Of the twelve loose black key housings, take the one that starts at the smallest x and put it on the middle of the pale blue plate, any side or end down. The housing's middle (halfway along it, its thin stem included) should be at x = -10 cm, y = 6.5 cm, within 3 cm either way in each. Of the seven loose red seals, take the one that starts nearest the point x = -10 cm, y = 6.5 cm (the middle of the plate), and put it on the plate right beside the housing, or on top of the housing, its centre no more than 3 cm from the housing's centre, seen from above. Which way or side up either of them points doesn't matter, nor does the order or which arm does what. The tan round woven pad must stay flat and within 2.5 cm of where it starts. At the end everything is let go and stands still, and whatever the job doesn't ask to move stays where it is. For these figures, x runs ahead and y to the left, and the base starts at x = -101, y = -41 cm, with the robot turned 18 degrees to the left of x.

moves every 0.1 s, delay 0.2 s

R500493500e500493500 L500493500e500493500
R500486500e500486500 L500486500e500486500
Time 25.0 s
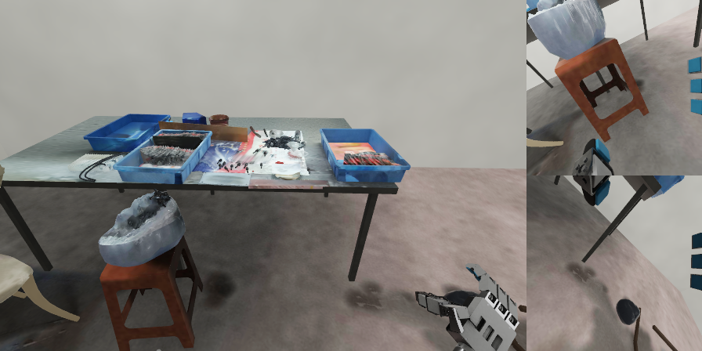C530 R623663364488568572401498485142e620636261 L388696332470541586595510528145e375643247 E500530

R500482500e500482500 L500482500e500482500
R500483500e500483500 L500482500e500483500
R500483500e500483500 L500483500e500483500
R500482500e500482500 L500483500e500482500
R500482500e500482500 L500482500e500482500
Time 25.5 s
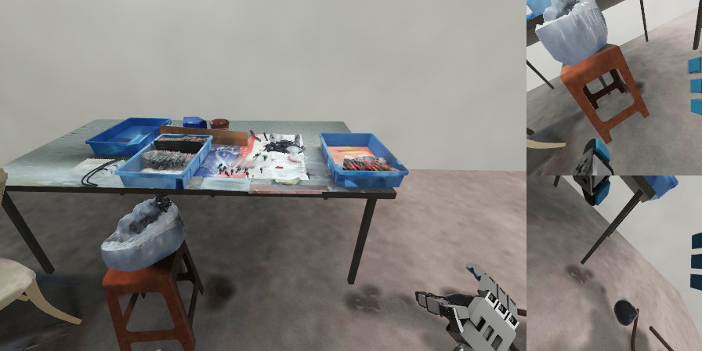C530 R623663364488568572401498485142e620637261 L388696332470541586595510528145e375643247 E500530

R500482500e500482500 L500482500e500482500
R500483500e500483500 L500483500e500483500
R500483500e500483500 L500482500e500483500
R500482500e500482500 L500482500e500482500
R500482500e500482500 L500483501e500482500
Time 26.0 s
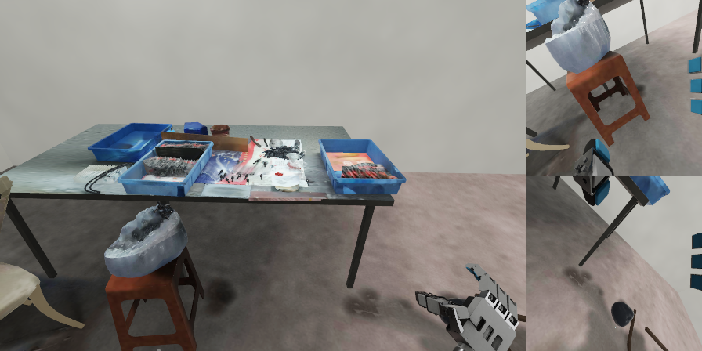C530 R623663364488568572401498485142e620637261 L388696332470541586595510528145e375643247 E500530

R500483500e500483500 L500483500e500483501
R500483500e500483500 L500482500e500483500
R500482500e500482500 L499482501e500482500
R500482500e500482500 L500482500e500482500
R500482500e500482500 L500482500e500482500
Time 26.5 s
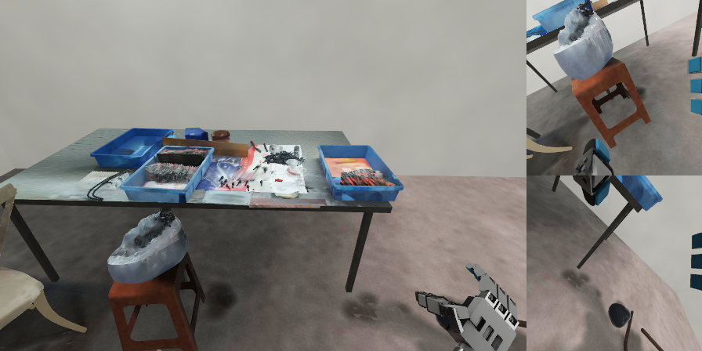C530 R623663364488568572401498485142e620637261 L388696332470541586595510528145e375643247 E500530

R500483500e500483500 L500483500e500483500
R500483500e500483500 L500482500e500483500
R500482500e500482500 L500482500e500482500
R500482500e500482500 L500482501e500482501
R500483500e500483500 L500483501e500482501
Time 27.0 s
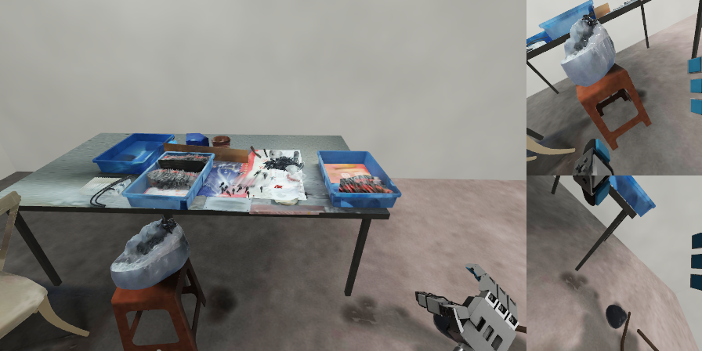C530 R623663364488568572401498485142e620637261 L388696332470541586595510528145e375643247 E500530

R500483500e500483500 L500483500e500483500
R500482500e500482500 L500482500e500482500
R500482500e500482500 L499482500e500482500
R500484500e500485500 L499484500e500485500
R500492500e500492500 L500491500e500492500
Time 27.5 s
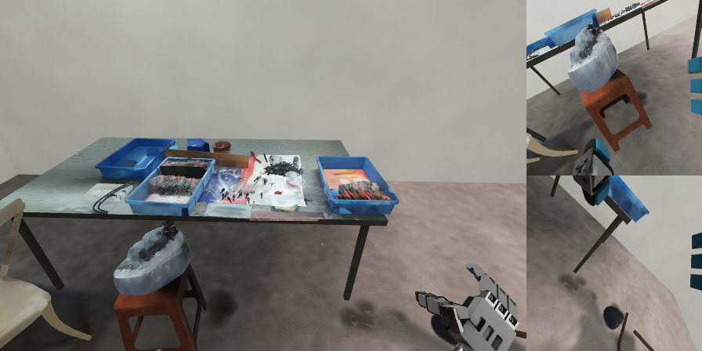C530 R623663364488568572401498485142e620638261 L388696332470541586595510528145e375644247 E500530

R500498500e500497500 L500497500e500497500
Re500499500 Le500499500
Re500499500 Le500499500
Re500499500 Le500499500
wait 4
L501494502497499499463
L502488504495497497463
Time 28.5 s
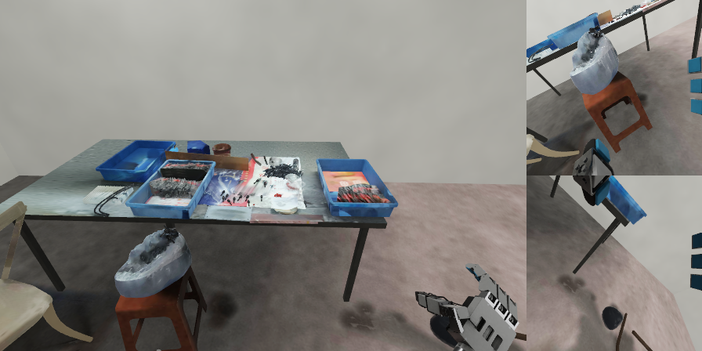C530 R623663364488568572401498485142e620637261 L388696332470541586595510528145e375643247 E500530

L502478507492495496506
L503471508488494495500
L504467511488494494500
L504466512488494493500
L504466512488494494500
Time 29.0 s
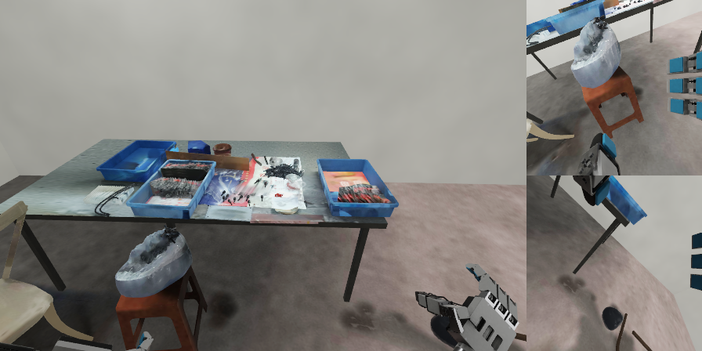C530 R623663364488568572401498485142e620637261 L389686334467558575593509535105e375641257 E500530

L504466512487493494500
L504466512487493493500e493484530
L504466511488493493500e490483527
L504467510488494494500
L504467511487494494500
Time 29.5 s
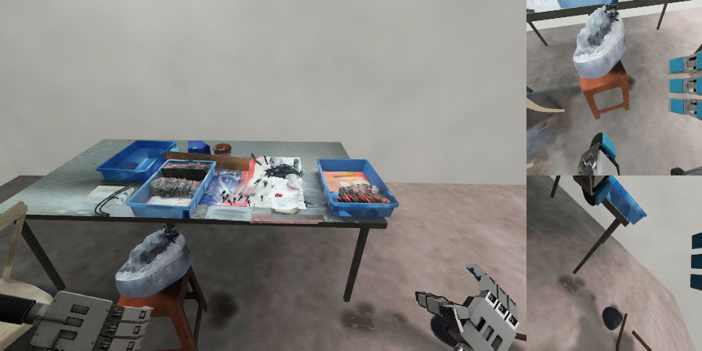C530 R623663364488568572401498485142e620637261 L391668339467580551589507545105e374634275 E500530

L504467511487493494500
L504466511488493494500e492479523
L504466511488494493500e489478520
L503468509487494494500
L504468509487493494500
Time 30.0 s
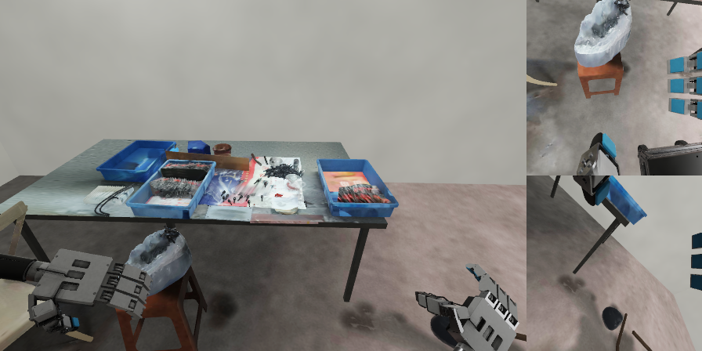C530 R623663364488568572401498485142e620637261 L394650343473593523583510554106e373623290 E500530

L504469510488494494500
L503476508491495496500
L502483505494496497500e491489505
L501491503498499498500e491495500
L499499500
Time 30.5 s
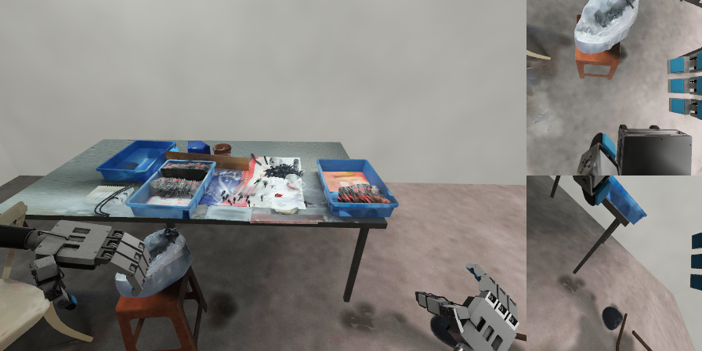C530 R623663364488568572401498485142e620637261 L396635348482598499578515561106e371613299 E500530

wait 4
B504498501
B508495501
B513493500
B516490500
B517489500
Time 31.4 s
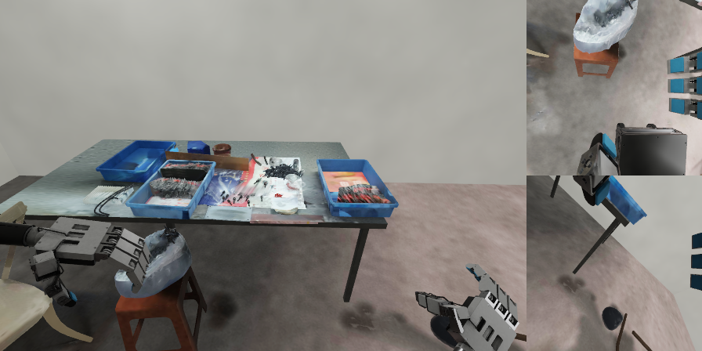C530 R623663364488568572401498485142e620637261 L396634348483599498578515561106e369612300 E500530

B518489500
B518489500
B518489500
B518489500
B518489500
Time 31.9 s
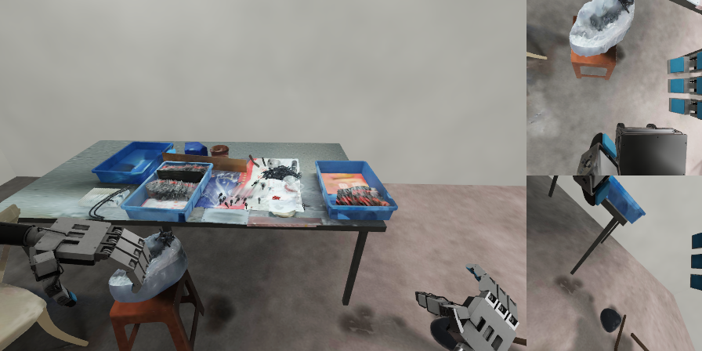C530 R623663364488568572401498485142e620637261 L396634348483599498578515561106e369612299 E500530

B518489500
B518489500
B518489500
B517489500
B517489500
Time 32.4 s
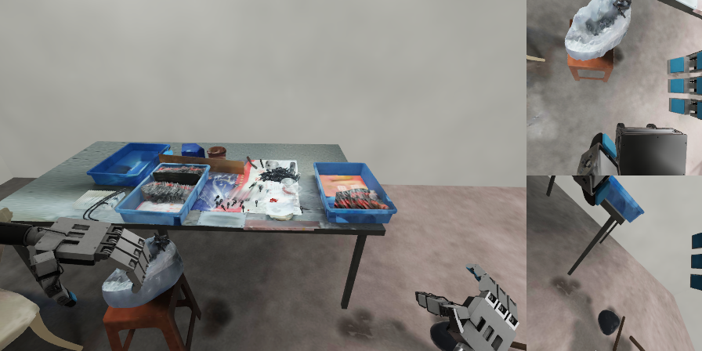C530 R623663364488568572401498485142e620637261 L396634348483599498578515561106e369612299 E500530

B517489500
B518489500
B518489500
B518489500
B518489500
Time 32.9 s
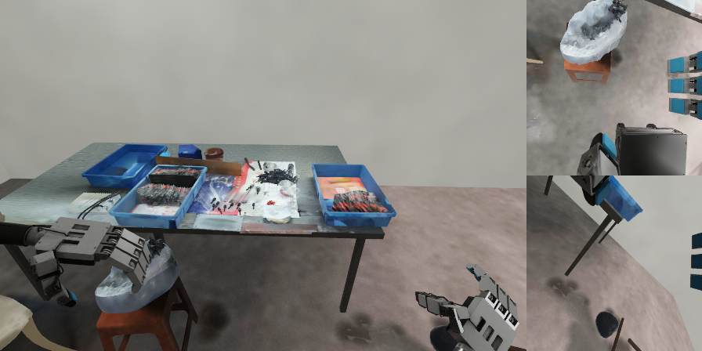C530 R623663364488568572401498485142e620637261 L396634348483599498578515561106e369612299 E500530

B518489500
B518489500
B518489500
B518489500
B518489500
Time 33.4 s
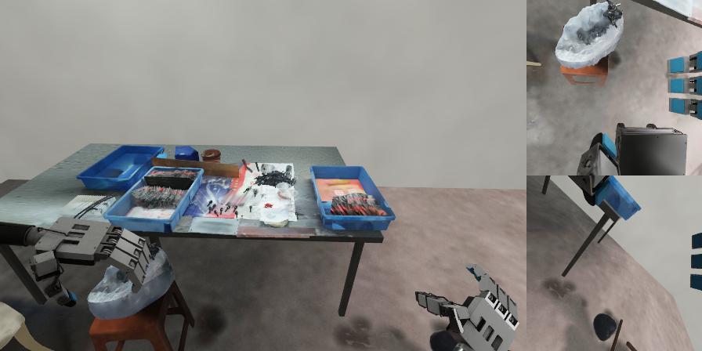C530 R623663364488568572401498485142e620637261 L396634348483599498578515561106e369612299 E500530

B518489500
B518489500
B518489500
B517489500
B517489500
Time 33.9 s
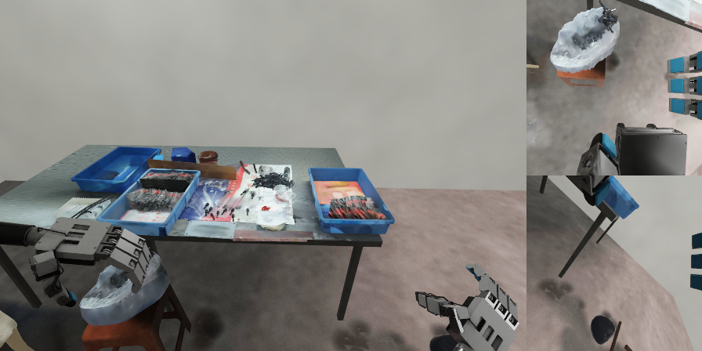C530 R623663364488568572401498485142e620637261 L396634348483599498578515561106e369612299 E500530

B517489500
B518489500
B518489500
B518489500
B518489500
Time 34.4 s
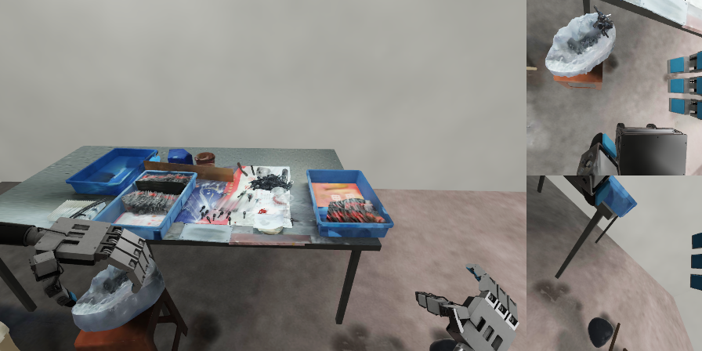C530 R623663364488568572401498485142e620637261 L396634348483599498578515561106e369612299 E500530

B518489500
B518489500
B518489500
B518489500
B518489500
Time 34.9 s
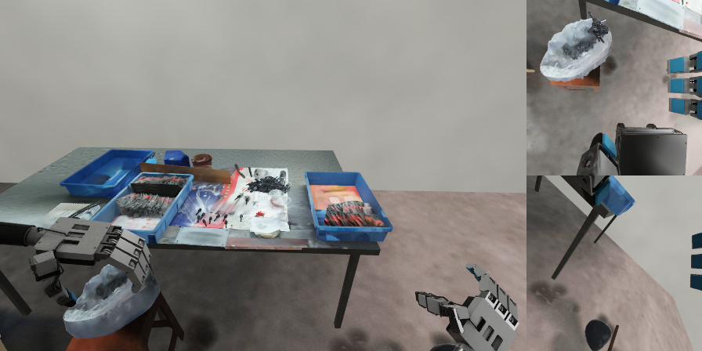C530 R623663364488568572401498485142e620637261 L396634348483599498578515561106e369612299 E500530

B518489500
B518489500
B518489500
B517489500
B517488500
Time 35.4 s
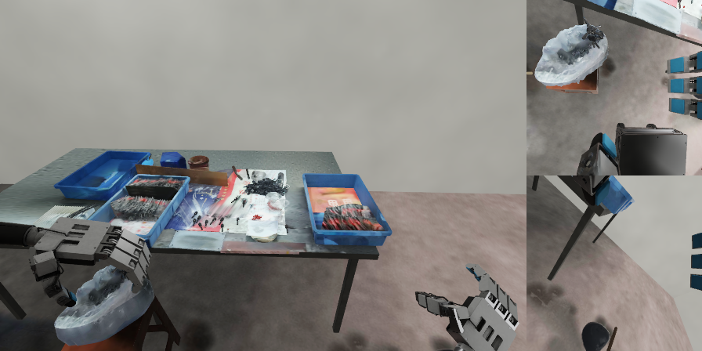C530 R623663364488568572401498485142e620637261 L396634348483599498578515561106e369612299 E500530

B517489500
B518489500
B518489500
B518489500
B518489500
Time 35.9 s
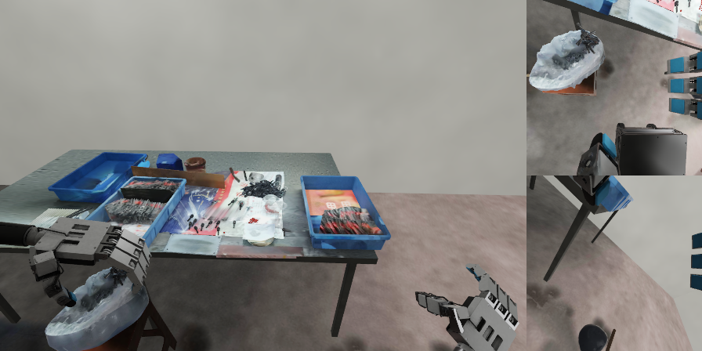C530 R623663364488568572401498485142e620637261 L396634348483599498578515561106e369612299 E500530

B518489500
B518489500
B518489500
B518489500
B518489500
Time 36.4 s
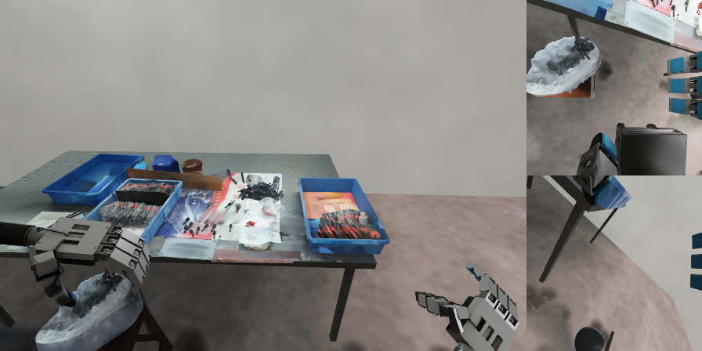C530 R623663364488568572401498485142e620637261 L396634348483599498578515561106e369612299 E500530

B518489500
B518489500
B518489500
B517488500
B517488500
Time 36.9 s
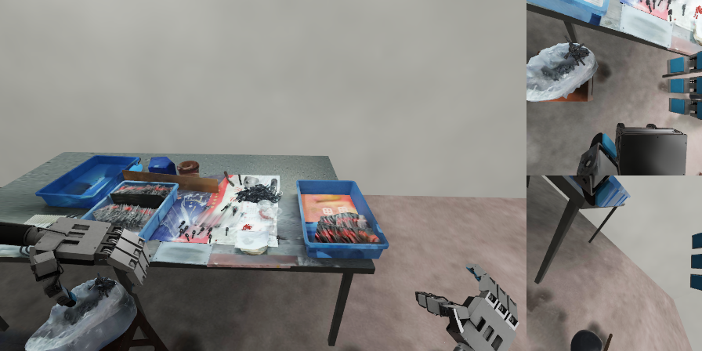C530 R623663364488568572401498485142e620637261 L396634348483599498578515561106e369612299 E500530

B517489500
B518489500
B518489500
B518489500
B518489500
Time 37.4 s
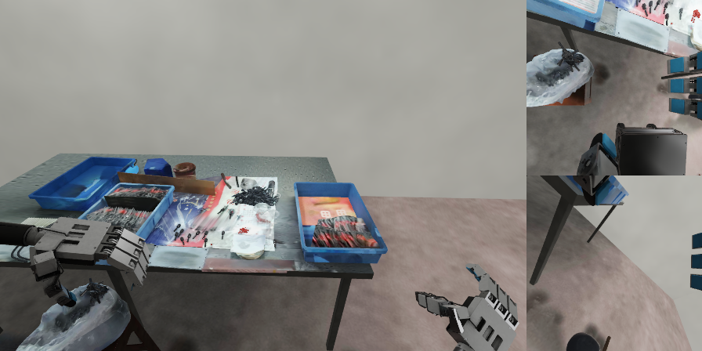C530 R623663364488568572401498485142e620637261 L396634348483599498578515561106e369612299 E500530

B518489500
B518489500
B518489500
B518489500
B518489500
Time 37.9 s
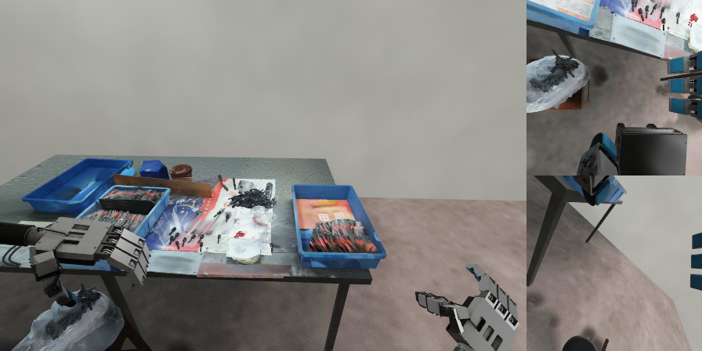C530 R623663364488568572401498485142e620637261 L396634348483599498578515561106e369612299 E500530

B518489500
B518489500
B518489500
B517489500
B517489500
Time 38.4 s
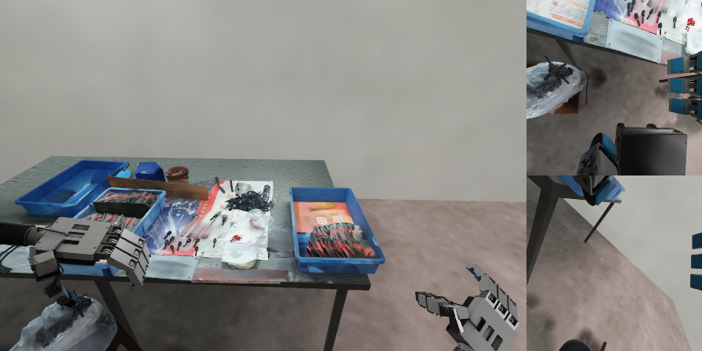C530 R623663364488568572401498485142e620637261 L396634348483599498578515561106e369612299 E500530

B517489500
B518489500
B518489500
B518489500
B518489500
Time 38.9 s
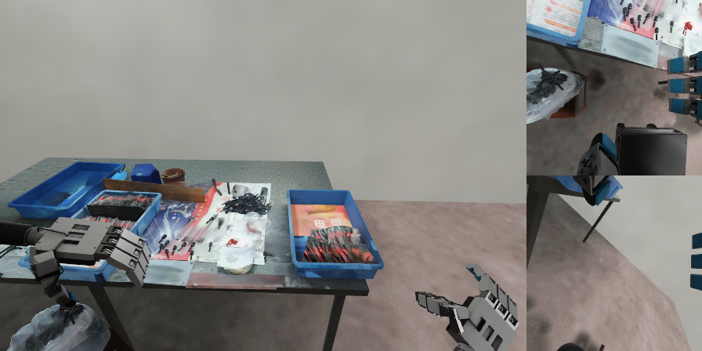C530 R623663364488568572401498485142e620637261 L396634348483599498578515561106e369612299 E500530

B518489500
B518489500
B518489500
B518489500
B518489500
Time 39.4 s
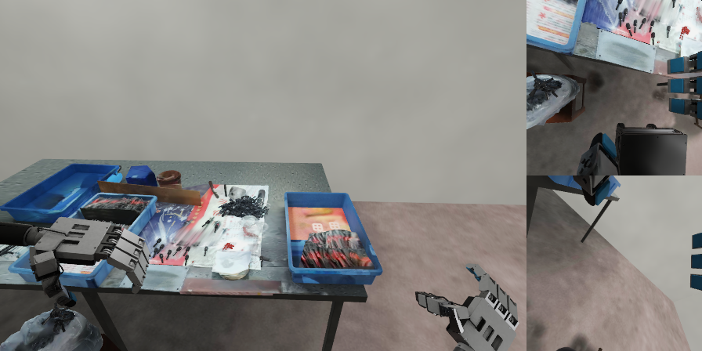C530 R623663364488568572401498485142e620637261 L396634348483599498578515561106e369612299 E500530

B518489500
B518489500
B518488500
B517488500
B517489500
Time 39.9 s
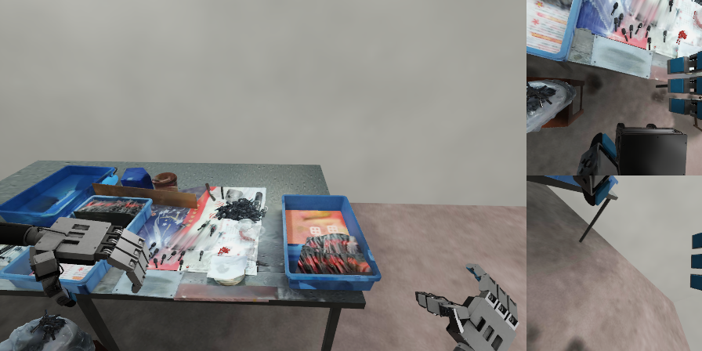C530 R623663364488568572401498485142e620637261 L396634348483599498578515561106e369612299 E500530

B517489500
B518489500
B518489500
B518489500
B518489500
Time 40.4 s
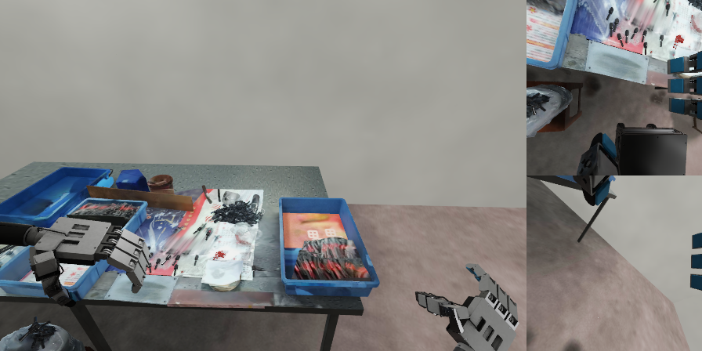C530 R623663364488568572401498485142e620637261 L396634348483599498578515561106e369612299 E500530

B518489500
B518489500
B518489500
B518489500
B518489500
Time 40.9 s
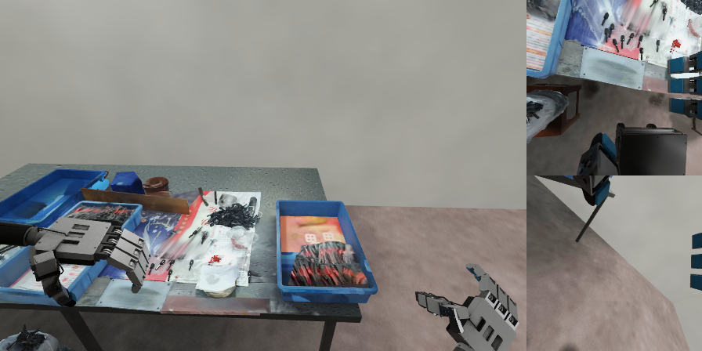C530 R623663364488568572401498485142e620637261 L396634348483599498578515561106e369612299 E500530

B518489500
B518489500
B518489500
B518489500
B517489500
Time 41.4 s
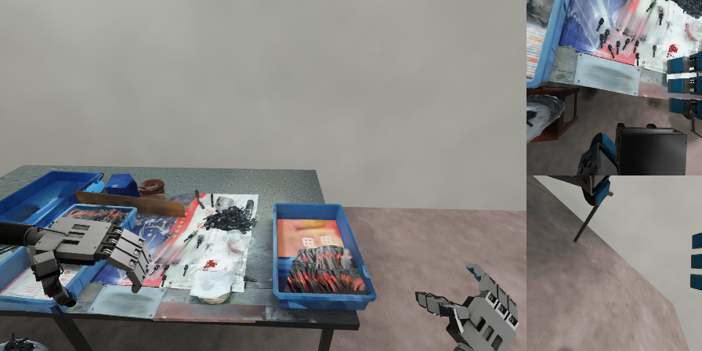C530 R623663364488568572401498485142e620637261 L396634348483599498578515561106e369612299 E500530

B517489500
B517489500
B518489500
B518489500
B518489500
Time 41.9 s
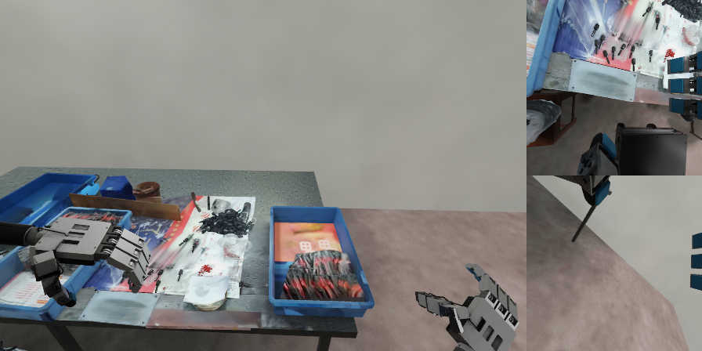C530 R623663364488568572401498485142e620637261 L396634348483599498578515561106e369612299 E500530

B518489500
B518489500
B518489500
B518489500
B518489500
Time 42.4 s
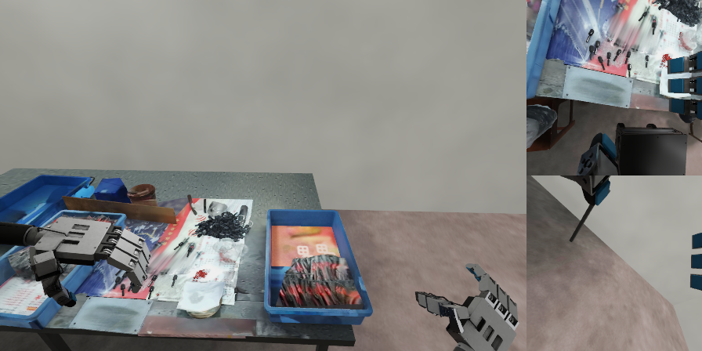C530 R623663364488568572401498485142e620637261 L396634348483599498578515561106e369612299 E500530

B518489500
B518489500
B518488500
B513491500
B509494500
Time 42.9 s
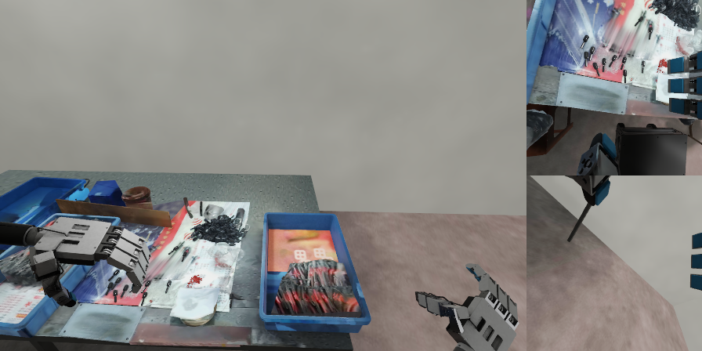C530 R623663364488568572401498485142e620637261 L396634348483599498578515561106e369612299 E500530

B505496500
hold
hold
hold
hold
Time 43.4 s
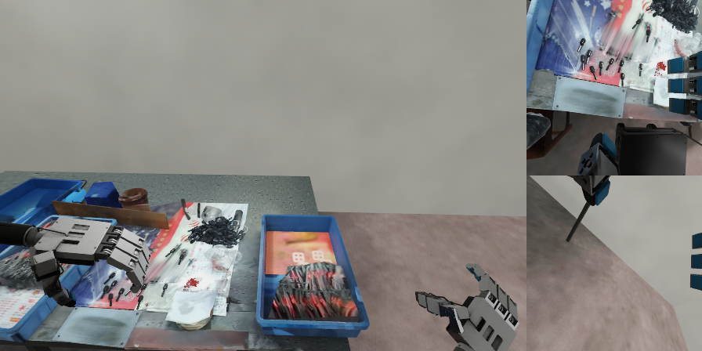C530 R623663364488568572401498485142e620637261 L396634348483599498578515561106e369612299 E500530

R500507500e500507500 L500506500e500506500
R500514500e500514500 L500513500e500513500
R500517500e500518500 L500517500e500517500
R500517500e500517500 L500517500e500517500
R500518500e500517500 L500518501e500517500
R500518500e500518500 L500518500e500517500
R500517500e500518500 L500517500e500518500
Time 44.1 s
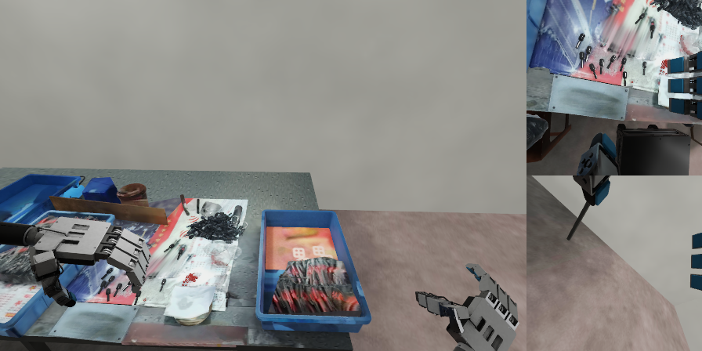C530 R623663364488568572401498485142e620637261 L396634348483599498578515561106e369612299 E500530

R500517500e500518500 L500518500e500517500
R500512500e500512500 L500512500e500512500
R500506500e500506500 L500505500e500506500
R500503500e501504500 L500503500e500503500
R500503500e502505500 L500503500e500504500
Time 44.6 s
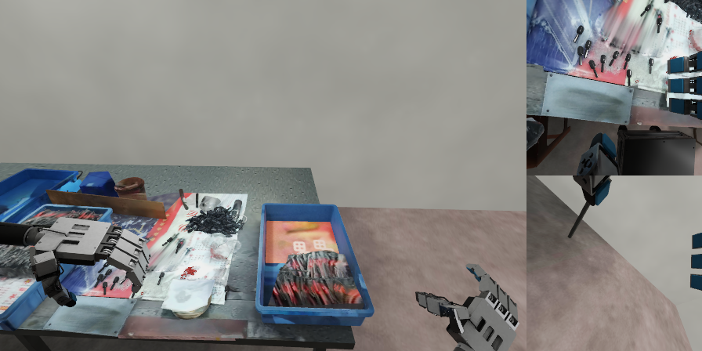C530 R624663364488568572401498486142e620637261 L396635348483599498578515561106e369612299 E500530

R499502500e502506500 L500503500e500505501
R500503500e500504500 L500504500e500504500
R500503500e500503500 L500502500e500503500
R500503500e501504500 L500503500e500503501
R500502500e502505500 L500503500e500504501
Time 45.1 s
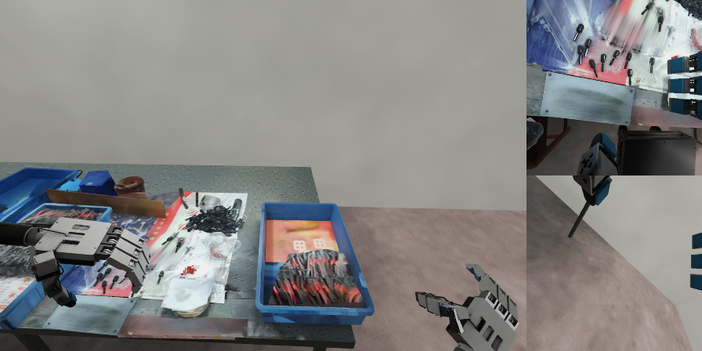C530 R624663364488568572401498485142e620637261 L396635348483598498578515561106e369612299 E500530

R500503500e502506500 L500503500e500505501
R500504500e500505500 L500503500e500504500
R499502500e500504500 L500502500e500503500
R500503500e501505500 L500503500e500504500
R500503500e502505500 L500503500e500505500
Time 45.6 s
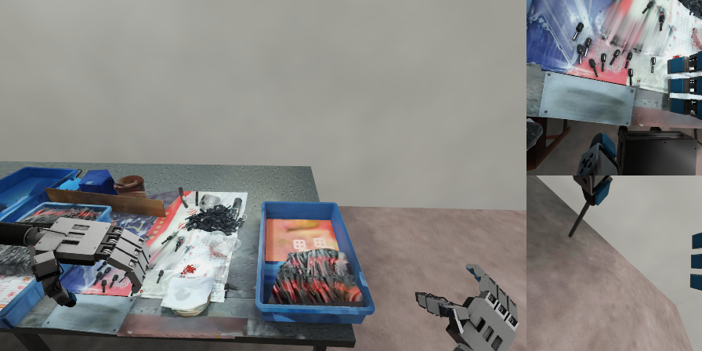C530 R623664364488568572401498485142e620637261 L395635348483599498578515561106e369612299 E500530

R500502500e501503500 L500503500e500503500
Re500501500 Le500501500
Re500501500 Le500501500
Re500501500 Le500501500
Re500501500 Le500501500
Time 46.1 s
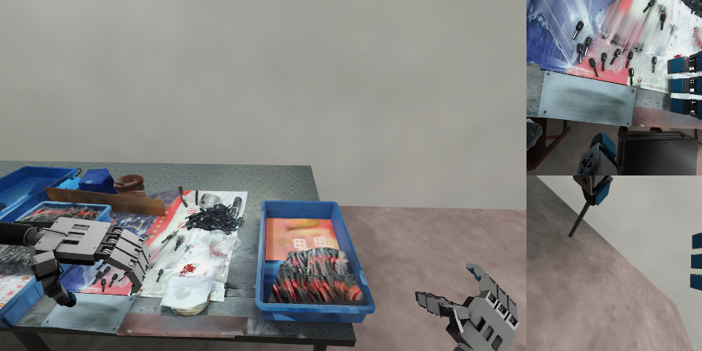C530 R623663364488568572401498485142e620637261 L395635348483598498578515561106e369612299 E500530

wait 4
L498508506
L496516512
L494522515
L493525518
L495522512
L496518506499499500500
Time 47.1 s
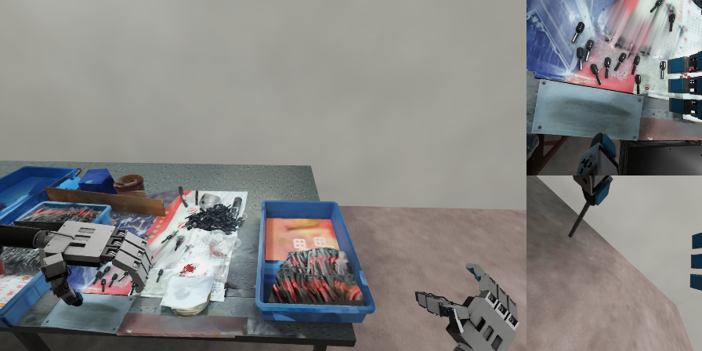C530 R623663364488568572401498485142e620637261 L393643354483599499578514561106e367609301 E500530

L497515502
L499512500
L500507500
hold
hold
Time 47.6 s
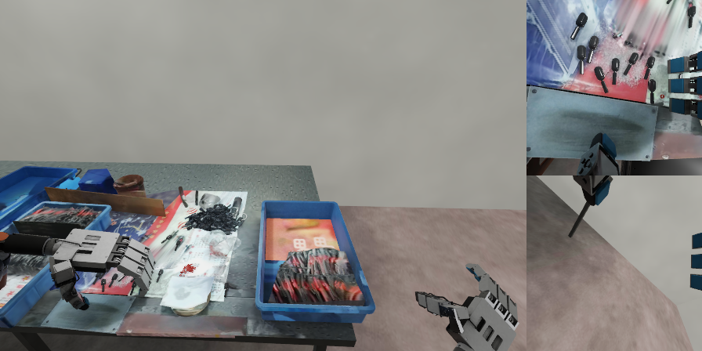C530 R623663364488568572401498485142e620637261 L392651356483599498577515561107e364606302 E500530

hold
L498501500
L497502499
L498502499
L498502499
L498501499
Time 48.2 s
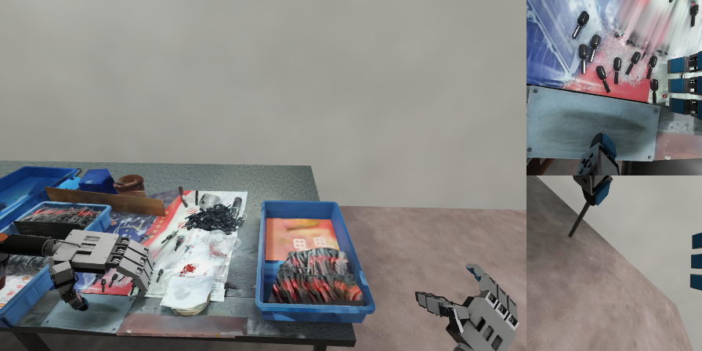C530 R623663364488568572401498485142e620637261 L391652356483598498577515561107e364606302 E500530

L498501499
L498501500
L498501500
L498501499
L498501499
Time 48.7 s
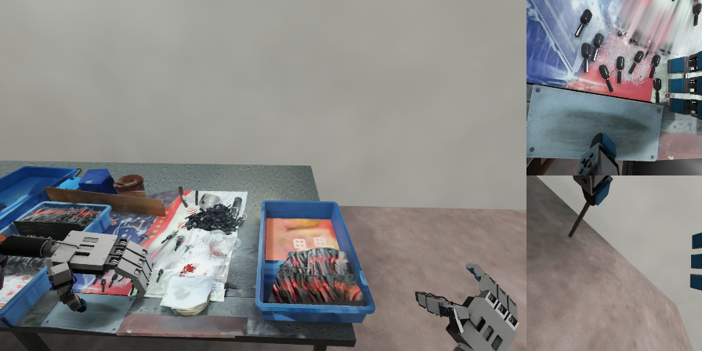C530 R623663364488568572401498485142e620637261 L390652356483598498578515561107e363606302 E500530

L498501499
L498501499
L498501500
hold
hold
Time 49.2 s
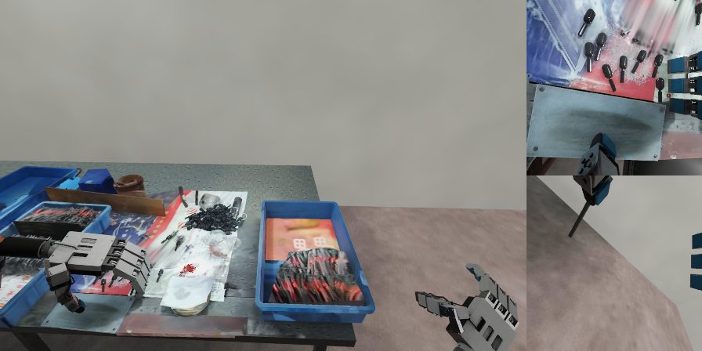C530 R623663364488568572401498485142e620637261 L389653355483598498578515561107e363606302 E500530

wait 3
L500498500
L500496500
L500497499
L500500499
hold
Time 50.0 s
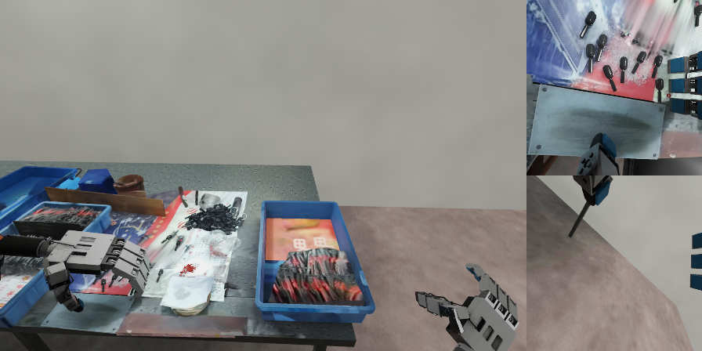C530 R623663364488568572401498485142e620637261 L389652355483598498577515561107e362605302 E500530

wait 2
L499491499500499500500
L499482498
L490490487500493500500
L481497477500487500500
L478503471500485500500
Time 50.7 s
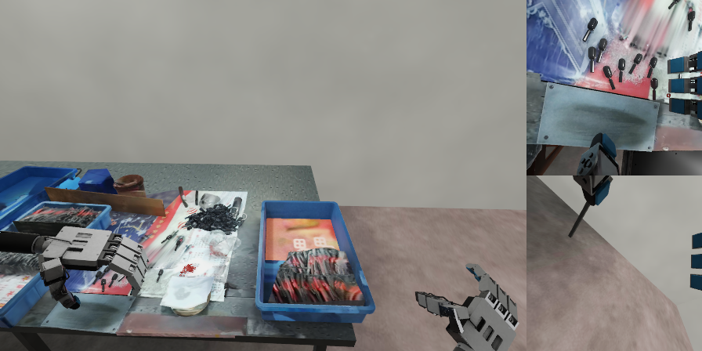C530 R623663364488568572401498485142e620637261 L388647354483598497575515564107e363608299 E500530

L477504470500484500500
L476504469500485501500
L476503469500485501500
L477503470500484500500
L477503471500484500500
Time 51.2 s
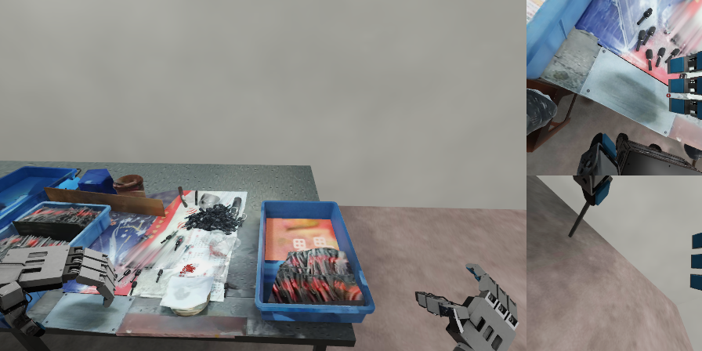C530 R623663364488568572401498485142e620637261 L376646338484598492554515583106e362627282 E500530

L482507478500488500500e493515466
L488511484500492500500e491512468
L493512489499496501500
L497510496
L500505499
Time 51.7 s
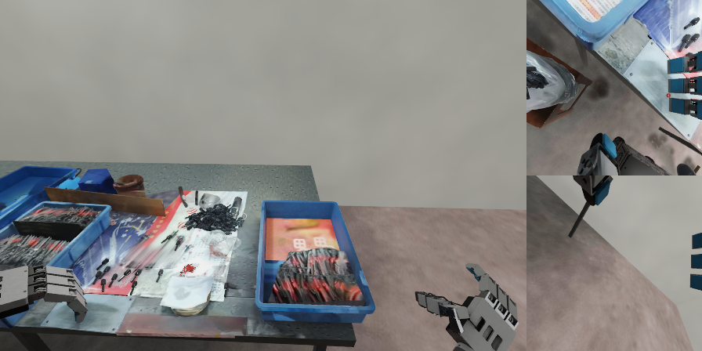C530 R623663364488568572401498485142e620637261 L366649326486598489534515593106e360636266 E500530

Le497501495
Le496500496
hold
hold
hold
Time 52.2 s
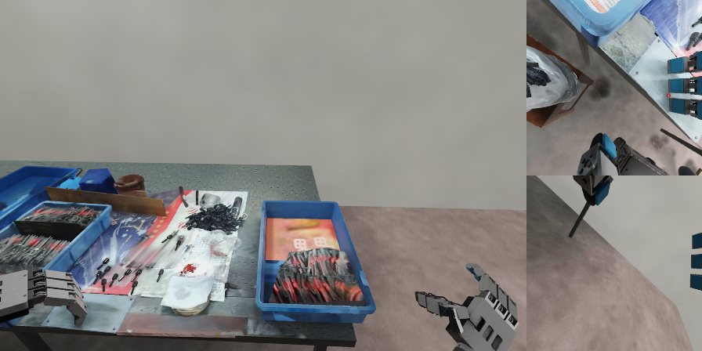C530 R623663364488568572401498485142e620637261 L366651326486598489533515593106e360636264 E500530

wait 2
L490499492500500499526
L479498484499501499527
L486492491499500500511
L497485499e486496494
L502482506502498501500e489497495
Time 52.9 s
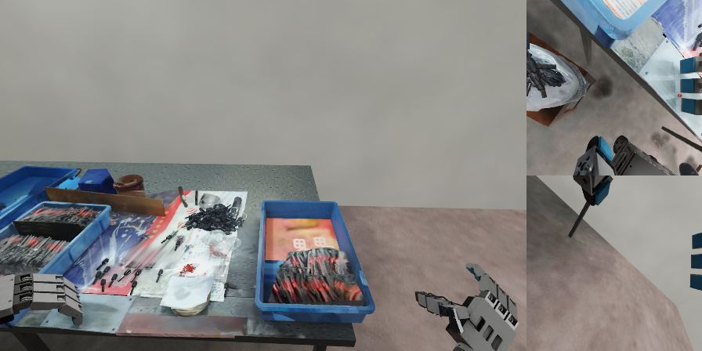C530 R623663364488568572401498485142e620637261 L362651322487598488534516593130e357636262 E500530

L505484510502497502500
L507489523503493506500
L508495534504490509500
L509496535505490509500e511503504
L509496535505489509500e511503504
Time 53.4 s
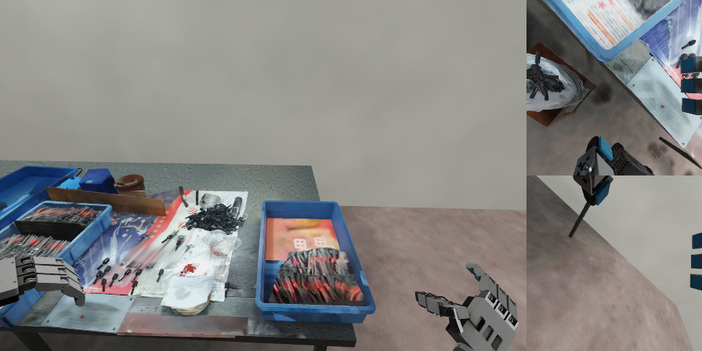C530 R623663364488568572401498485142e620637261 L363642330482598490524514596131e355635264 E500530

L510497534504490509500
L510496535504490509500
L506497519502494505500
L503499503
hold
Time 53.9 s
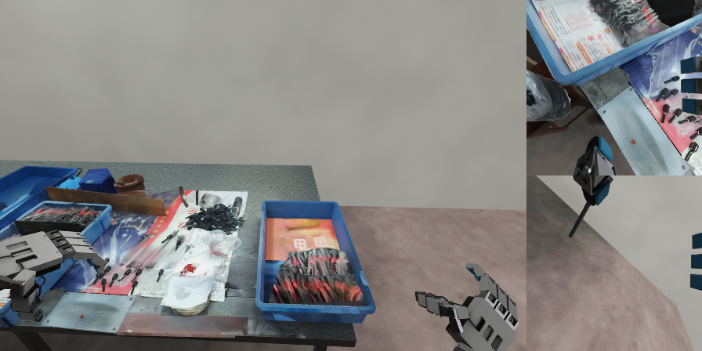C530 R623663364488568572401498485142e620637261 L367640348467594492503509600131e363636268 E500530

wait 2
L499500505 B496499500
L498500510 B491498500
L498500511 B486497500
L498500511 B482496500
L498500511 B480495500
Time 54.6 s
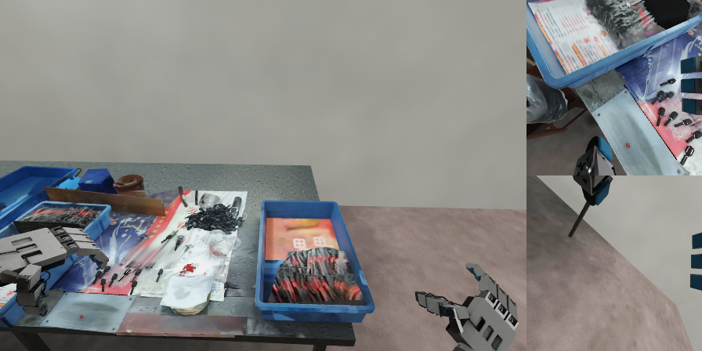C530 R623663364488568572401498485142e620637261 L367640351467594492502509600131e363635270 E500530

L498500511 B480495500
L498500511 B480495500
L498500511 B480495500
L498500511 B480495500
L498500511 B480495500
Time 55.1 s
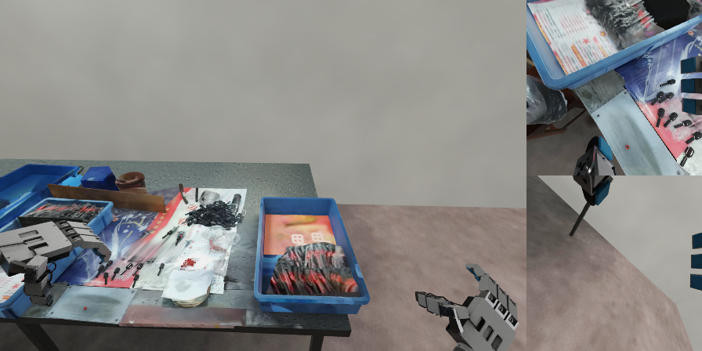C530 R623663364488568572401498485142e620637261 L366640357467594492502509600131e363633273 E500530

L498500511 B480495500
L498500511 B480495500
L498500511 B480495500
L499500511 B480495501
L499500511 B479495500
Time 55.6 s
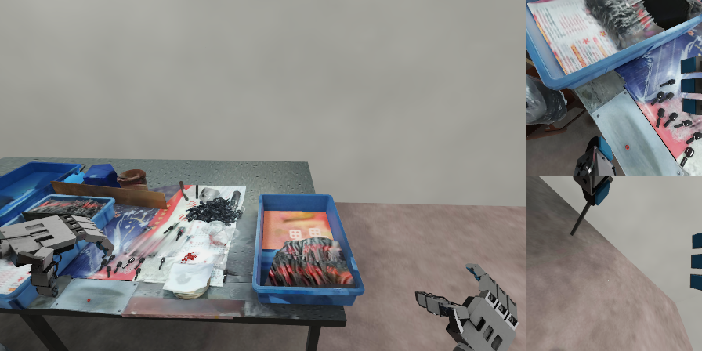C530 R623663364488568572401498485142e620637261 L365640363467594492502509600131e363630278 E500530

L498500511 B479495500
L498500511 B479496500
L498499511 B480496500
L498499511 B480496500
L498500511 B480495500
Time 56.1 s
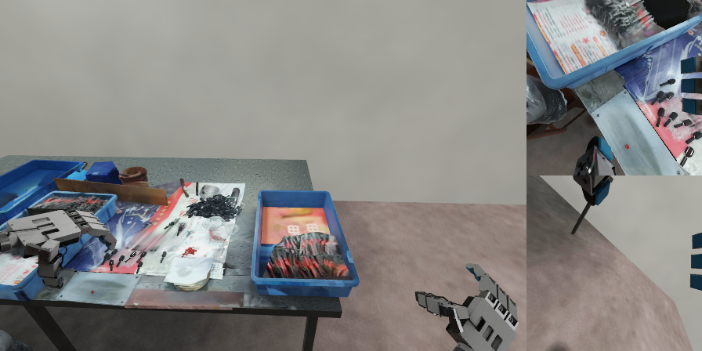C530 R623663364488568572401498485142e620637261 L364640369467594492502509600132e362628281 E500530

L498500511 B480495500
L498500511 B480495500
L498500511 B480495500
L498500511 B480495500
L498500511 B480495500
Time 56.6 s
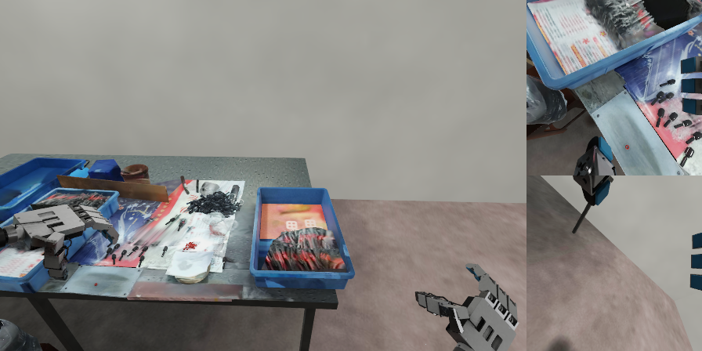C530 R623663364488568572401498485142e620637261 L363640376467594492502509600132e362624286 E500530

L498500511 B480495500
L498499511 B480495500
L498499511 B480495500
L498500511 B480495500
L498500511 B480495500
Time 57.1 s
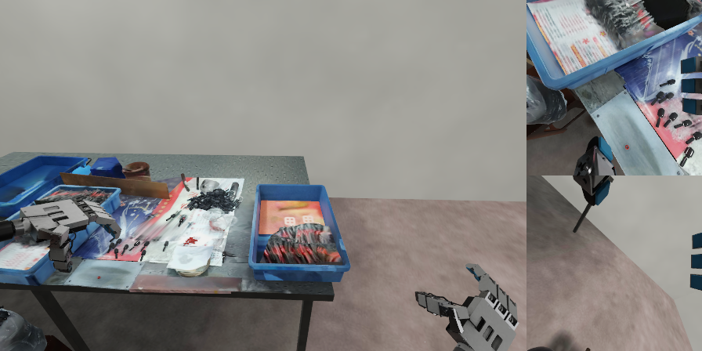C530 R623663364488568572401498485142e620637261 L361640382467594492502509600132e362620290 E500530

L498500511 B479495500
L498500511 B479495500
L498499511 B479495500
L499499511 B480495500
L499500511 B480496500
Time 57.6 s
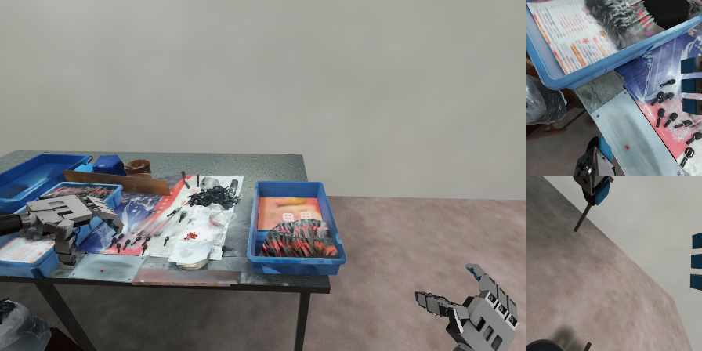C530 R623663364488568572401498485142e620637261 L360640388467594492502509600132e362615294 E500530

L498500511 B480496500
L498499511 B480496500
L498499511 B480495500
L499500507 B485496500
B490497500
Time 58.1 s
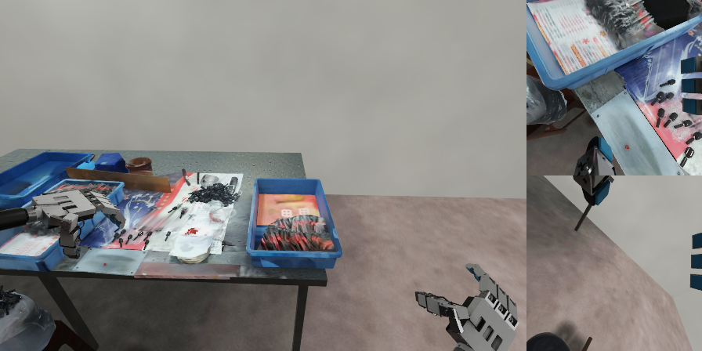C530 R623663364488568572401498485142e620637262 L359640394467594492502509600132e362610299 E500530

B494498500
hold
hold
hold
hold
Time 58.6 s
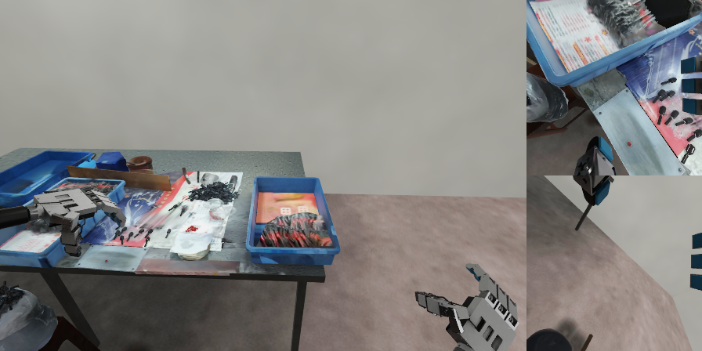C530 R623663364488568572401498485142e620637261 L359640395467594492502509600132e363609299 E500530

L504503502501498502487
L508506503501495505487
L512510504501493507500
L515512506501492508500
L514511505501493506500
L511509504501494505500
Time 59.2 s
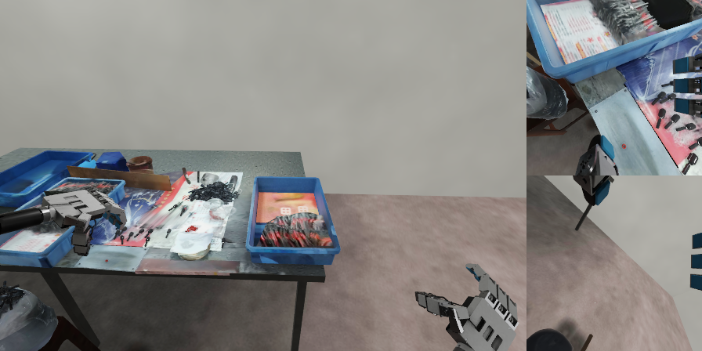C530 R623663364488568572401498485142e620637261 L362643397460591491492507599117e367614297 E500530

L506505502500497503500
L502501500
hold
hold
L499508499
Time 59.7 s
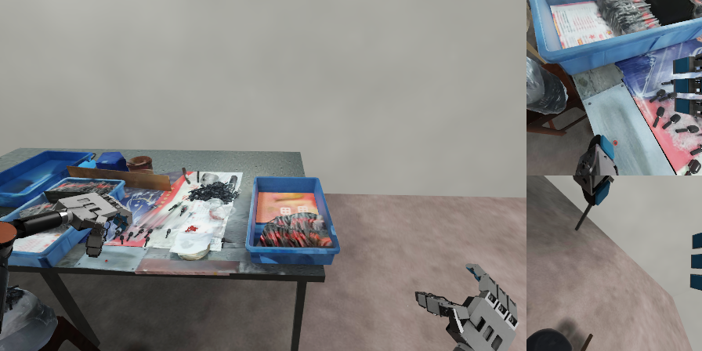C530 R623663364488568572401498485142e620637261 L366646399455589488485505599118e373618295 E500530

L498515499
L499511497
L500505495
L499503493
L498502491
L498501492500498500500
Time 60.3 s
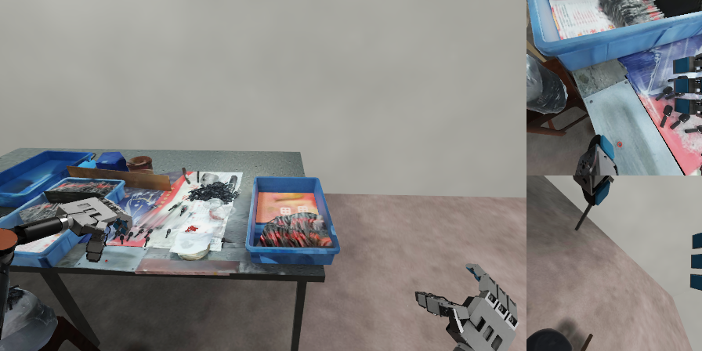C530 R623663364488568572401498485142e620637261 L366650397455589489485505599118e374620293 E500530

L498501493500496500500
L501501492500494500500
L503501492500492500500
L503502494501493500500
L503502495502495499500
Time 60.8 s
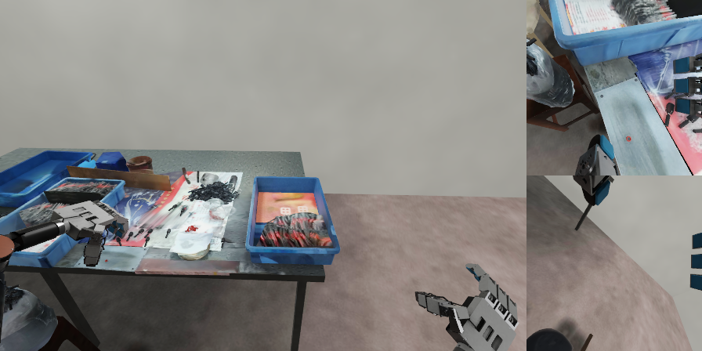C530 R623663364488568572401498485142e620637261 L365650393456589485478505597118e375624290 E500530

L503503494501495498500
L503503494501495498500
L503505493503493493500
L504507492504491488500
L503506494503493489500
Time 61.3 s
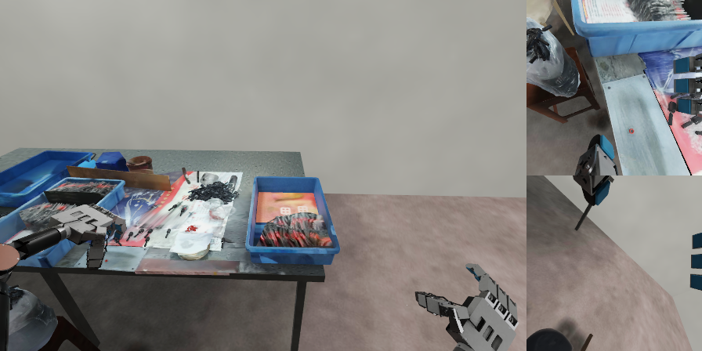C530 R623663364488568572401498485142e620637261 L367651390462591483467503594119e381629285 E500530

L502504497502496491500
L501504497501497492500
L501504497501496492500
L501504498502497491500
L501504498502498491500
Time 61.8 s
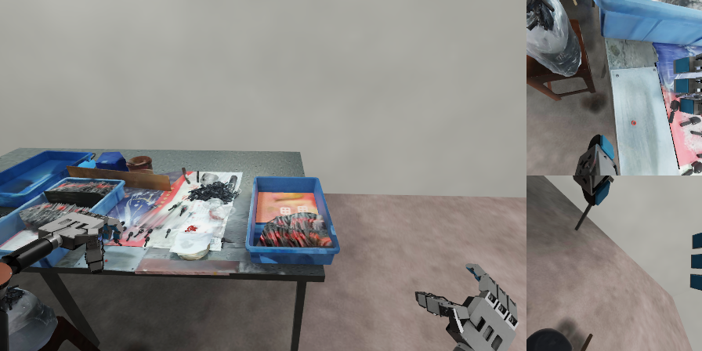C530 R623663364488568572401498485142e620637261 L368653388482597485458506590121e385632281 E500530

L501504498502497492500e507502498
L501504499502497492500e507502498
L501503499501498495500
L500502499
hold
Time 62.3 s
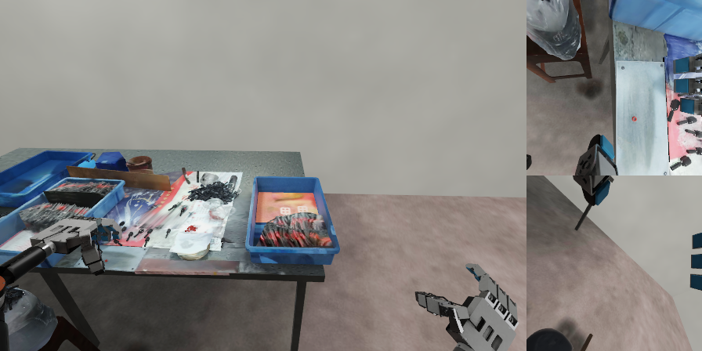C530 R623663364488568572401498485142e620637261 L369654387498599489454509588121e387633280 E500530

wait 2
L500501504500500501500
L500502508500500503500
L501502507
L501502506
L500502502
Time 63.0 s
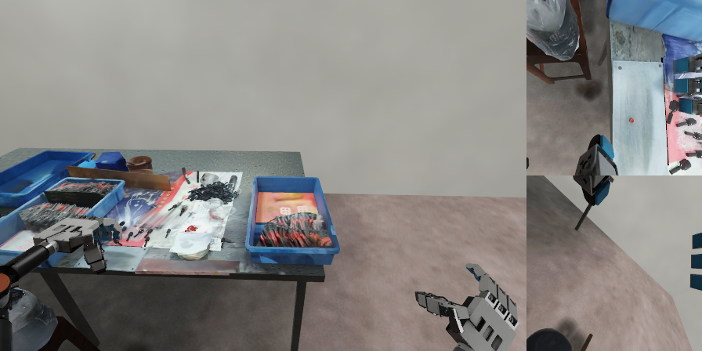C530 R623663364488568572401498485142e620637261 L369654389496599489454508588119e388633280 E500530

L500502499
L499501496
L499500493
L498501492
L498501493499500499500
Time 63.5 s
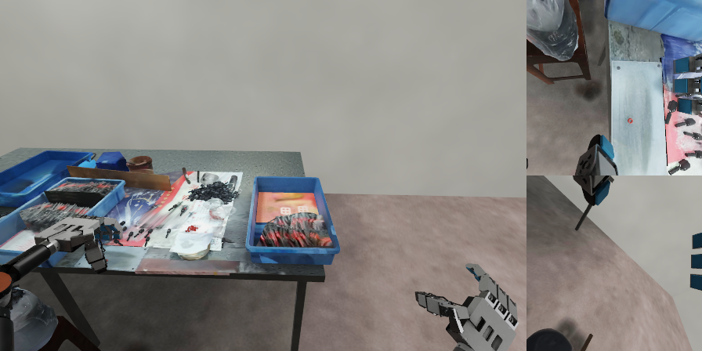C530 R623663364488568572401498485142e620637261 L369654389496599489454508588119e387633280 E500530

L498501493
L498500493500500499500
L499500496
hold
hold
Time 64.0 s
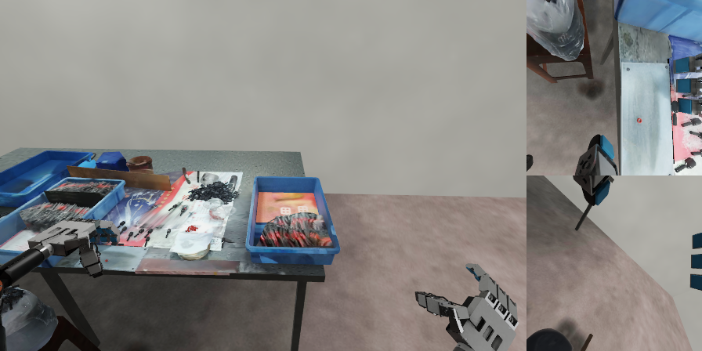C530 R623663364488568572401498485142e620637261 L368654385497599488454509588121e387634278 E500530

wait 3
L500500499
L500498498
L500498498
L500498497
L500497497
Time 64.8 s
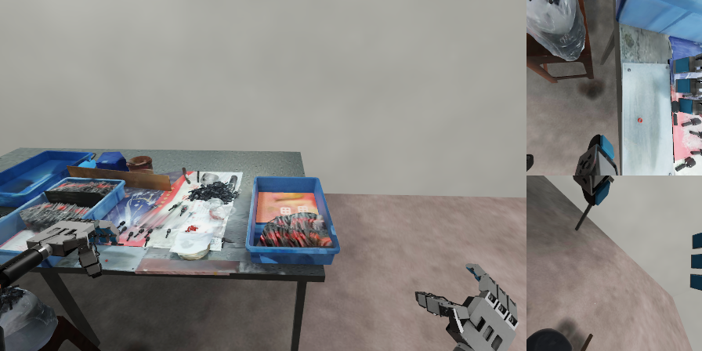C530 R623663364488568572401498485142e620637261 L368654385497599488454509588121e387634278 E500530

L499497497
L499497496
L500498495
L500498494
L500498493
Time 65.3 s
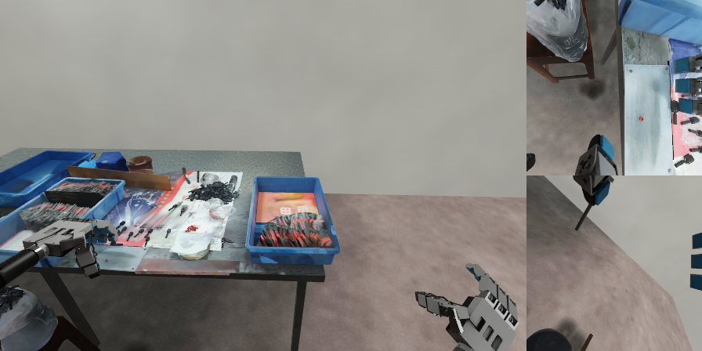C530 R623663364488568572401498485142e620637261 L368652383497599488454509588121e387635277 E500530

L499499494
L499499495
L500499495
L500497498500500499500
L500494502
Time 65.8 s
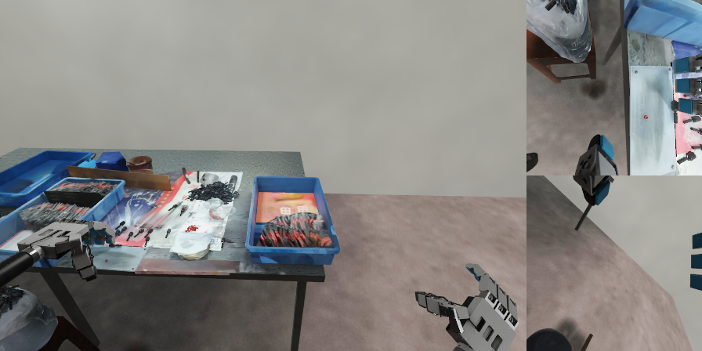C530 R623663364488568572401498485142e620637261 L368651380497599488454509588121e387635276 E500530

L507495506
L515497508
L518498508500500499500
L517498508
L510499504
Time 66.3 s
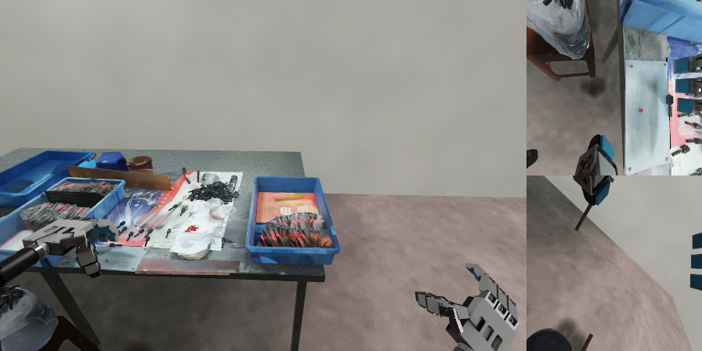C530 R623663364488568572401498485142e620637261 L372649382498599488454510588120e389635277 E500530

L503499501
hold
hold
L502502503
L504505505
L503506503
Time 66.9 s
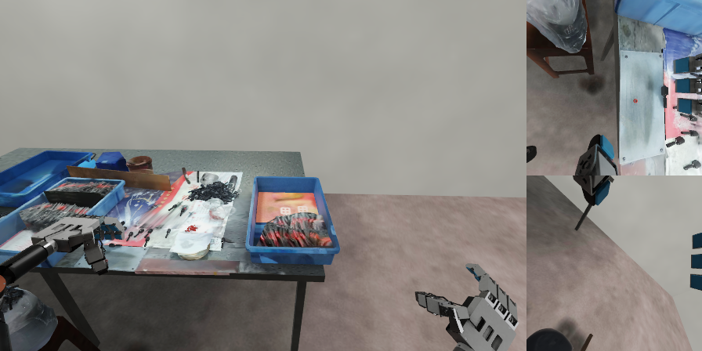C530 R623663364488568572401498485142e620637261 L375649384499599488454510588120e392634278 E500530

L501507501
L501508500
L501508500
L500505496
L499501491
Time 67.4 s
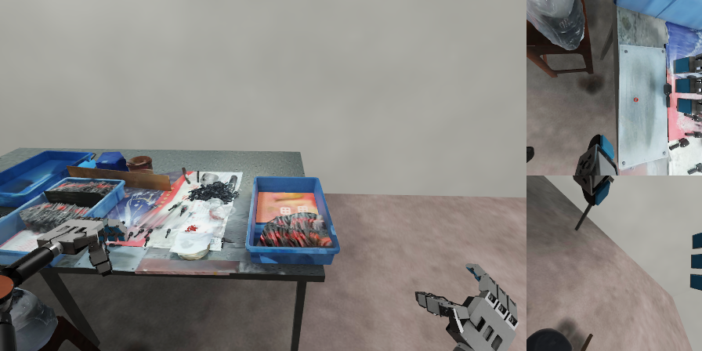C530 R623663364488568572401498485142e620637261 L376653385499599488454510588120e393634277 E500530

L499500489
L500501489
L500501489
L500501489
L500501489
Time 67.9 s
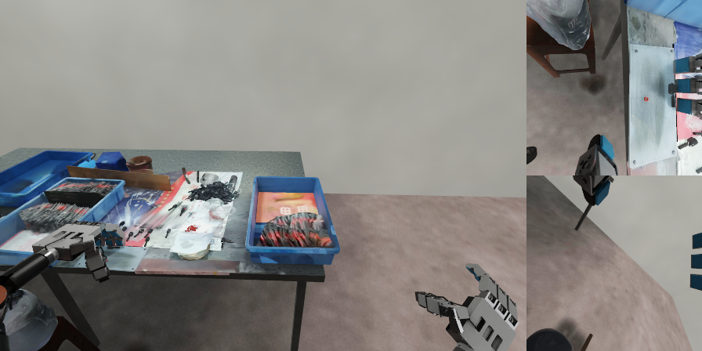C530 R623663364488568572401498485142e620637261 L376653381499599488454510588120e393636274 E500530

L500501489
L499501489
L499501489
L500501493e505501497
Le505500501
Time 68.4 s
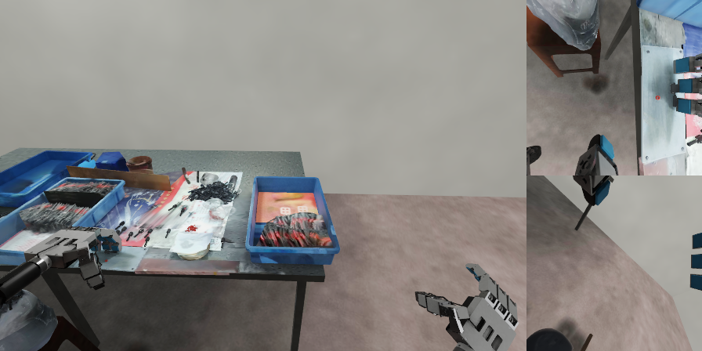C530 R623663364488568572401498485142e620637261 L376653374499599488454510588121e394638270 E500530

hold
hold
hold
L500500498
L500500495
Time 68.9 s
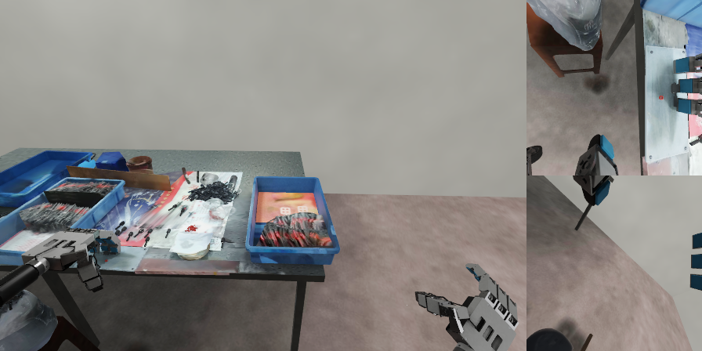C530 R623663364488568572401498485142e620637261 L376653373499599488454510588122e395638269 E500530

L500501494
L500501494
L500501496
hold
hold
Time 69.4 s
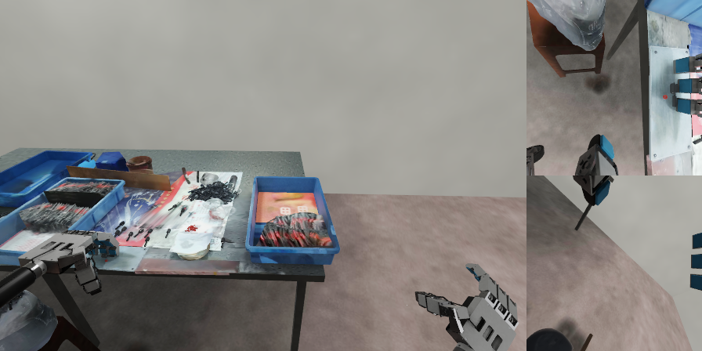C530 R623663364488568572401498485142e620637261 L376653371499599488454510588121e395639267 E500530

hold
L500498505
L501497511
L499486510500502500500
L497475505500504500500
L494468500501505500500
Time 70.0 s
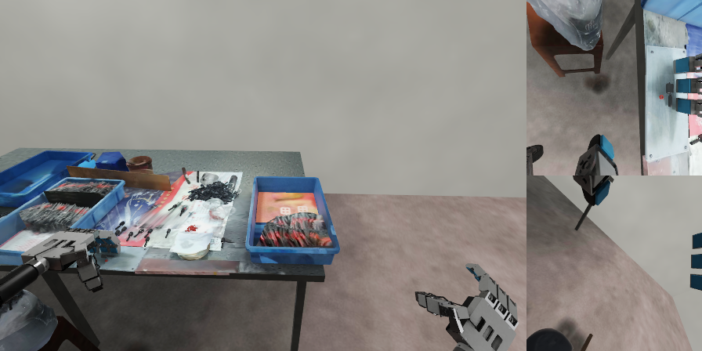C530 R623663364488568572401498485142e620637261 L376652373499599487455511589120e394638270 E500530

L492464495501506500500
L492471495501505501500
L494479496501504501500e490493513
L497490498e497495509
L498497500
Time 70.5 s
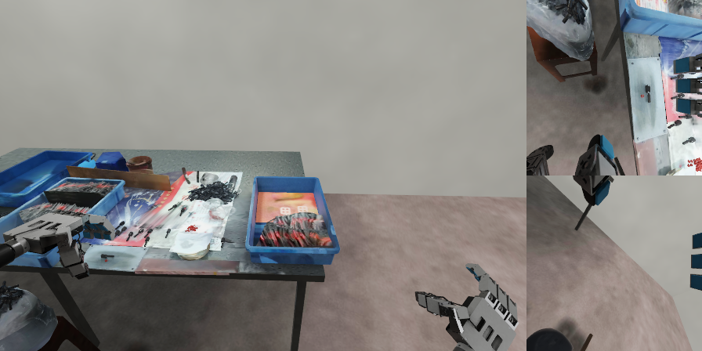C530 R623663364488568572401498485142e620637261 L374637372498599488464510593120e386634278 E500530

hold
hold
hold
hold
hold
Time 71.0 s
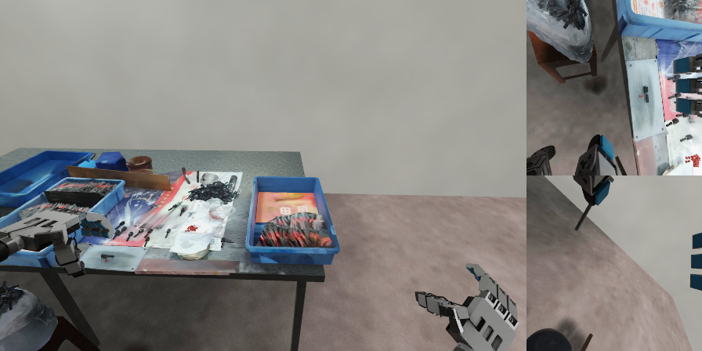C530 R623663364488568572401498485142e620637261 L373635371498599489465510593120e385634280 E500530

hold
hold
hold
hold
hold
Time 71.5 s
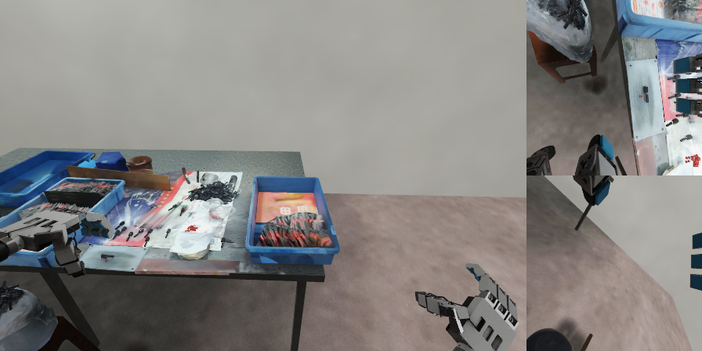C530 R623663364488568572401498485142e620637261 L373635371498599489465510593120e385634280 E500530

hold
hold
hold
hold
hold
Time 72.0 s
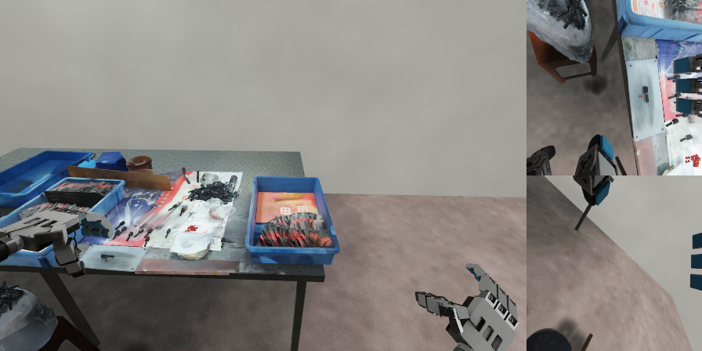C530 R623663364488568572401498485142e620637261 L373635371498599489465510593120e385634280 E500530

done
